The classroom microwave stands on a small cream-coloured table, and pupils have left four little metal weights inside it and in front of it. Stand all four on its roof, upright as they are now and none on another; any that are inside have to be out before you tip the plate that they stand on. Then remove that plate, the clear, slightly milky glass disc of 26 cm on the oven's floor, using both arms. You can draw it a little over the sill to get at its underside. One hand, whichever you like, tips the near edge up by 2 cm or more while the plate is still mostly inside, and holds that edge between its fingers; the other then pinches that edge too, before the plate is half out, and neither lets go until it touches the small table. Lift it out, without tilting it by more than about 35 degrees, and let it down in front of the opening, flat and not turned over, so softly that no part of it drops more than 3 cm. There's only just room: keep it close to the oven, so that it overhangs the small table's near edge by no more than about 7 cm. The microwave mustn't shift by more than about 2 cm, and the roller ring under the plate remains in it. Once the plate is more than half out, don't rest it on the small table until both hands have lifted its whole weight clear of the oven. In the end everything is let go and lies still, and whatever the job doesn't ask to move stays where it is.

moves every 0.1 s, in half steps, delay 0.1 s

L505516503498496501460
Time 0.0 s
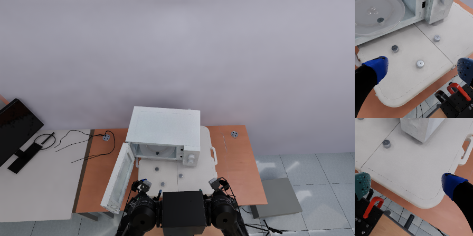C555 R547787329459561567585498553098e570736246 L470778327548551572583501444099e444734241

L505532506497490503460
L512554511493482501461
L513568513493478501480
L514560511493482501492
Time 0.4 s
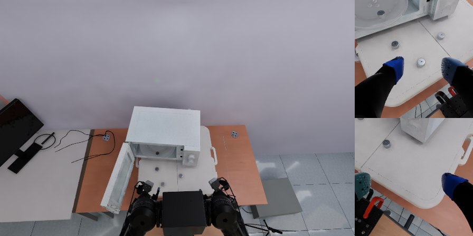C555 R547787329459561567585498553098e570736246 L471786329541553574587501451051e448738242

L514560511493482501500
L515566516494478502500
L517566512493480501500
L514556511494482502500
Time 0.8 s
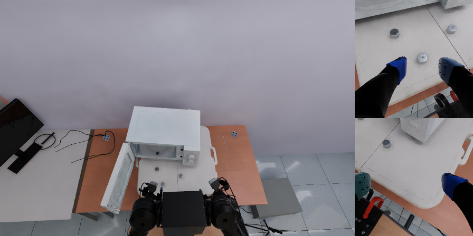C555 R547787329459561567585498553098e570736246 L474797331531557576592500462047e456744245

L509548511497484503500
L511542507496486501500
L507536505496490501500
L507528505497492500500e501510517
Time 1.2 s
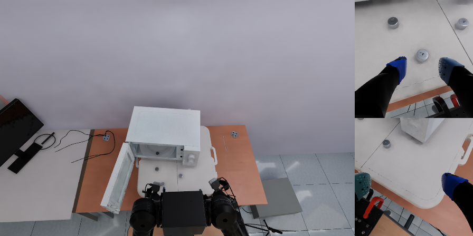C555 R547787329459561567585498553098e570736246 L476806333522559577596500472047e462749249

L503518503498494501500e493506513
L503514500498496501500
L498516501
L498518501497494500500
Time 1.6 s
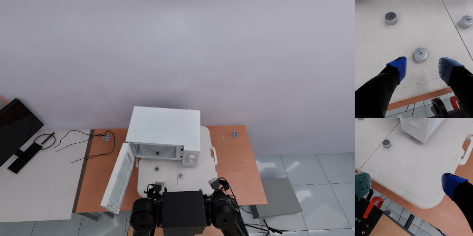C555 R547787329459561567585498553098e570736246 L478810334519560578597500476047e463751252

L501516502497494500500
L503516503498494501500
L501512502e492504512
L500506500e488502507
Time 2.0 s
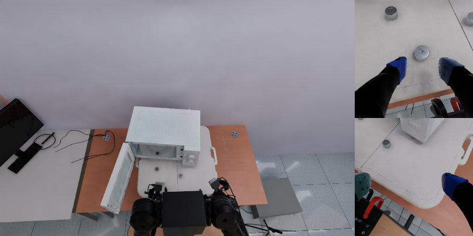C555 R547787329459561567585498553098e570736246 L479813334516561577598500480047e464752254

hold
L494502499
L493502501
L492502499
L494502499
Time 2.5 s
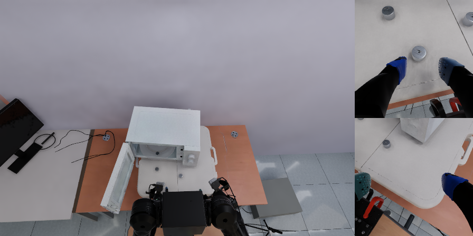C555 R547787329459561567585498553098e570736246 L479814334516561577598500480047e463752255

hold
hold
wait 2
L499510508
L500518516
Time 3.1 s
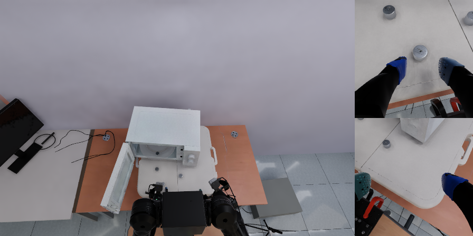C555 R547787329459561567585498553098e570736246 L479814335516561577598500480047e463752255

L501518520
L504510512
L508508509
L508510509e493506516
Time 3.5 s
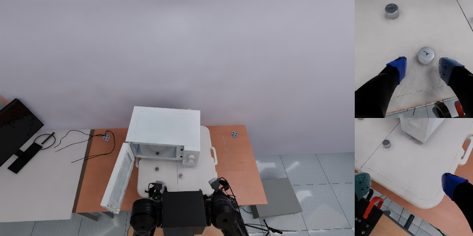C555 R547787329459561567585498553098e570736246 L477817337515562577598502480047e463754259

L507510512e491506520
L507510512
L502510512
L503510510
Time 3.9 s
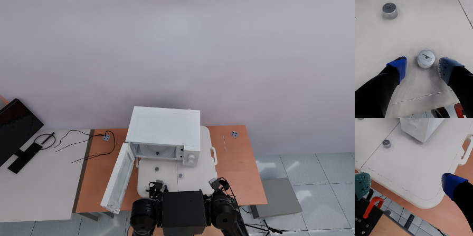C555 R547787329459561567585498553098e570736246 L478819339515561577598501480047e462755262

L505504506499500498464
L506502501499500498464
L507500499500500497478
L510500500500500497488
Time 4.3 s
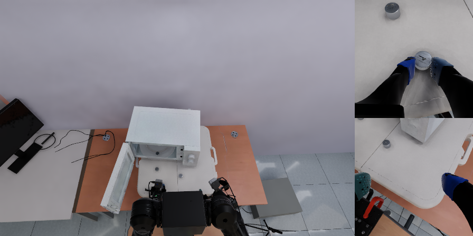C555 R547787329459561567585498553098e570736246 L477820340514561578598501481024e462755263

L509500498499500498488
L509500498499502498488
L506500501
L504500499
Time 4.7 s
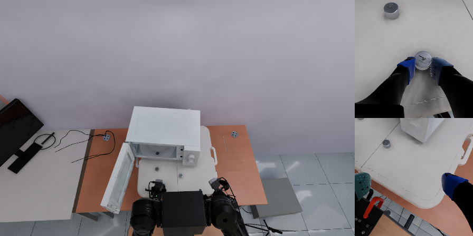C555 R547787329459561567585498553098e570736246 L477820340514561578598501481024e463755263

hold
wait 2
L501480502
L501460504
L499424527503498500490
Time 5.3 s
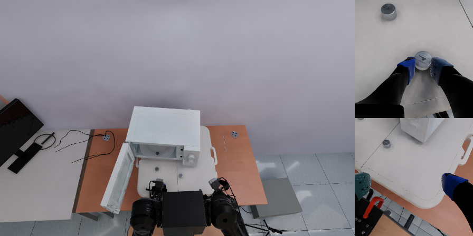C555 R547787329459561567585498553098e570736246 L478819341515563576598500480024e463755263

L493404542503496500490
L493386555507494499490
L493382558507494499490
L494384559506494501490
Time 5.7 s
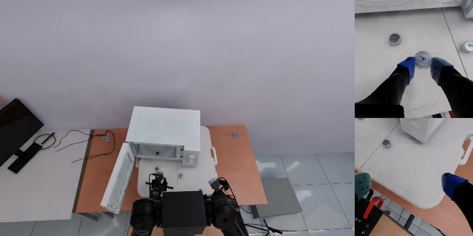C555 R547787329459561567585498553098e570736246 L479801347515564575598499481024e461754261

L494380562508496501490
L492380560508496501490
L494382559507494499490
L495380561507494499490
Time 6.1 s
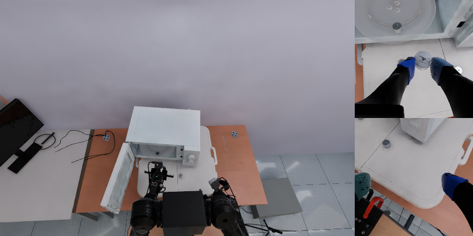C555 R547787329459561567585498553098e570736246 L479781357513564576599500484024e460756269

L495378561507494499490e493502593
L498380564507494499490e492494604
L500382567508496501490
L502416573507498499490
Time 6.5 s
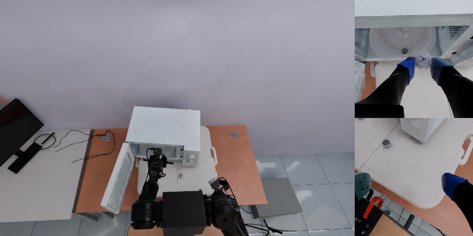C555 R547787329459561567585498553098e570736246 L478763366510564576599500487024e460756284

L503450577506498498490
L502476573
L501484546
L502494540e490482532
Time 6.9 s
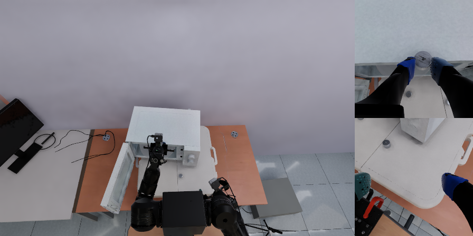C555 R547787329459561567585498553098e570736246 L479751381509563577599501488024e462752301

L503504542e487482529
L498506542
L496502537
L498502530
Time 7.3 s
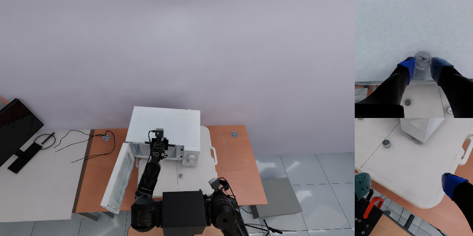C555 R547787329459561567585498553098e570736246 L480751388509563577599500488024e461749306

L502500519
L502504512
L501508507e486496501
L501512507e483496501
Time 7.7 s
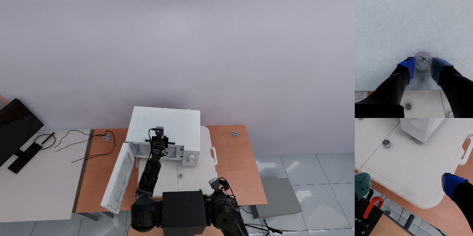C555 R547787329459561567585498553098e570736246 L481753391510563577599500488024e462748308

L494512508
L492512509
L494510505
L495506504502498499519
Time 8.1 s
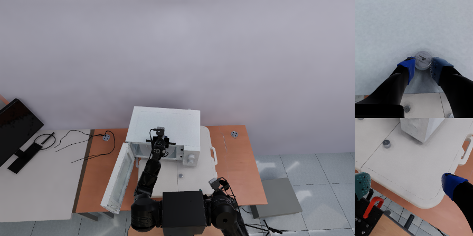C555 R547787329459561567585498553098e570736246 L481755392510562578599500488024e461748308

L494502502502498499519
L496500501500498500514
L496500501
L496500501
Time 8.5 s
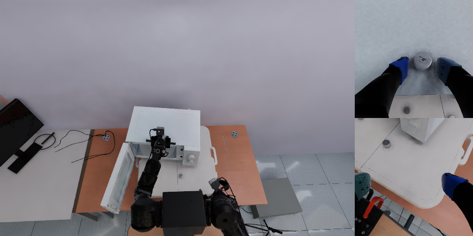C555 R547787329459561567585498553098e570736246 L481755392510562578599500488041e461748308

L496502501
L496500501
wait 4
L499490486
L497478474
L496472451503502500505
L495476434503502500505
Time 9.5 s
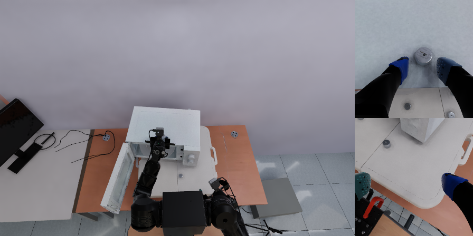C555 R547787329459561567585498553098e570736246 L480753389509562578599500488042e459748307

L494484435
L502504439
L508524437502504499500
L510532440500506500500
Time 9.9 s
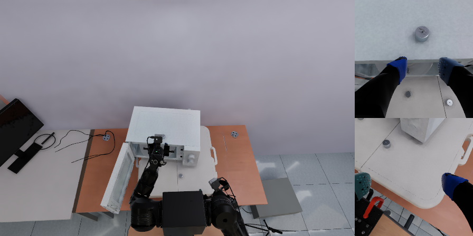C555 R547787329459561567585498553098e570736246 L479752377510561578599500488046e456751299

L517544455500510500500
L526554469500512500500
L527564470498512501500
L531564472498512501500
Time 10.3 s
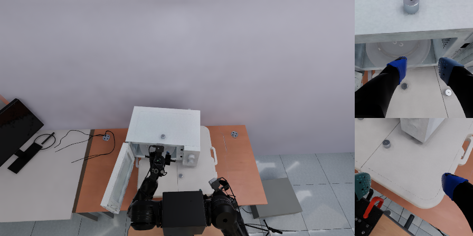C555 R547787329459561567585498553098e570736246 L482760369514560578598500482046e454754288

L531570472497512500500
L528568474497512500500
L530568473497512500500
L531568472498512501500
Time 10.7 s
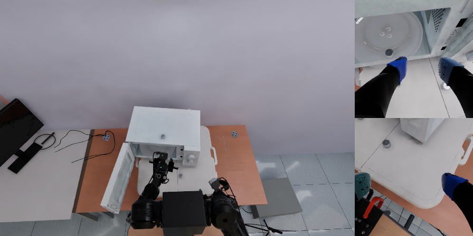C555 R547787329459561567585498553098e570736246 L488773364520560577597500475046e454755281

L530566473497512500500
L533566474497512500500
L534566475499512498500
L534566472497512500500
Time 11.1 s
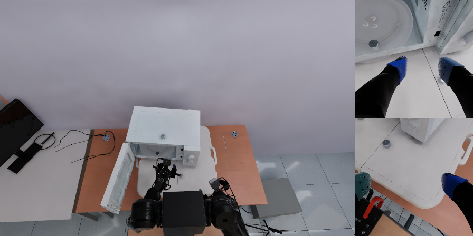C555 R547787329459561567585498553098e570736246 L493785360525560576595501468046e455756277

L533566474497512500500
L534566475499512498500
L533564474499512498500
L529558476498512501500
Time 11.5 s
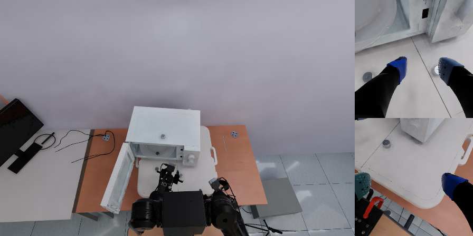C555 R547787329459561567585498553098e570736246 L498798356531560573592500461046e458756275

L526550479498510501500
L525542483499508498500
L523532487499506498500
L518524490500506500500
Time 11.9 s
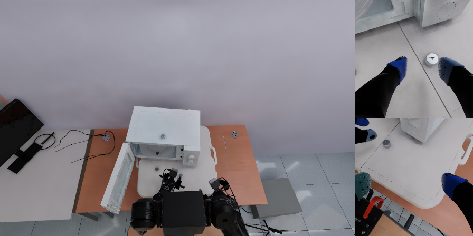C555 R547787329459561567585498553098e570736246 L502808351535562571590500455046e460757275

L515512496
L513510497
L515510496500504497500
L515510496
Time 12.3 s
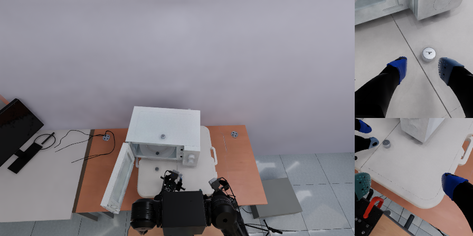C555 R547787329459561567585498553098e570736246 L504812350536562570589501454046e461757276

L513510497
L516510497502504499500
L514508499
L510504500
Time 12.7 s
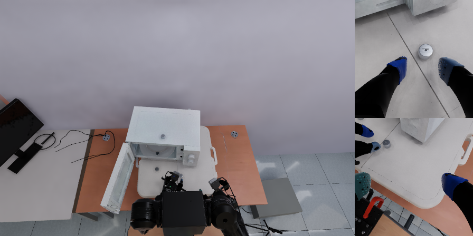C555 R547787329459561567585498553098e570736246 L505814349537562569588501452046e462757276

L510498500e496500508
L510496502e495500507
L505496503
L500496503
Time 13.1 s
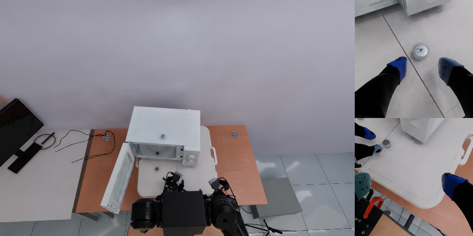C555 R547787329459561567585498553098e570736246 L507815349539562569587500451046e463757278

L501498502
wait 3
L509506511
L512514518
L514516520
L510510512
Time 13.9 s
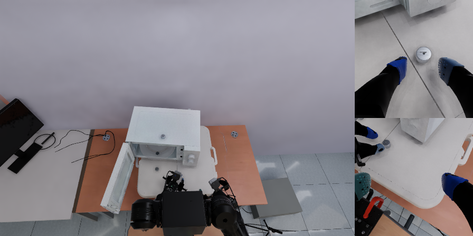C555 R547787329459561567585498553098e570736246 L507816351538561569587501451046e464757279

L508508509
L510508510
L512510511
L510510510497500497500e505498525
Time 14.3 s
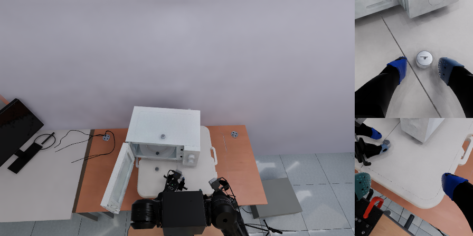C555 R547787329459561567585498553098e570736246 L508818353538561569587501451046e466757283

L510510510e503496526
L509508511
L502506506501500502465
L506500501500502500465
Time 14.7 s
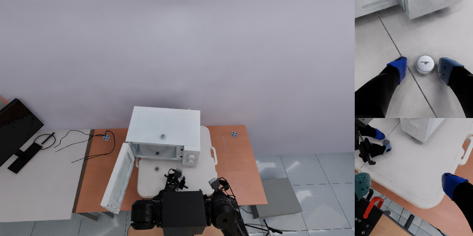C555 R547787329459561567585498553098e570736246 L509820355539561569587500451040e467757287

L504500499499502498478
L503500500500500500488
L503500500500500500488
L502500499500500500488
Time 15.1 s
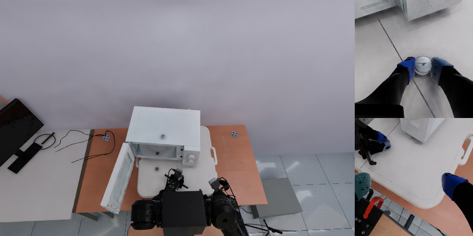C555 R547787329459561567585498553098e570736246 L510820355539561569587500451024e467757287

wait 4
L500480500
L498462501
L487426516502494499490
L472408520500490500490
L469390528503488497490
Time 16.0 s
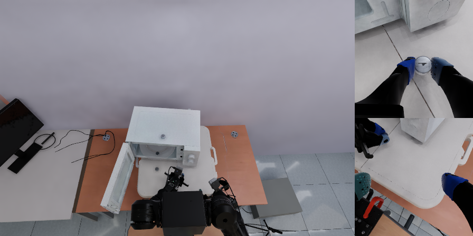C555 R547787329459561567585498553098e570736246 L509811357537563569588500452024e463757285

L467386529505488496490
L467386529506488498490
L467386529504488499490
L467386529504488499490
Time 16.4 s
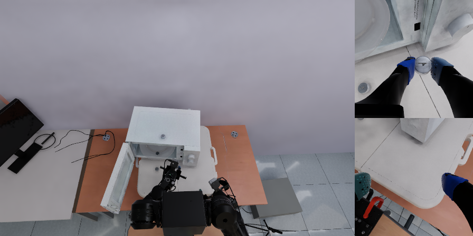C555 R547787329459561567585498553098e570736246 L503793361532562571591500459024e456756283

L465382533506486498490
L465384533504486499490
L467384532504488499490
L466384538506488501490
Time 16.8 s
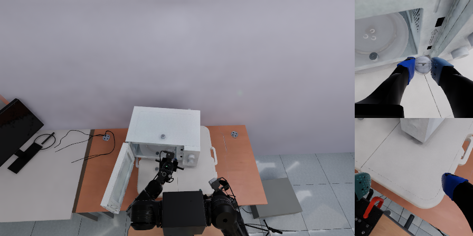C555 R547787329459561567585498553098e570736246 L496770366525563573595499469024e453753290

L466386541506486501490
L481416556506490498490
L498448571506494498490e532482559
L504474569e536484551
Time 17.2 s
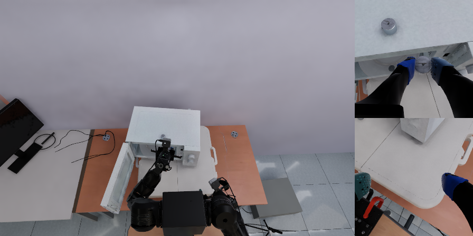C555 R547787329459561567585498553098e570736246 L491752375519562576597500476024e454750301

L505490560
L505500550
L507508541
L505504532
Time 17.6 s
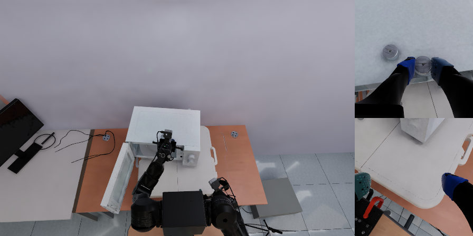C555 R547787329459561567585498553098e570736246 L492751386518562577597500477024e459747309

L506504526
L503500516
L502504509e492494506
L501508507e490494503
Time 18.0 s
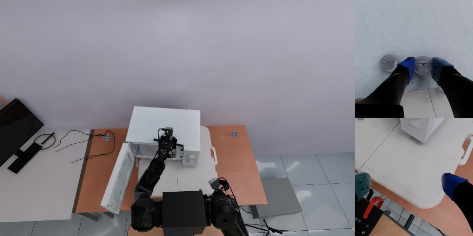C555 R547787329459561567585498553098e570736246 L494752390518562576597500477024e461746311

L495514507
L492516506
L497516505
L497512503
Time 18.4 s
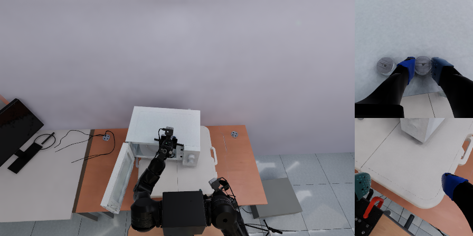C555 R547787329459561567585498553098e570736246 L494753391518561577597500477024e461745311

L498508501500500500519
L498504501500500500519
L497504500500500500514
hold
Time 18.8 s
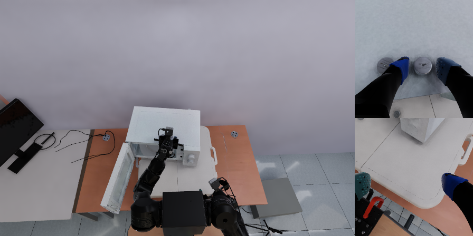C555 R547787329459561567585498553098e570736246 L494754391518561577597500477041e461745311

hold
hold
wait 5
L496486485
L492472471
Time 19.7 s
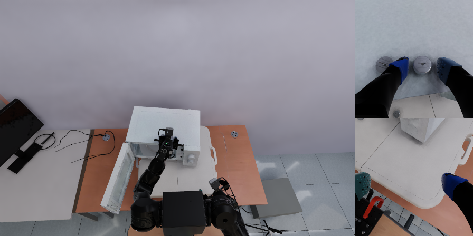C555 R547787329459561567585498553098e570736246 L494755391518561577597500477042e460746311

L488472450
L484480436
L483486431
L479510440
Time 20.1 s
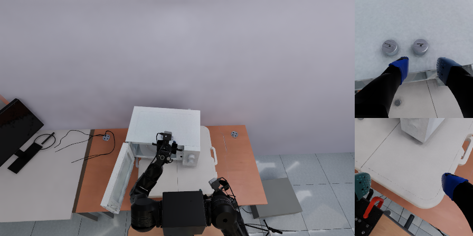C555 R547787329459561567585498553098e570736246 L492751381519561577597500476042e456748306

L476534445500496500500
L473548447498494501500
L477554465500494500500
L475564479500492500500e505520439
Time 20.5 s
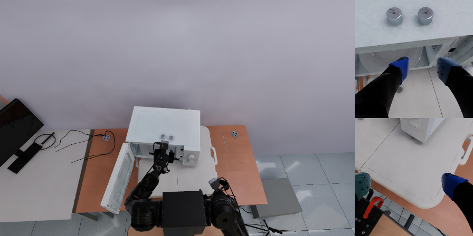C555 R547787329459561567585498553098e570736246 L488756371518561577597500478042e451751297

L473572483498492501500e510518443
L475578482496492501500
L476576483496492501500
L475576485496492501500
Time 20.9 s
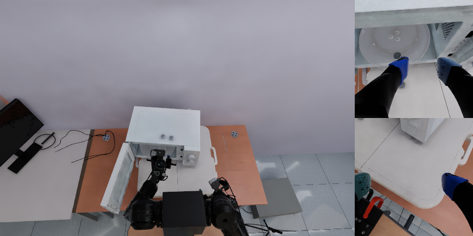C555 R547787329459561567585498553098e570736246 L483769368514560579599500483042e451754285

L473576486497492500500
L475578485497492500500
L475578485496492501500
L476578483496492501500
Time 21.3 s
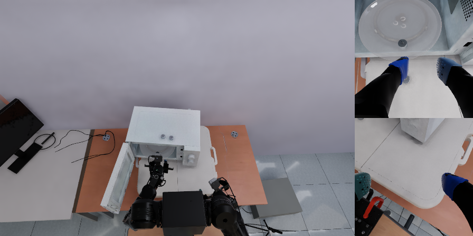C555 R547787329459561567585498553098e570736246 L477783365509560579599501488042e451754279

L477576485497492500500
L476578483497492500500
L479572484497492500500
L480564485496494501500
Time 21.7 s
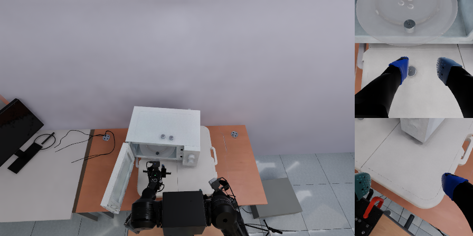C555 R547787329459561567585498553098e570736246 L473797363506560580600501492042e453755276

L486552489497494500500
L488540492
L492532494
L495520497
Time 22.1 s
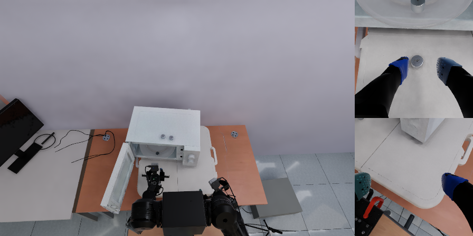C555 R547787329459561567585498553098e570736246 L470807361503561579600501495042e455756276

L496516498499496498500
L497514500
L497516500
L496514501
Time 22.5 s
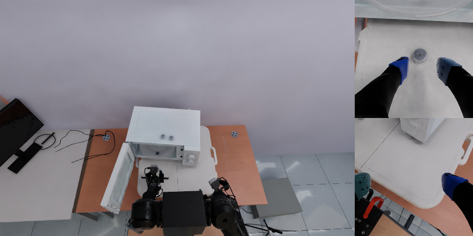C555 R547787329459561567585498553098e570736246 L469810359503562579600500496042e456756276

L498514501500498500500
L497514500
L498508501
L500504503
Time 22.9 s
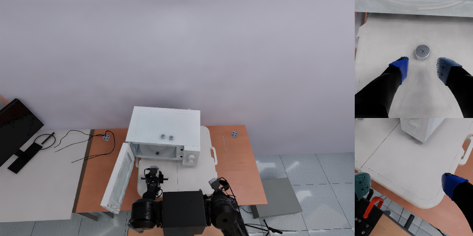C555 R547787329459561567585498553098e570736246 L468814359502562578600501497042e457756277

L503500503
L503498503
L503498503
L503498503
L503498503
hold
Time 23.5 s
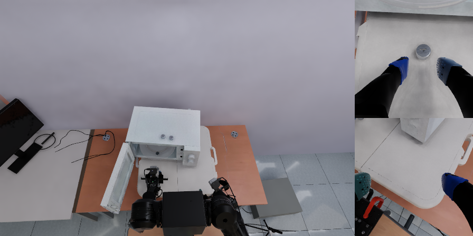C555 R547787329459561567585498553098e570736246 L468814359502562578600501497042e457756277

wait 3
L502508509
L501516517
L501518520500498500500
L500518518
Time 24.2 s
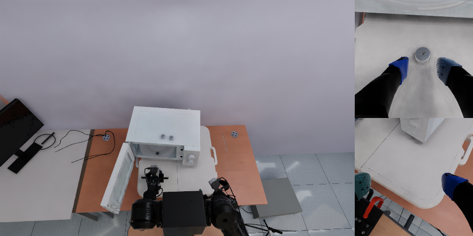C555 R547787329459561567585498553098e570736246 L468816361502562579600500498042e458756280

L501516514
L500512513
L500512510
L500512510
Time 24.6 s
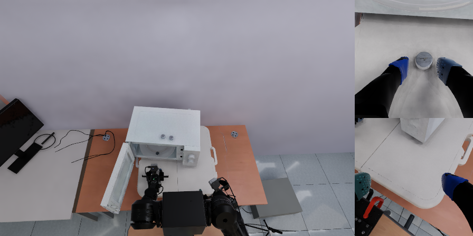C555 R547787329459561567585498553098e570736246 L468818364501562579600500499042e460756284

L500512510
L500510510
L499506506500500500469
L500502500500500500469
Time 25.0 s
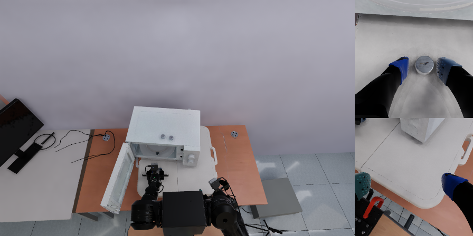C555 R547787329459561567585498553098e570736246 L468820367501562579600500499036e462756287

L500502497500500500481
L500502497498500501488
L500500500498500501488
L502500499500500500488
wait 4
L498482501
L498464501
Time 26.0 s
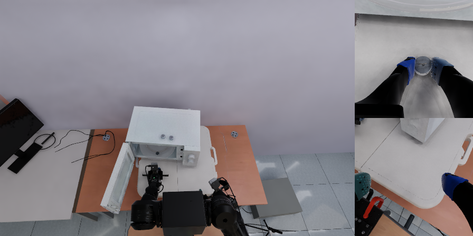C555 R547787329459561567585498553098e570736246 L468820367501562579600500499024e462756287

L498428507
L494406508
L497388515
L496384514
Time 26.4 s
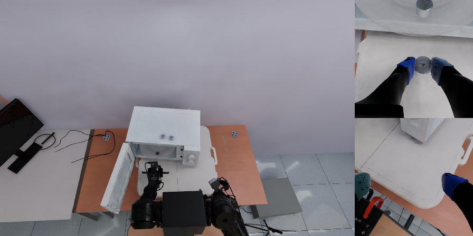C555 R547787329459561567585498553098e570736246 L469807367501563577600500499024e457756282

L494382515
L496384514
L494384515505500503490
L495380517505498503490
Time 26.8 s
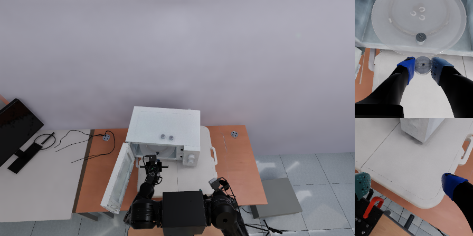C555 R547787329459561567585498553098e570736246 L468786368501564577600499499024e451754282

L495378519507500502490
L495378519507500502490
L492382525507500502490e499488552
L494382531506500501490e508486563
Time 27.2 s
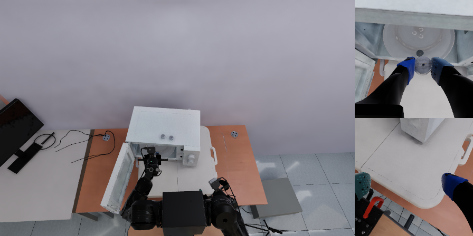C555 R547787329459561567585498553098e570736246 L468767370500564577600500500024e448752287

L496418552507498499490
L498448571508500501490
L496478568
L495492558
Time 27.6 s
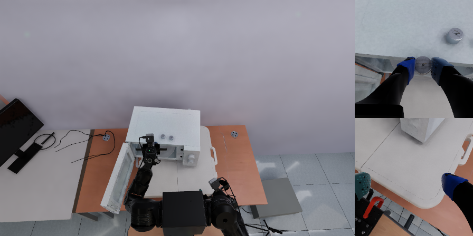C555 R547787329459561567585498553098e570736246 L467751379499562579600500501024e450749299

L499502547
L499510537
L500506531
L500504526
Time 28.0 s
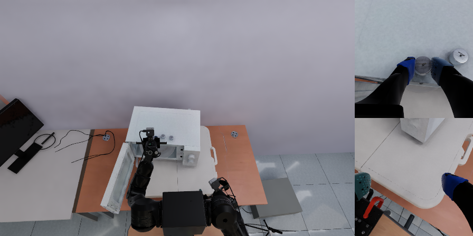C555 R547787329459561567585498553098e570736246 L466751389499562579600501501024e453746306

L500506516
L502510509
L501514504
L501516504
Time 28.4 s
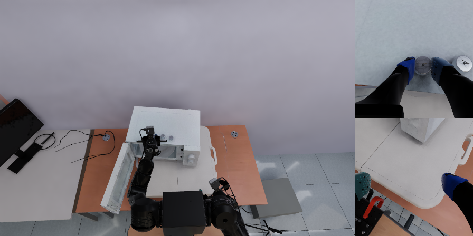C555 R547787329459561567585498553098e570736246 L466753392499561579600501501024e454746308

L501516504
L501512502
L501506502500500500519
L501502502500500500519
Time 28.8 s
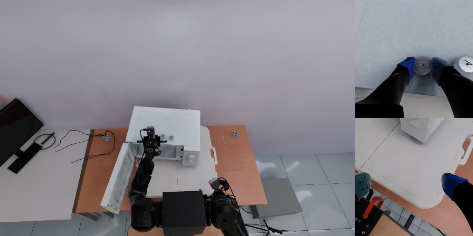C555 R547787329459561567585498553098e570736246 L466754393499561579600501501024e454746307

L501502502500502500514
hold
hold
hold
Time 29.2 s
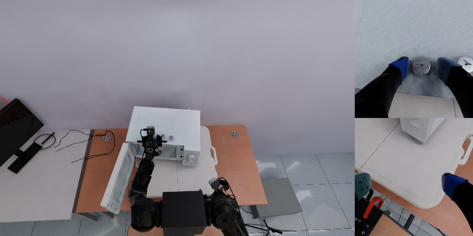C555 R547787329459561567585498553098e570736246 L467755393499561579600501501042e454746307

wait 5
L500488484
L500474472
L500472449
L497478433
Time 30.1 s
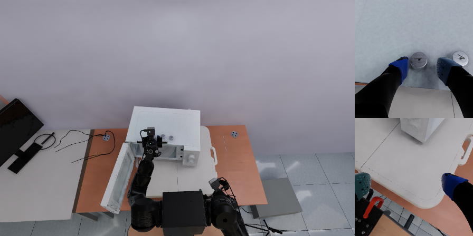C555 R547787329459561567585498553098e570736246 L467753391500561579600500499042e453746307

L497486430
L500512440
L501540448
L501552453
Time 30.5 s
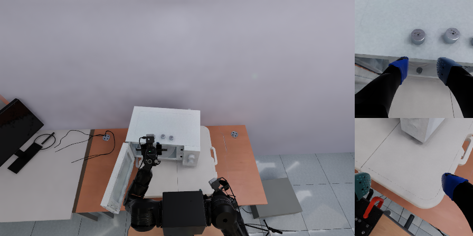C555 R547787329459561567585498553098e570736246 L467751379500561579600500499042e450749299

L499560473
L500568490e517516461
L499578493e522516467
L502580493
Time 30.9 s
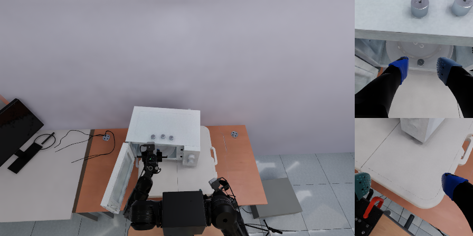C555 R547787329459561567585498553098e570736246 L468764373500560580600501499042e450753288

L499580496
L502580496
L503580495
L506580495496502498500
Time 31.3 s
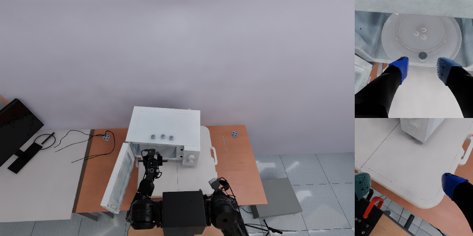C555 R547787329459561567585498553098e570736246 L467778374499560580600501500042e453755284

L505580493
L504572505
L503560513
L504546517
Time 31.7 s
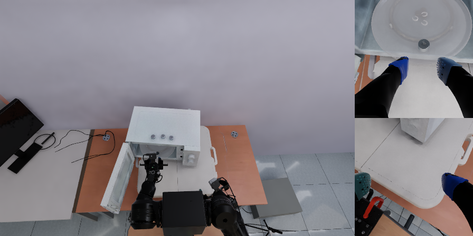C555 R547787329459561567585498553098e570736246 L468793373500561579600500499042e456756284

L502532519
L506526513
L503514507
L503506510
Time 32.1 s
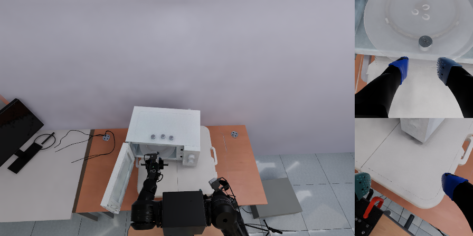C555 R547787329459561567585498553098e570736246 L468799376500562579600500500042e459756287

L504504515
L504504517
L504504517
L503502516
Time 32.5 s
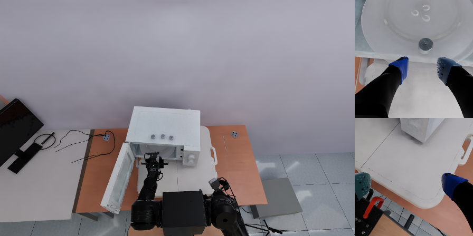C555 R547787329459561567585498553098e570736246 L468800378500562579600500499042e460755290

L505502516
L504502512
L505500506
hold
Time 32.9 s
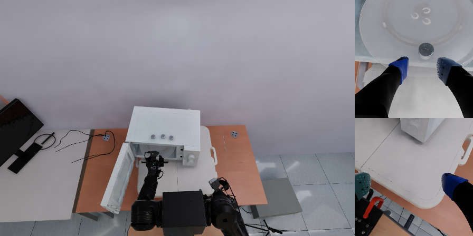C555 R547787329459561567585498553098e570736246 L468801381500562579600500500042e461755293

L503498500
L504498502
L504498502
L503498500
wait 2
L503508510
L504512520
L503512523500502500500
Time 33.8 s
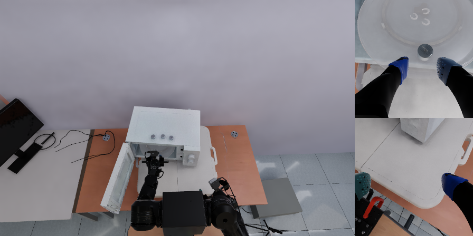C555 R547787329459561567585498553098e570736246 L468802382500562579600500499042e461755294

L501506514
L500506510
L502506512
L501508514
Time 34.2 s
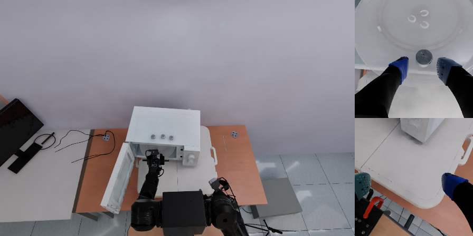C555 R547787329459561567585498553098e570736246 L469803385501562579600500498042e463753298

L501508514
L500508513
L500504510
L499502506498500501469
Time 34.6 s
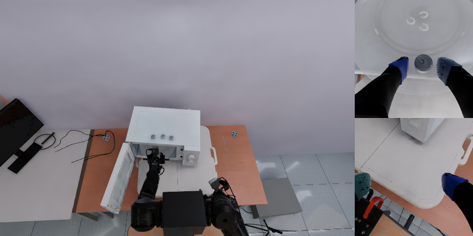C555 R547787329459561567585498553098e570736246 L469805388501562579600500498042e464752301

L501500502500502500469e491496505
L500500500500500500481e490496503
L494500499500500503488
L490500500500500503488
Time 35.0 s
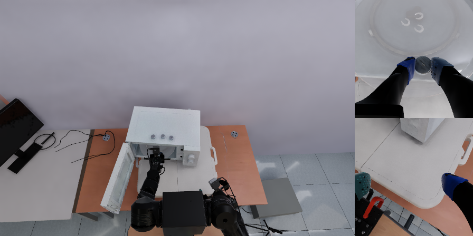C555 R547787329459561567585498553098e570736246 L471805388503562579600499497024e464752302

L493500501500500503488
L494500499
hold
hold
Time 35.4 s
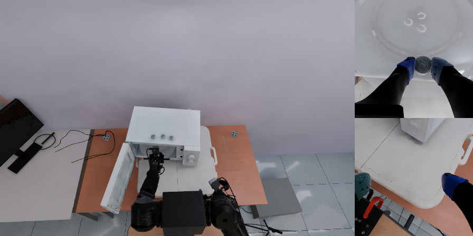C555 R547787329459561567585498553098e570736246 L470805388502562579600500497024e464752302

hold
hold
L500490482
L499480464
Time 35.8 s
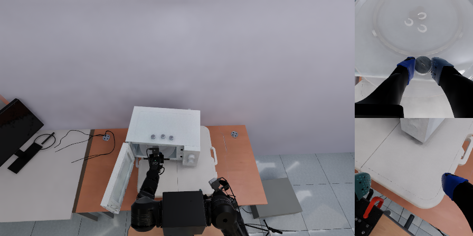C555 R547787329459561567585498553098e570736246 L470805388502562579600500497024e463751302

L501470448
L500466436
L500464436
L490434459503496497490
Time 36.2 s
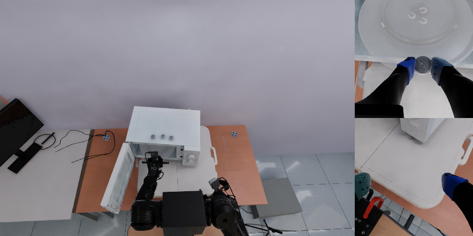C555 R547787329459561567585498553098e570736246 L469800380501562578600501498024e458754292

L481404480503492497490
L474378500507492499490
L475376507504494499490
L474380506504494499490
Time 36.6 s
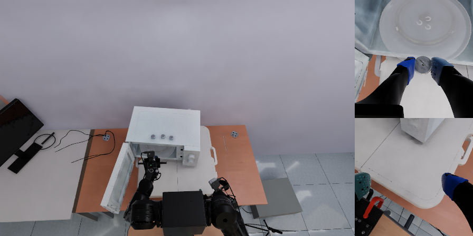C555 R547787329459561567585498553098e570736246 L465783373498564577600500503024e450753285

L472374510507492499490
L472378513506492501490
L471378518507492499490e494484549
L474408541508494501490e510486556
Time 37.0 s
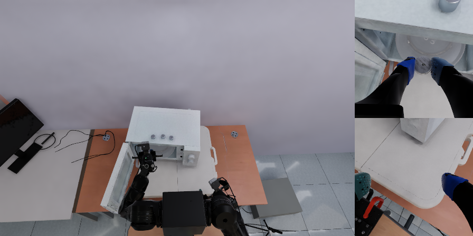C555 R547787329459561567585498553098e570736246 L459761374494564576600500508024e445750291

L481442562507496499490
L489470566
L490488557
L496502549
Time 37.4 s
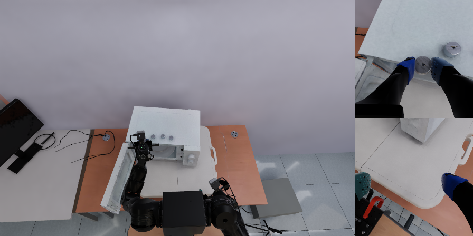C555 R547787329459561567585498553098e570736246 L454750384490562578599500512024e447746301

L500508541
L502506534
L504504527
L505502516
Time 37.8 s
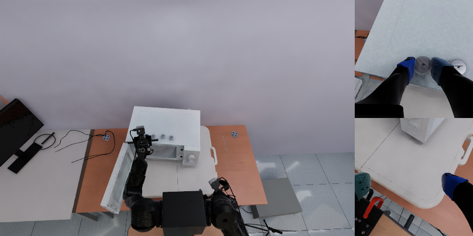C555 R547787329459561567585498553098e570736246 L453751391490562578599500512024e449745306

L505506509
L506510508
L506514508
L507516505
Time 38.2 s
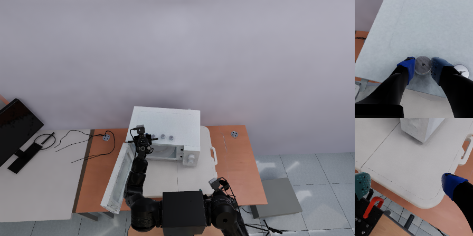C555 R547787329459561567585498553098e570736246 L452752393490562578599500512024e449744307

L507516505
L507514505
L507508502500502500519
L506504501500502500519
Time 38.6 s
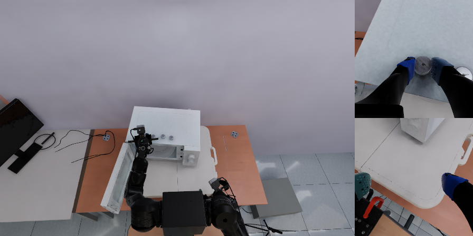C555 R547787329459561567585498553098e570736246 L452754394490561578599500512026e450744307

L507502502500502500514
L506502501
L506502501
L506502501
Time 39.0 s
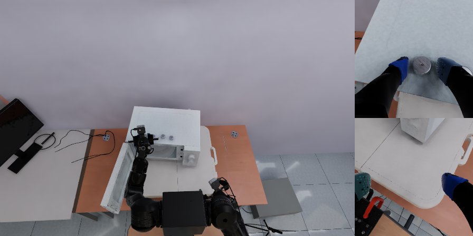C555 R547787329459561567585498553098e570736246 L453754394491561578599500512042e450744307

hold
hold
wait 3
L501488486500502503500
L503474472501504504500
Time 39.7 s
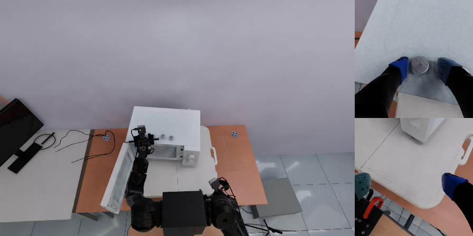C555 R547787329459561567585498553098e570736246 L454755394491562578599500511042e450745307

L502468452503510516500
L496472438503514523500
L499488432503520529500
L498498434502522532500
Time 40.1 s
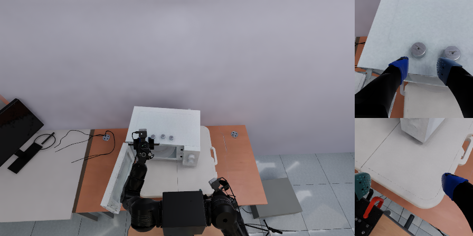C555 R547787329459561567585498553098e570736246 L455750385491559580599510503042e445746301

L500514443501522533500
L501520450501522533500
L504530463501524533500
L504534473501524533500
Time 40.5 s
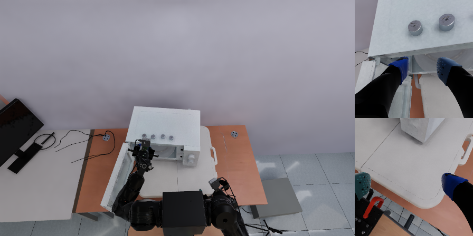C555 R547787329459561567585498553098e570736246 L455753375491556582594532488042e438746290

L505544481500522531500
L506550488501522530500
L506556492500522531500
L502562493499522534500
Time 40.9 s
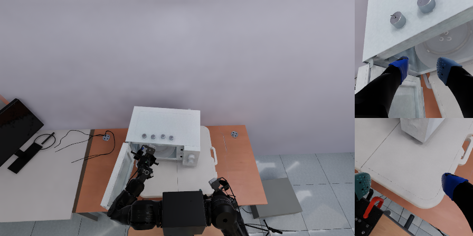C555 R547787329459561567585498553098e570736246 L457760372493553585582552475042e435744285

L503560495501522533500
L501562494500520531500
L501560494500520531500
L501560494498522533500
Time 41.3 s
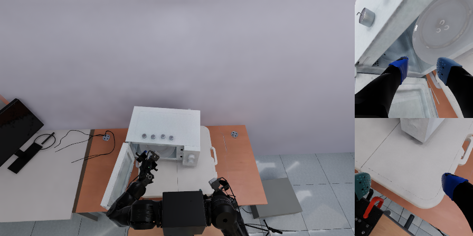C555 R547787329459561567585498553098e570736246 L459771371495549587564568464042e435744283

L503562495498522533500
L503560497501522533500
L503558497502520532500
L504556499501520530500
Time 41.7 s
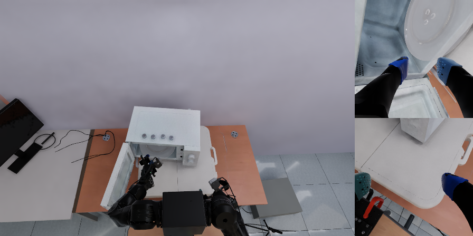C555 R547787329459561567585498553098e570736246 L460783370498550587542579456042e435744283

L506554501501520530500
L503550503502522532500
L502548509503518526500
L499544514501510517500e528516516
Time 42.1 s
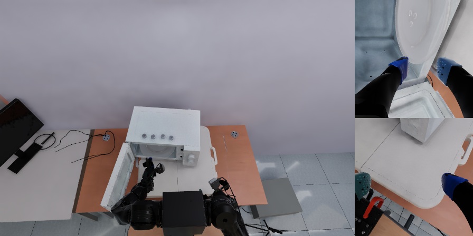C555 R547787329459561567585498553098e570736246 L462795370502548588515586452042e438746286

L501536514502508512500
L497530513502504509500
L493518511502502509500
L498514510502502506500
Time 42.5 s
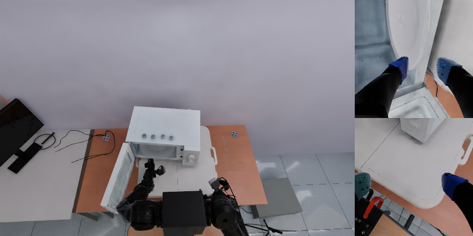C555 R547787329459561567585498553098e570736246 L463803371503548587505587451042e443749289

L499510511504504505500
L499512511502502506500
L498510510501502504500
L499508511503502503500
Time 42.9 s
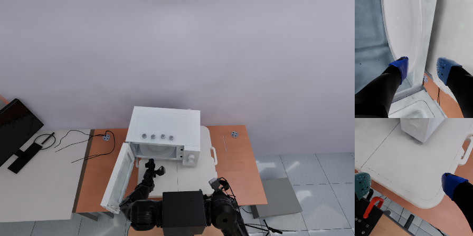C555 R547787329459561567585498553098e570736246 L463806372503548588501588452042e445750291

L496508511502502506500
L499504508
L499498506
L499496506
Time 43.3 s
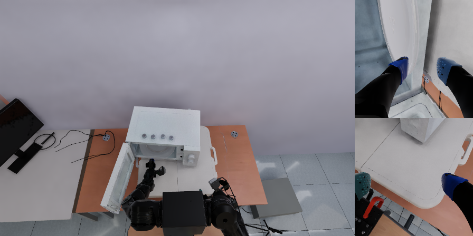C555 R547787329459561567585498553098e570736246 L463808373503548587498588452042e447750293

L499496506
L498496504
L498494504
L500496503
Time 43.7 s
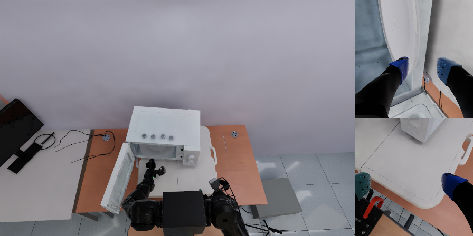C555 R547787329459561567585498553098e570736246 L463808374503548588498588452042e447750293

L500496503
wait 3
L500502513
L502504522
L502502524
L501502514
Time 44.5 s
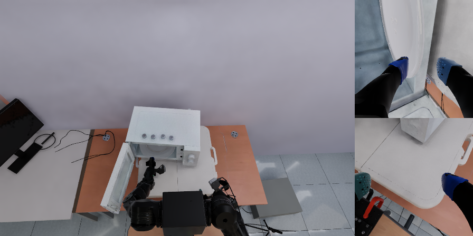C555 R547787329459561567585498553098e570736246 L463807377503547588498588453042e449750295

L500502510500500497500
L502504512
L501504514
L503502516
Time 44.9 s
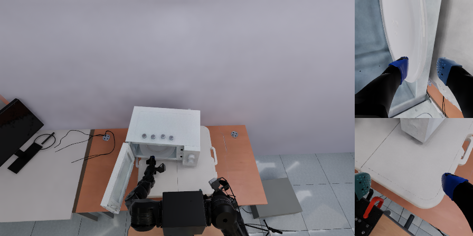C555 R547787329459561567585498553098e570736246 L463808379504547588497588453042e451750298

L500502516500500500500
L500502510
L498502504500500500460
L500502500499500498460
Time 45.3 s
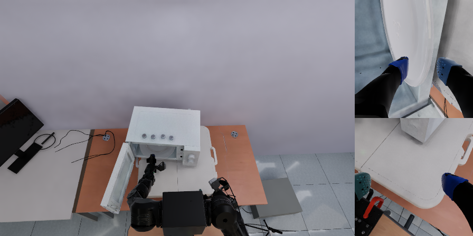C555 R547787329459561567585498553098e570736246 L463808381504547588497588453035e453750300

L503500500499500498472
L501500502499498498486
L500502500499498498486
L502502499499500498486
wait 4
R489500506505496496460 L495502491500504500490
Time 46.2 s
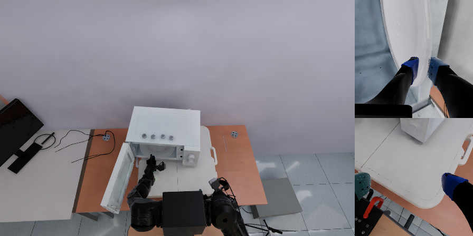C555 R547787329459561567585498553098e570737246 L463808382504547588497588453015e453750300

R477498513509494492460 L490502485500510500490
R453494525518488488460 L481498474500520500490
R438490535526484484474 L474498462501526502490
R426488539529482484486 L474488459503526503490
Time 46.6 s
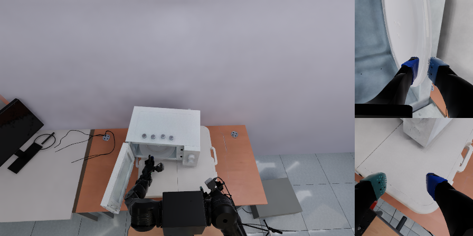C555 R542787332460560569580486558049e569739248 L461807379512546588495589454015e449749298

R428490541529482484500 L477478462503524503490
R428490541530480483500 L483466470504520502490
R429492540529482482500 L487458477507518499490
R429490540527482483500 L498450491509512498490
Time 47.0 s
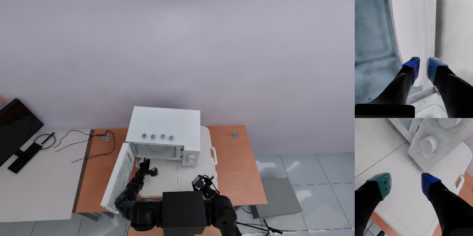C555 R530786338459552575571467563040e566744252 L457803374523545586489589456013e440746293

R428490541527482483500 L500444500507506499490
R432492543529480482500 L505438509510502500490
R432494543530480483500 L502436512513502500490
R436498545529482482500 L500448510510500500490
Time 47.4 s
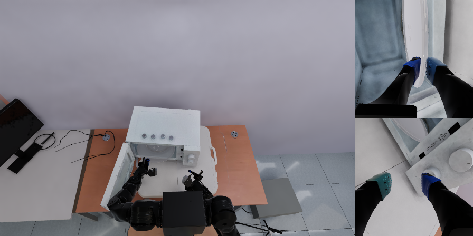C555 R517785345456544578556446562040e562750259 L457796372528545585487590457011e434742289

R437500546529482482500 L496460508510500500491
R438502550529480482500 L495474507508500501492
R440504554528480480500 L494482505506500501492
R445508555528482480500 L495486504506500501492
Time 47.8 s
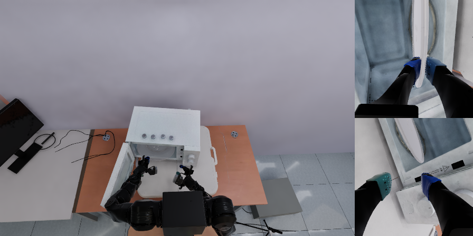C555 R504786354450534580537425555040e557755271 L458790373528542586488591459009e431740289

R451508550526484484500 L495486504506500501492
R465506536517488489500 L495488504507500502492
R473504530515490490500 L495488504507500502492
R474504529515490490500 L495490504
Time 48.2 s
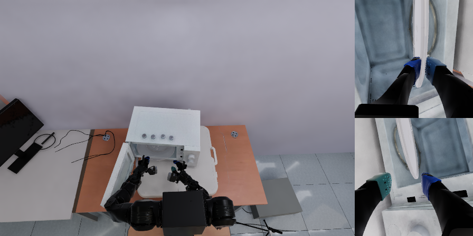C555 R496788362446528579524415546040e552756282 L458789373529542586488591460009e431740288

R476504525512492490500 L495492504
R481500524511494494500 L497494503
R482500520509494495500e497496534 L497496503
R489500512505496496500e503496526
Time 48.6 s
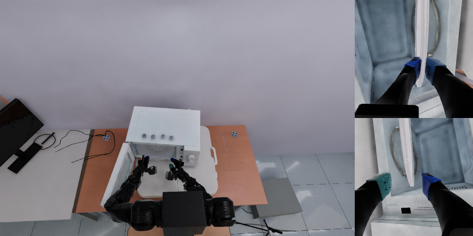C555 R492789367443525579517410541040e549756287 L458788373528540587488591461009e431739288

R490500510505496496500
R494502512506496495500
R490504513506496495500
R484500513507496497500
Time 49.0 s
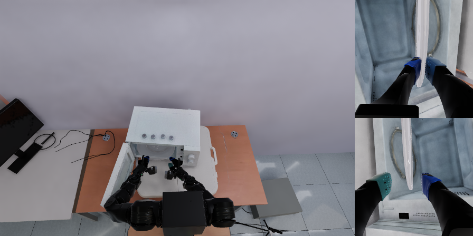C555 R491790368443525578514409539040e549756291 L458788373528540587488592462009e431739288

R488498510506496498500
R494498505
R497496503
hold
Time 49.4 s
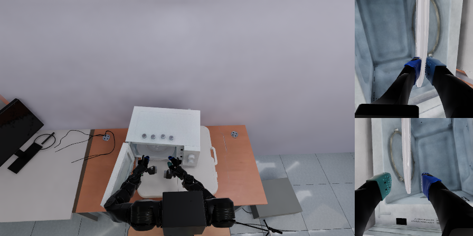C555 R490790370441523578512407536040e548755293 L458788373528540587488592462009e431739288

hold
R490500510
R484502521
R479502528
R479500525
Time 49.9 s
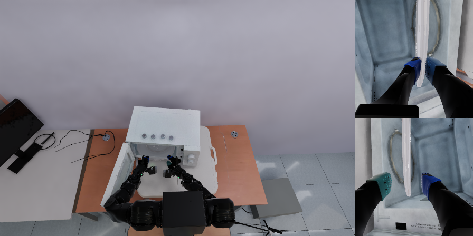C555 R488791371441523578511407536040e546755295 L458788373528540587487592462009e431739288

R484500521
R488500517
R490500516
R490500516e493490526
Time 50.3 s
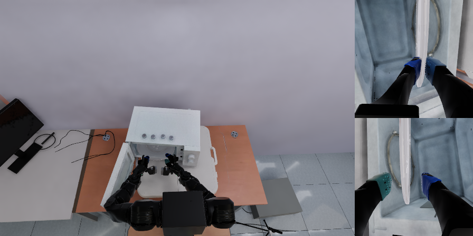C555 R485792375441523577511407536040e542753299 L458788373528540587487592462009e431739288

R489500514e493488526
R490500513
R493498511
R497498505502500499460
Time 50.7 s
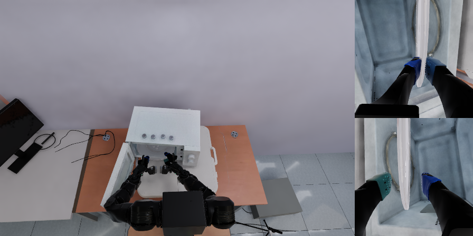C555 R483792378441523577511407536040e540751303 L458788373528540587487592462009e431739288

R498498501500500500460
R500500500500500500474
R500496503501500502492
R500496503503500500492
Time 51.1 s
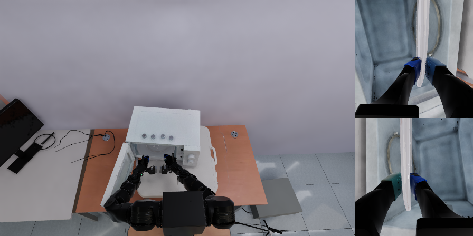C555 R483793378441524577510408537009e539751304 L458788373528540587488592462009e431739288

R501496504503502500492
R501494504
R500496503
R500496503
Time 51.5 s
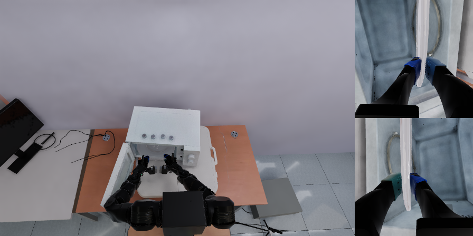C555 R483793378441524577510407536009e539751304 L458788373528540587488592462009e431739288

R500496503
R500496503
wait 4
R502484499 L503486497
R505470496 L503472495
R507460474501498502492 L507466471499500498492
R508464452500494500492 L510468448497496497492
R507482432497492500492 L510484430497494497492
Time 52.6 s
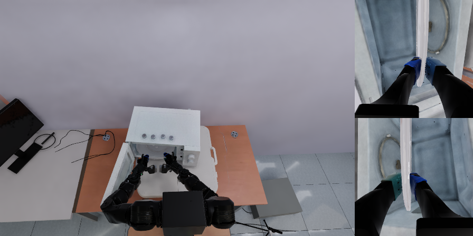C555 R483787377441523577510407535009e543752302 L458782373527539588488592463009e428737287

R506494428497492500492 L509496423497494497492
R505502434496492498492e542504469 L507504430496494495492
R505502434496492498492e542500469 L507504430496494495492
R510498433499492498492 L509504423497494497492
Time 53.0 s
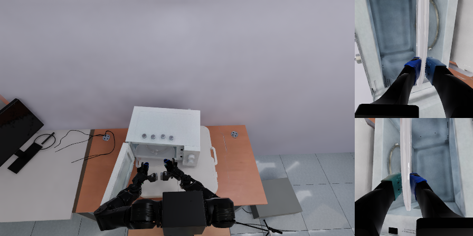C555 R483784365437525573506407536009e552754294 L459780359523539589492592462009e424732279

R508498437499492498492 L509504428497494497492
R515502436496492498492 L514506429496494495492
R521500434497494497492 L522506425495494497492
R522500438497494500492 L521504431496494498492
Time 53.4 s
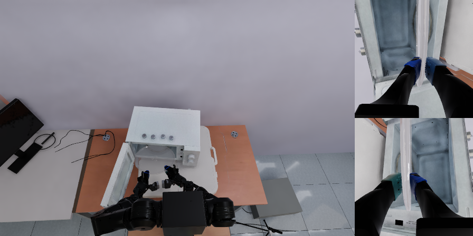C555 R485783354433526570502407536009e559754289 L460779347519538591497592462009e422728273

R526504437496494498492 L525506433496494498492
R532502435497494497492 L532506428495494497492e510506461
R533502442497494497492 L532506435496496495492e514510460
R535508441497494497492 L532510435496494495492
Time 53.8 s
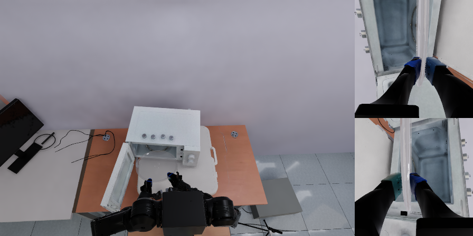C555 R489782343430526567499407536009e567752282 L465778335516537592499593463009e423728268

R537510441497494497492 L538512433496492495492
R534512449497494497492 L533514442495492497492
R523536465495496497492 L521536460493494498492
R516554479 L514556476
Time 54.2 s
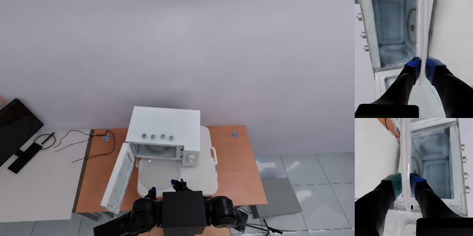C555 R495783332427528563495407536009e574748277 L472780323512537592503592462009e427732261

R510568490 L509568485
R507570497 L504568492e539536481
R504544499 L502544496e530524480
R504534502 L499534496
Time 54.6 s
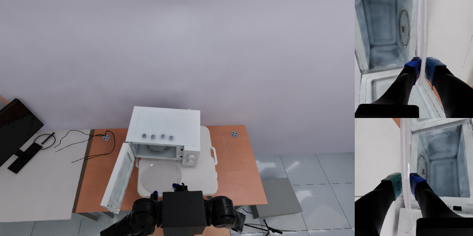C555 R497794330427529562495407537009e571750277 L473791321512538592504592461009e432738259

R501534502 L499534496
R503536500 L502538496
R504534502 L503534497
R504522502 L503522497e521510485
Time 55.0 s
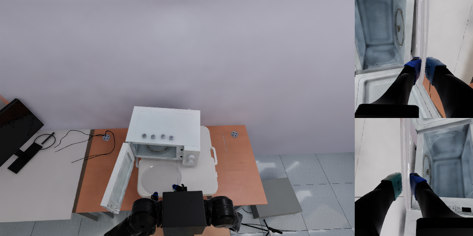C555 R497800330427528562495407536009e568751278 L473797321512538592504592461009e436741258

R503518497 L502518493e522508480
R503516495 L502516490
R504520492 L501520486
R504522489 L501520489
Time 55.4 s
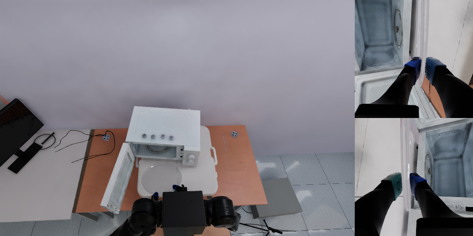C555 R497802331427528563495407535009e566752278 L473799321512537592504593462009e440743256

R502522490e486506486 L504522486
R504524489e486506486 L504524486e523508484
R507522489493502498492 L506524485494500499492e523506481
R506518488493500498492 L503518485493498498492
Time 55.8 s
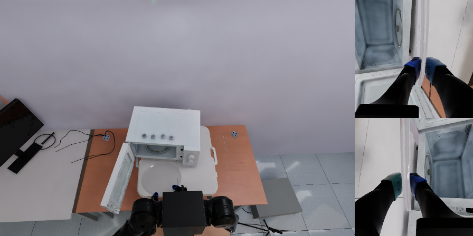C555 R497804331426526563495406533009e564753278 L473801321511535593504593465009e442744256

R506516488492502499492 L504516486492500499492
R506516488492502499492 L504514486492500499492
R504516489492502499492 L504514486492500499492
R505516491492502499492 L504514486492500499492
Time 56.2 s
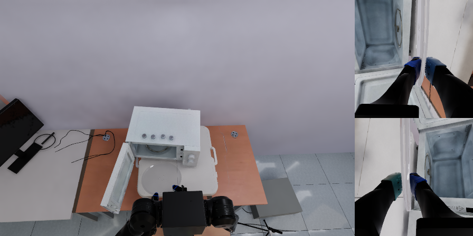C555 R497804331426526563495406532009e564753278 L473801321511534593504594465009e443744255

R505512491492502499492 L504514486492500499492
R504512492493502498492 L503512487492500499492
R502510493 L502510490
R502506493 L502508493
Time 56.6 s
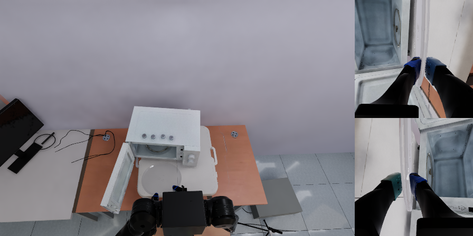C555 R497805330427527562495406534009e564753277 L473802320512536593504593464009e443744254

R502504496 L501506494
R500502497 L501504494
hold
hold
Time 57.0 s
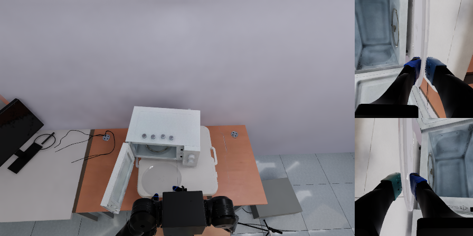C555 R497805330427527562495407535009e564753277 L473803320511537592505593462009e443744254

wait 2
R500500500500500500527
R500500500500500500527
R498496501503498500520 L503496503
R498496501 L502492509507502499491
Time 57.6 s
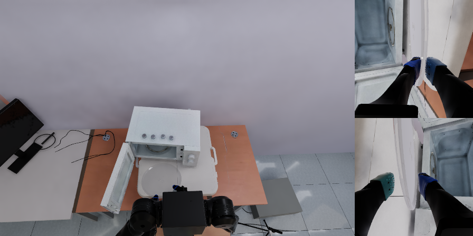C555 R497806330427529562495407538032e564753277 L473804318511540591504591459010e443744254

R498496501 L502492509507500499491
R498496501 L502492509
L502492506
R515500493 L500504503502500499491
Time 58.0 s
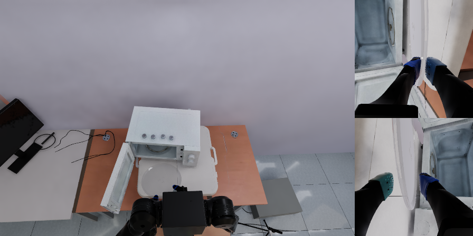C555 R498806330427529562495407537035e564753277 L473805318510540591504591460010e444744254

R530500483 L502514499
R556500483 L503520497497502503491
R568498489 L502524496493502503491
R566496495 L501526494493502503491e521506491
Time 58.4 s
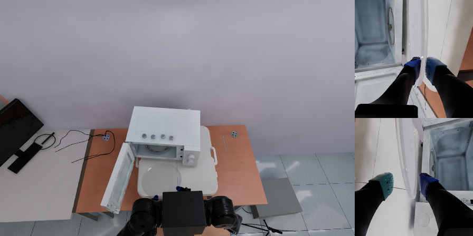C555 R505806328427528562495407536035e568751275 L473806318510539592504592460010e445745254

R552494504e521486485 L501536492489504506491e525510490
R537490511e513490487 L501540492488502510491
R527492514 L498536488486502509491
R512498506 L501530492489502506490
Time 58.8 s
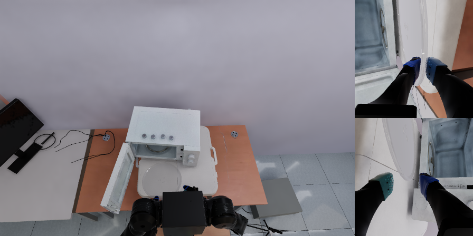C555 R514804329427528562494407536035e573748274 L473811318510544589500590456011e448747254

L499528493489504506490
L501528492489504506490
L501526492488502504490
Re491504486 L504520492490502503490
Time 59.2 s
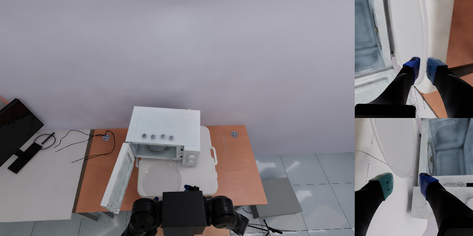C555 R515804329427528562494407536035e574748274 L473815317510547588496588453012e449748255

Re490504485 L502520493491502502490e515504496
L502524493491502502490e517506496
R498500494 L501526492490502503490
L500520490493502503490
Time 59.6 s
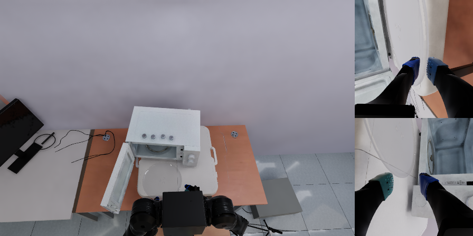C555 R516804330428528563495407536035e573748272 L473817318510549587495587451013e451749255

L498514491493502503490
L501510492493500501490
L501510492493500501490
L500510490494500502490
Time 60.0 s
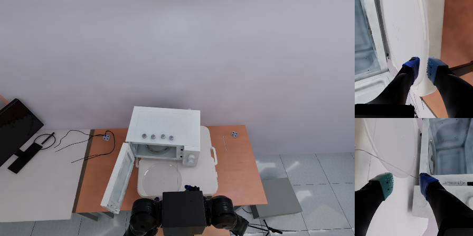C555 R516804329427529562494407537035e573748272 L473818318510550586494587450013e452749255

L498510491
L499508493
L499506493
L501504494
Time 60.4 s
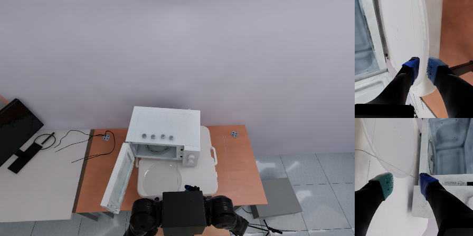C555 R515804329427529562495407536035e573748272 L473819317510551585494586449013e452749255

L499504496
hold
hold
hold
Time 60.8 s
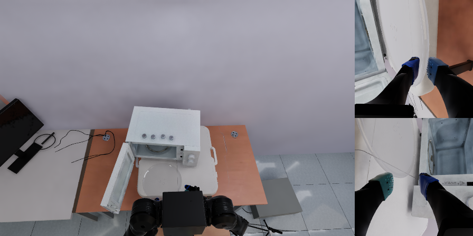C555 R515804329427529562495407536035e573748272 L473820317510552585493585448014e452749255

hold
L500496503502500499523
L501494504500500497523
L501488492503502497518
L498480481506502498500
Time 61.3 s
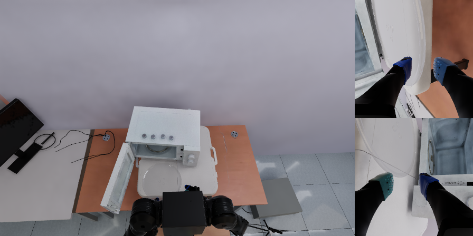C555 R515804329427529562495407536035e573748272 L473821315509555583494583445034e452748254

L484460464
L476440458
L476438471506500501500
L481446490503500500500
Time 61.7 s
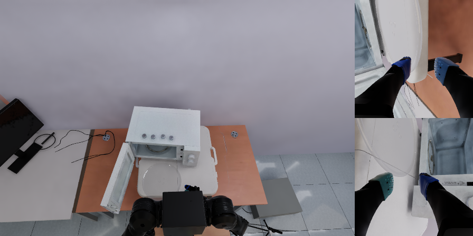C555 R515804329427529562495407536035e573748272 L471815306510556582494583444035e447743249

L491464505
L494478512507500499500
L497488513507500499500e505500496
L497490513507500499500
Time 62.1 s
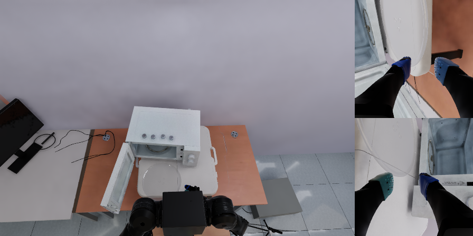C555 R515804329427529562495407536035e573748272 L469810305510557582494582444035e444739246

L499490511507500499500
L503490510507500499500
L502492509
L499496506
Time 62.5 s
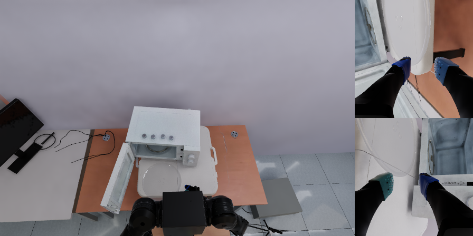C555 R515804329427529562495407536035e573748272 L469810305510556583494583445035e444739246

L501496504
L500498503
hold
hold
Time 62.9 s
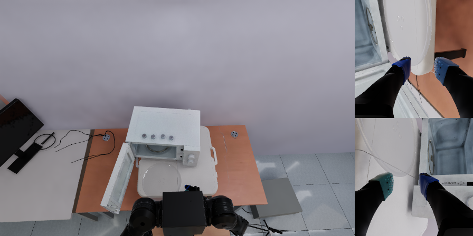C555 R515804329427529562495407536035e573748272 L469809305510555583494584446035e444739246

hold
hold
hold
hold
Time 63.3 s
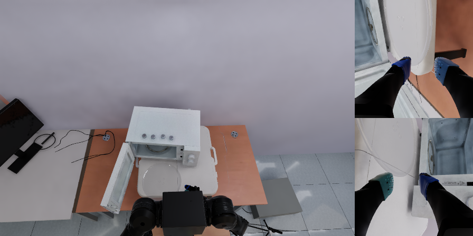C555 R515804329427529562495407536035e573748272 L469809305510555583494584446035e444739246

hold
hold
hold
hold
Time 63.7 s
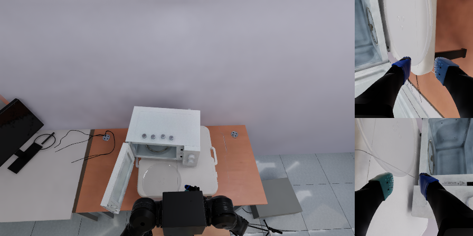C555 R515804329427529562495407536035e573748272 L469809305510555583494584446035e444739246

hold
hold
hold
hold
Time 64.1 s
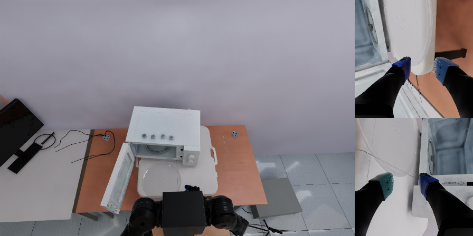C555 R515804329427529562495407536035e573748272 L469809305510555583494584446035e444739246

done
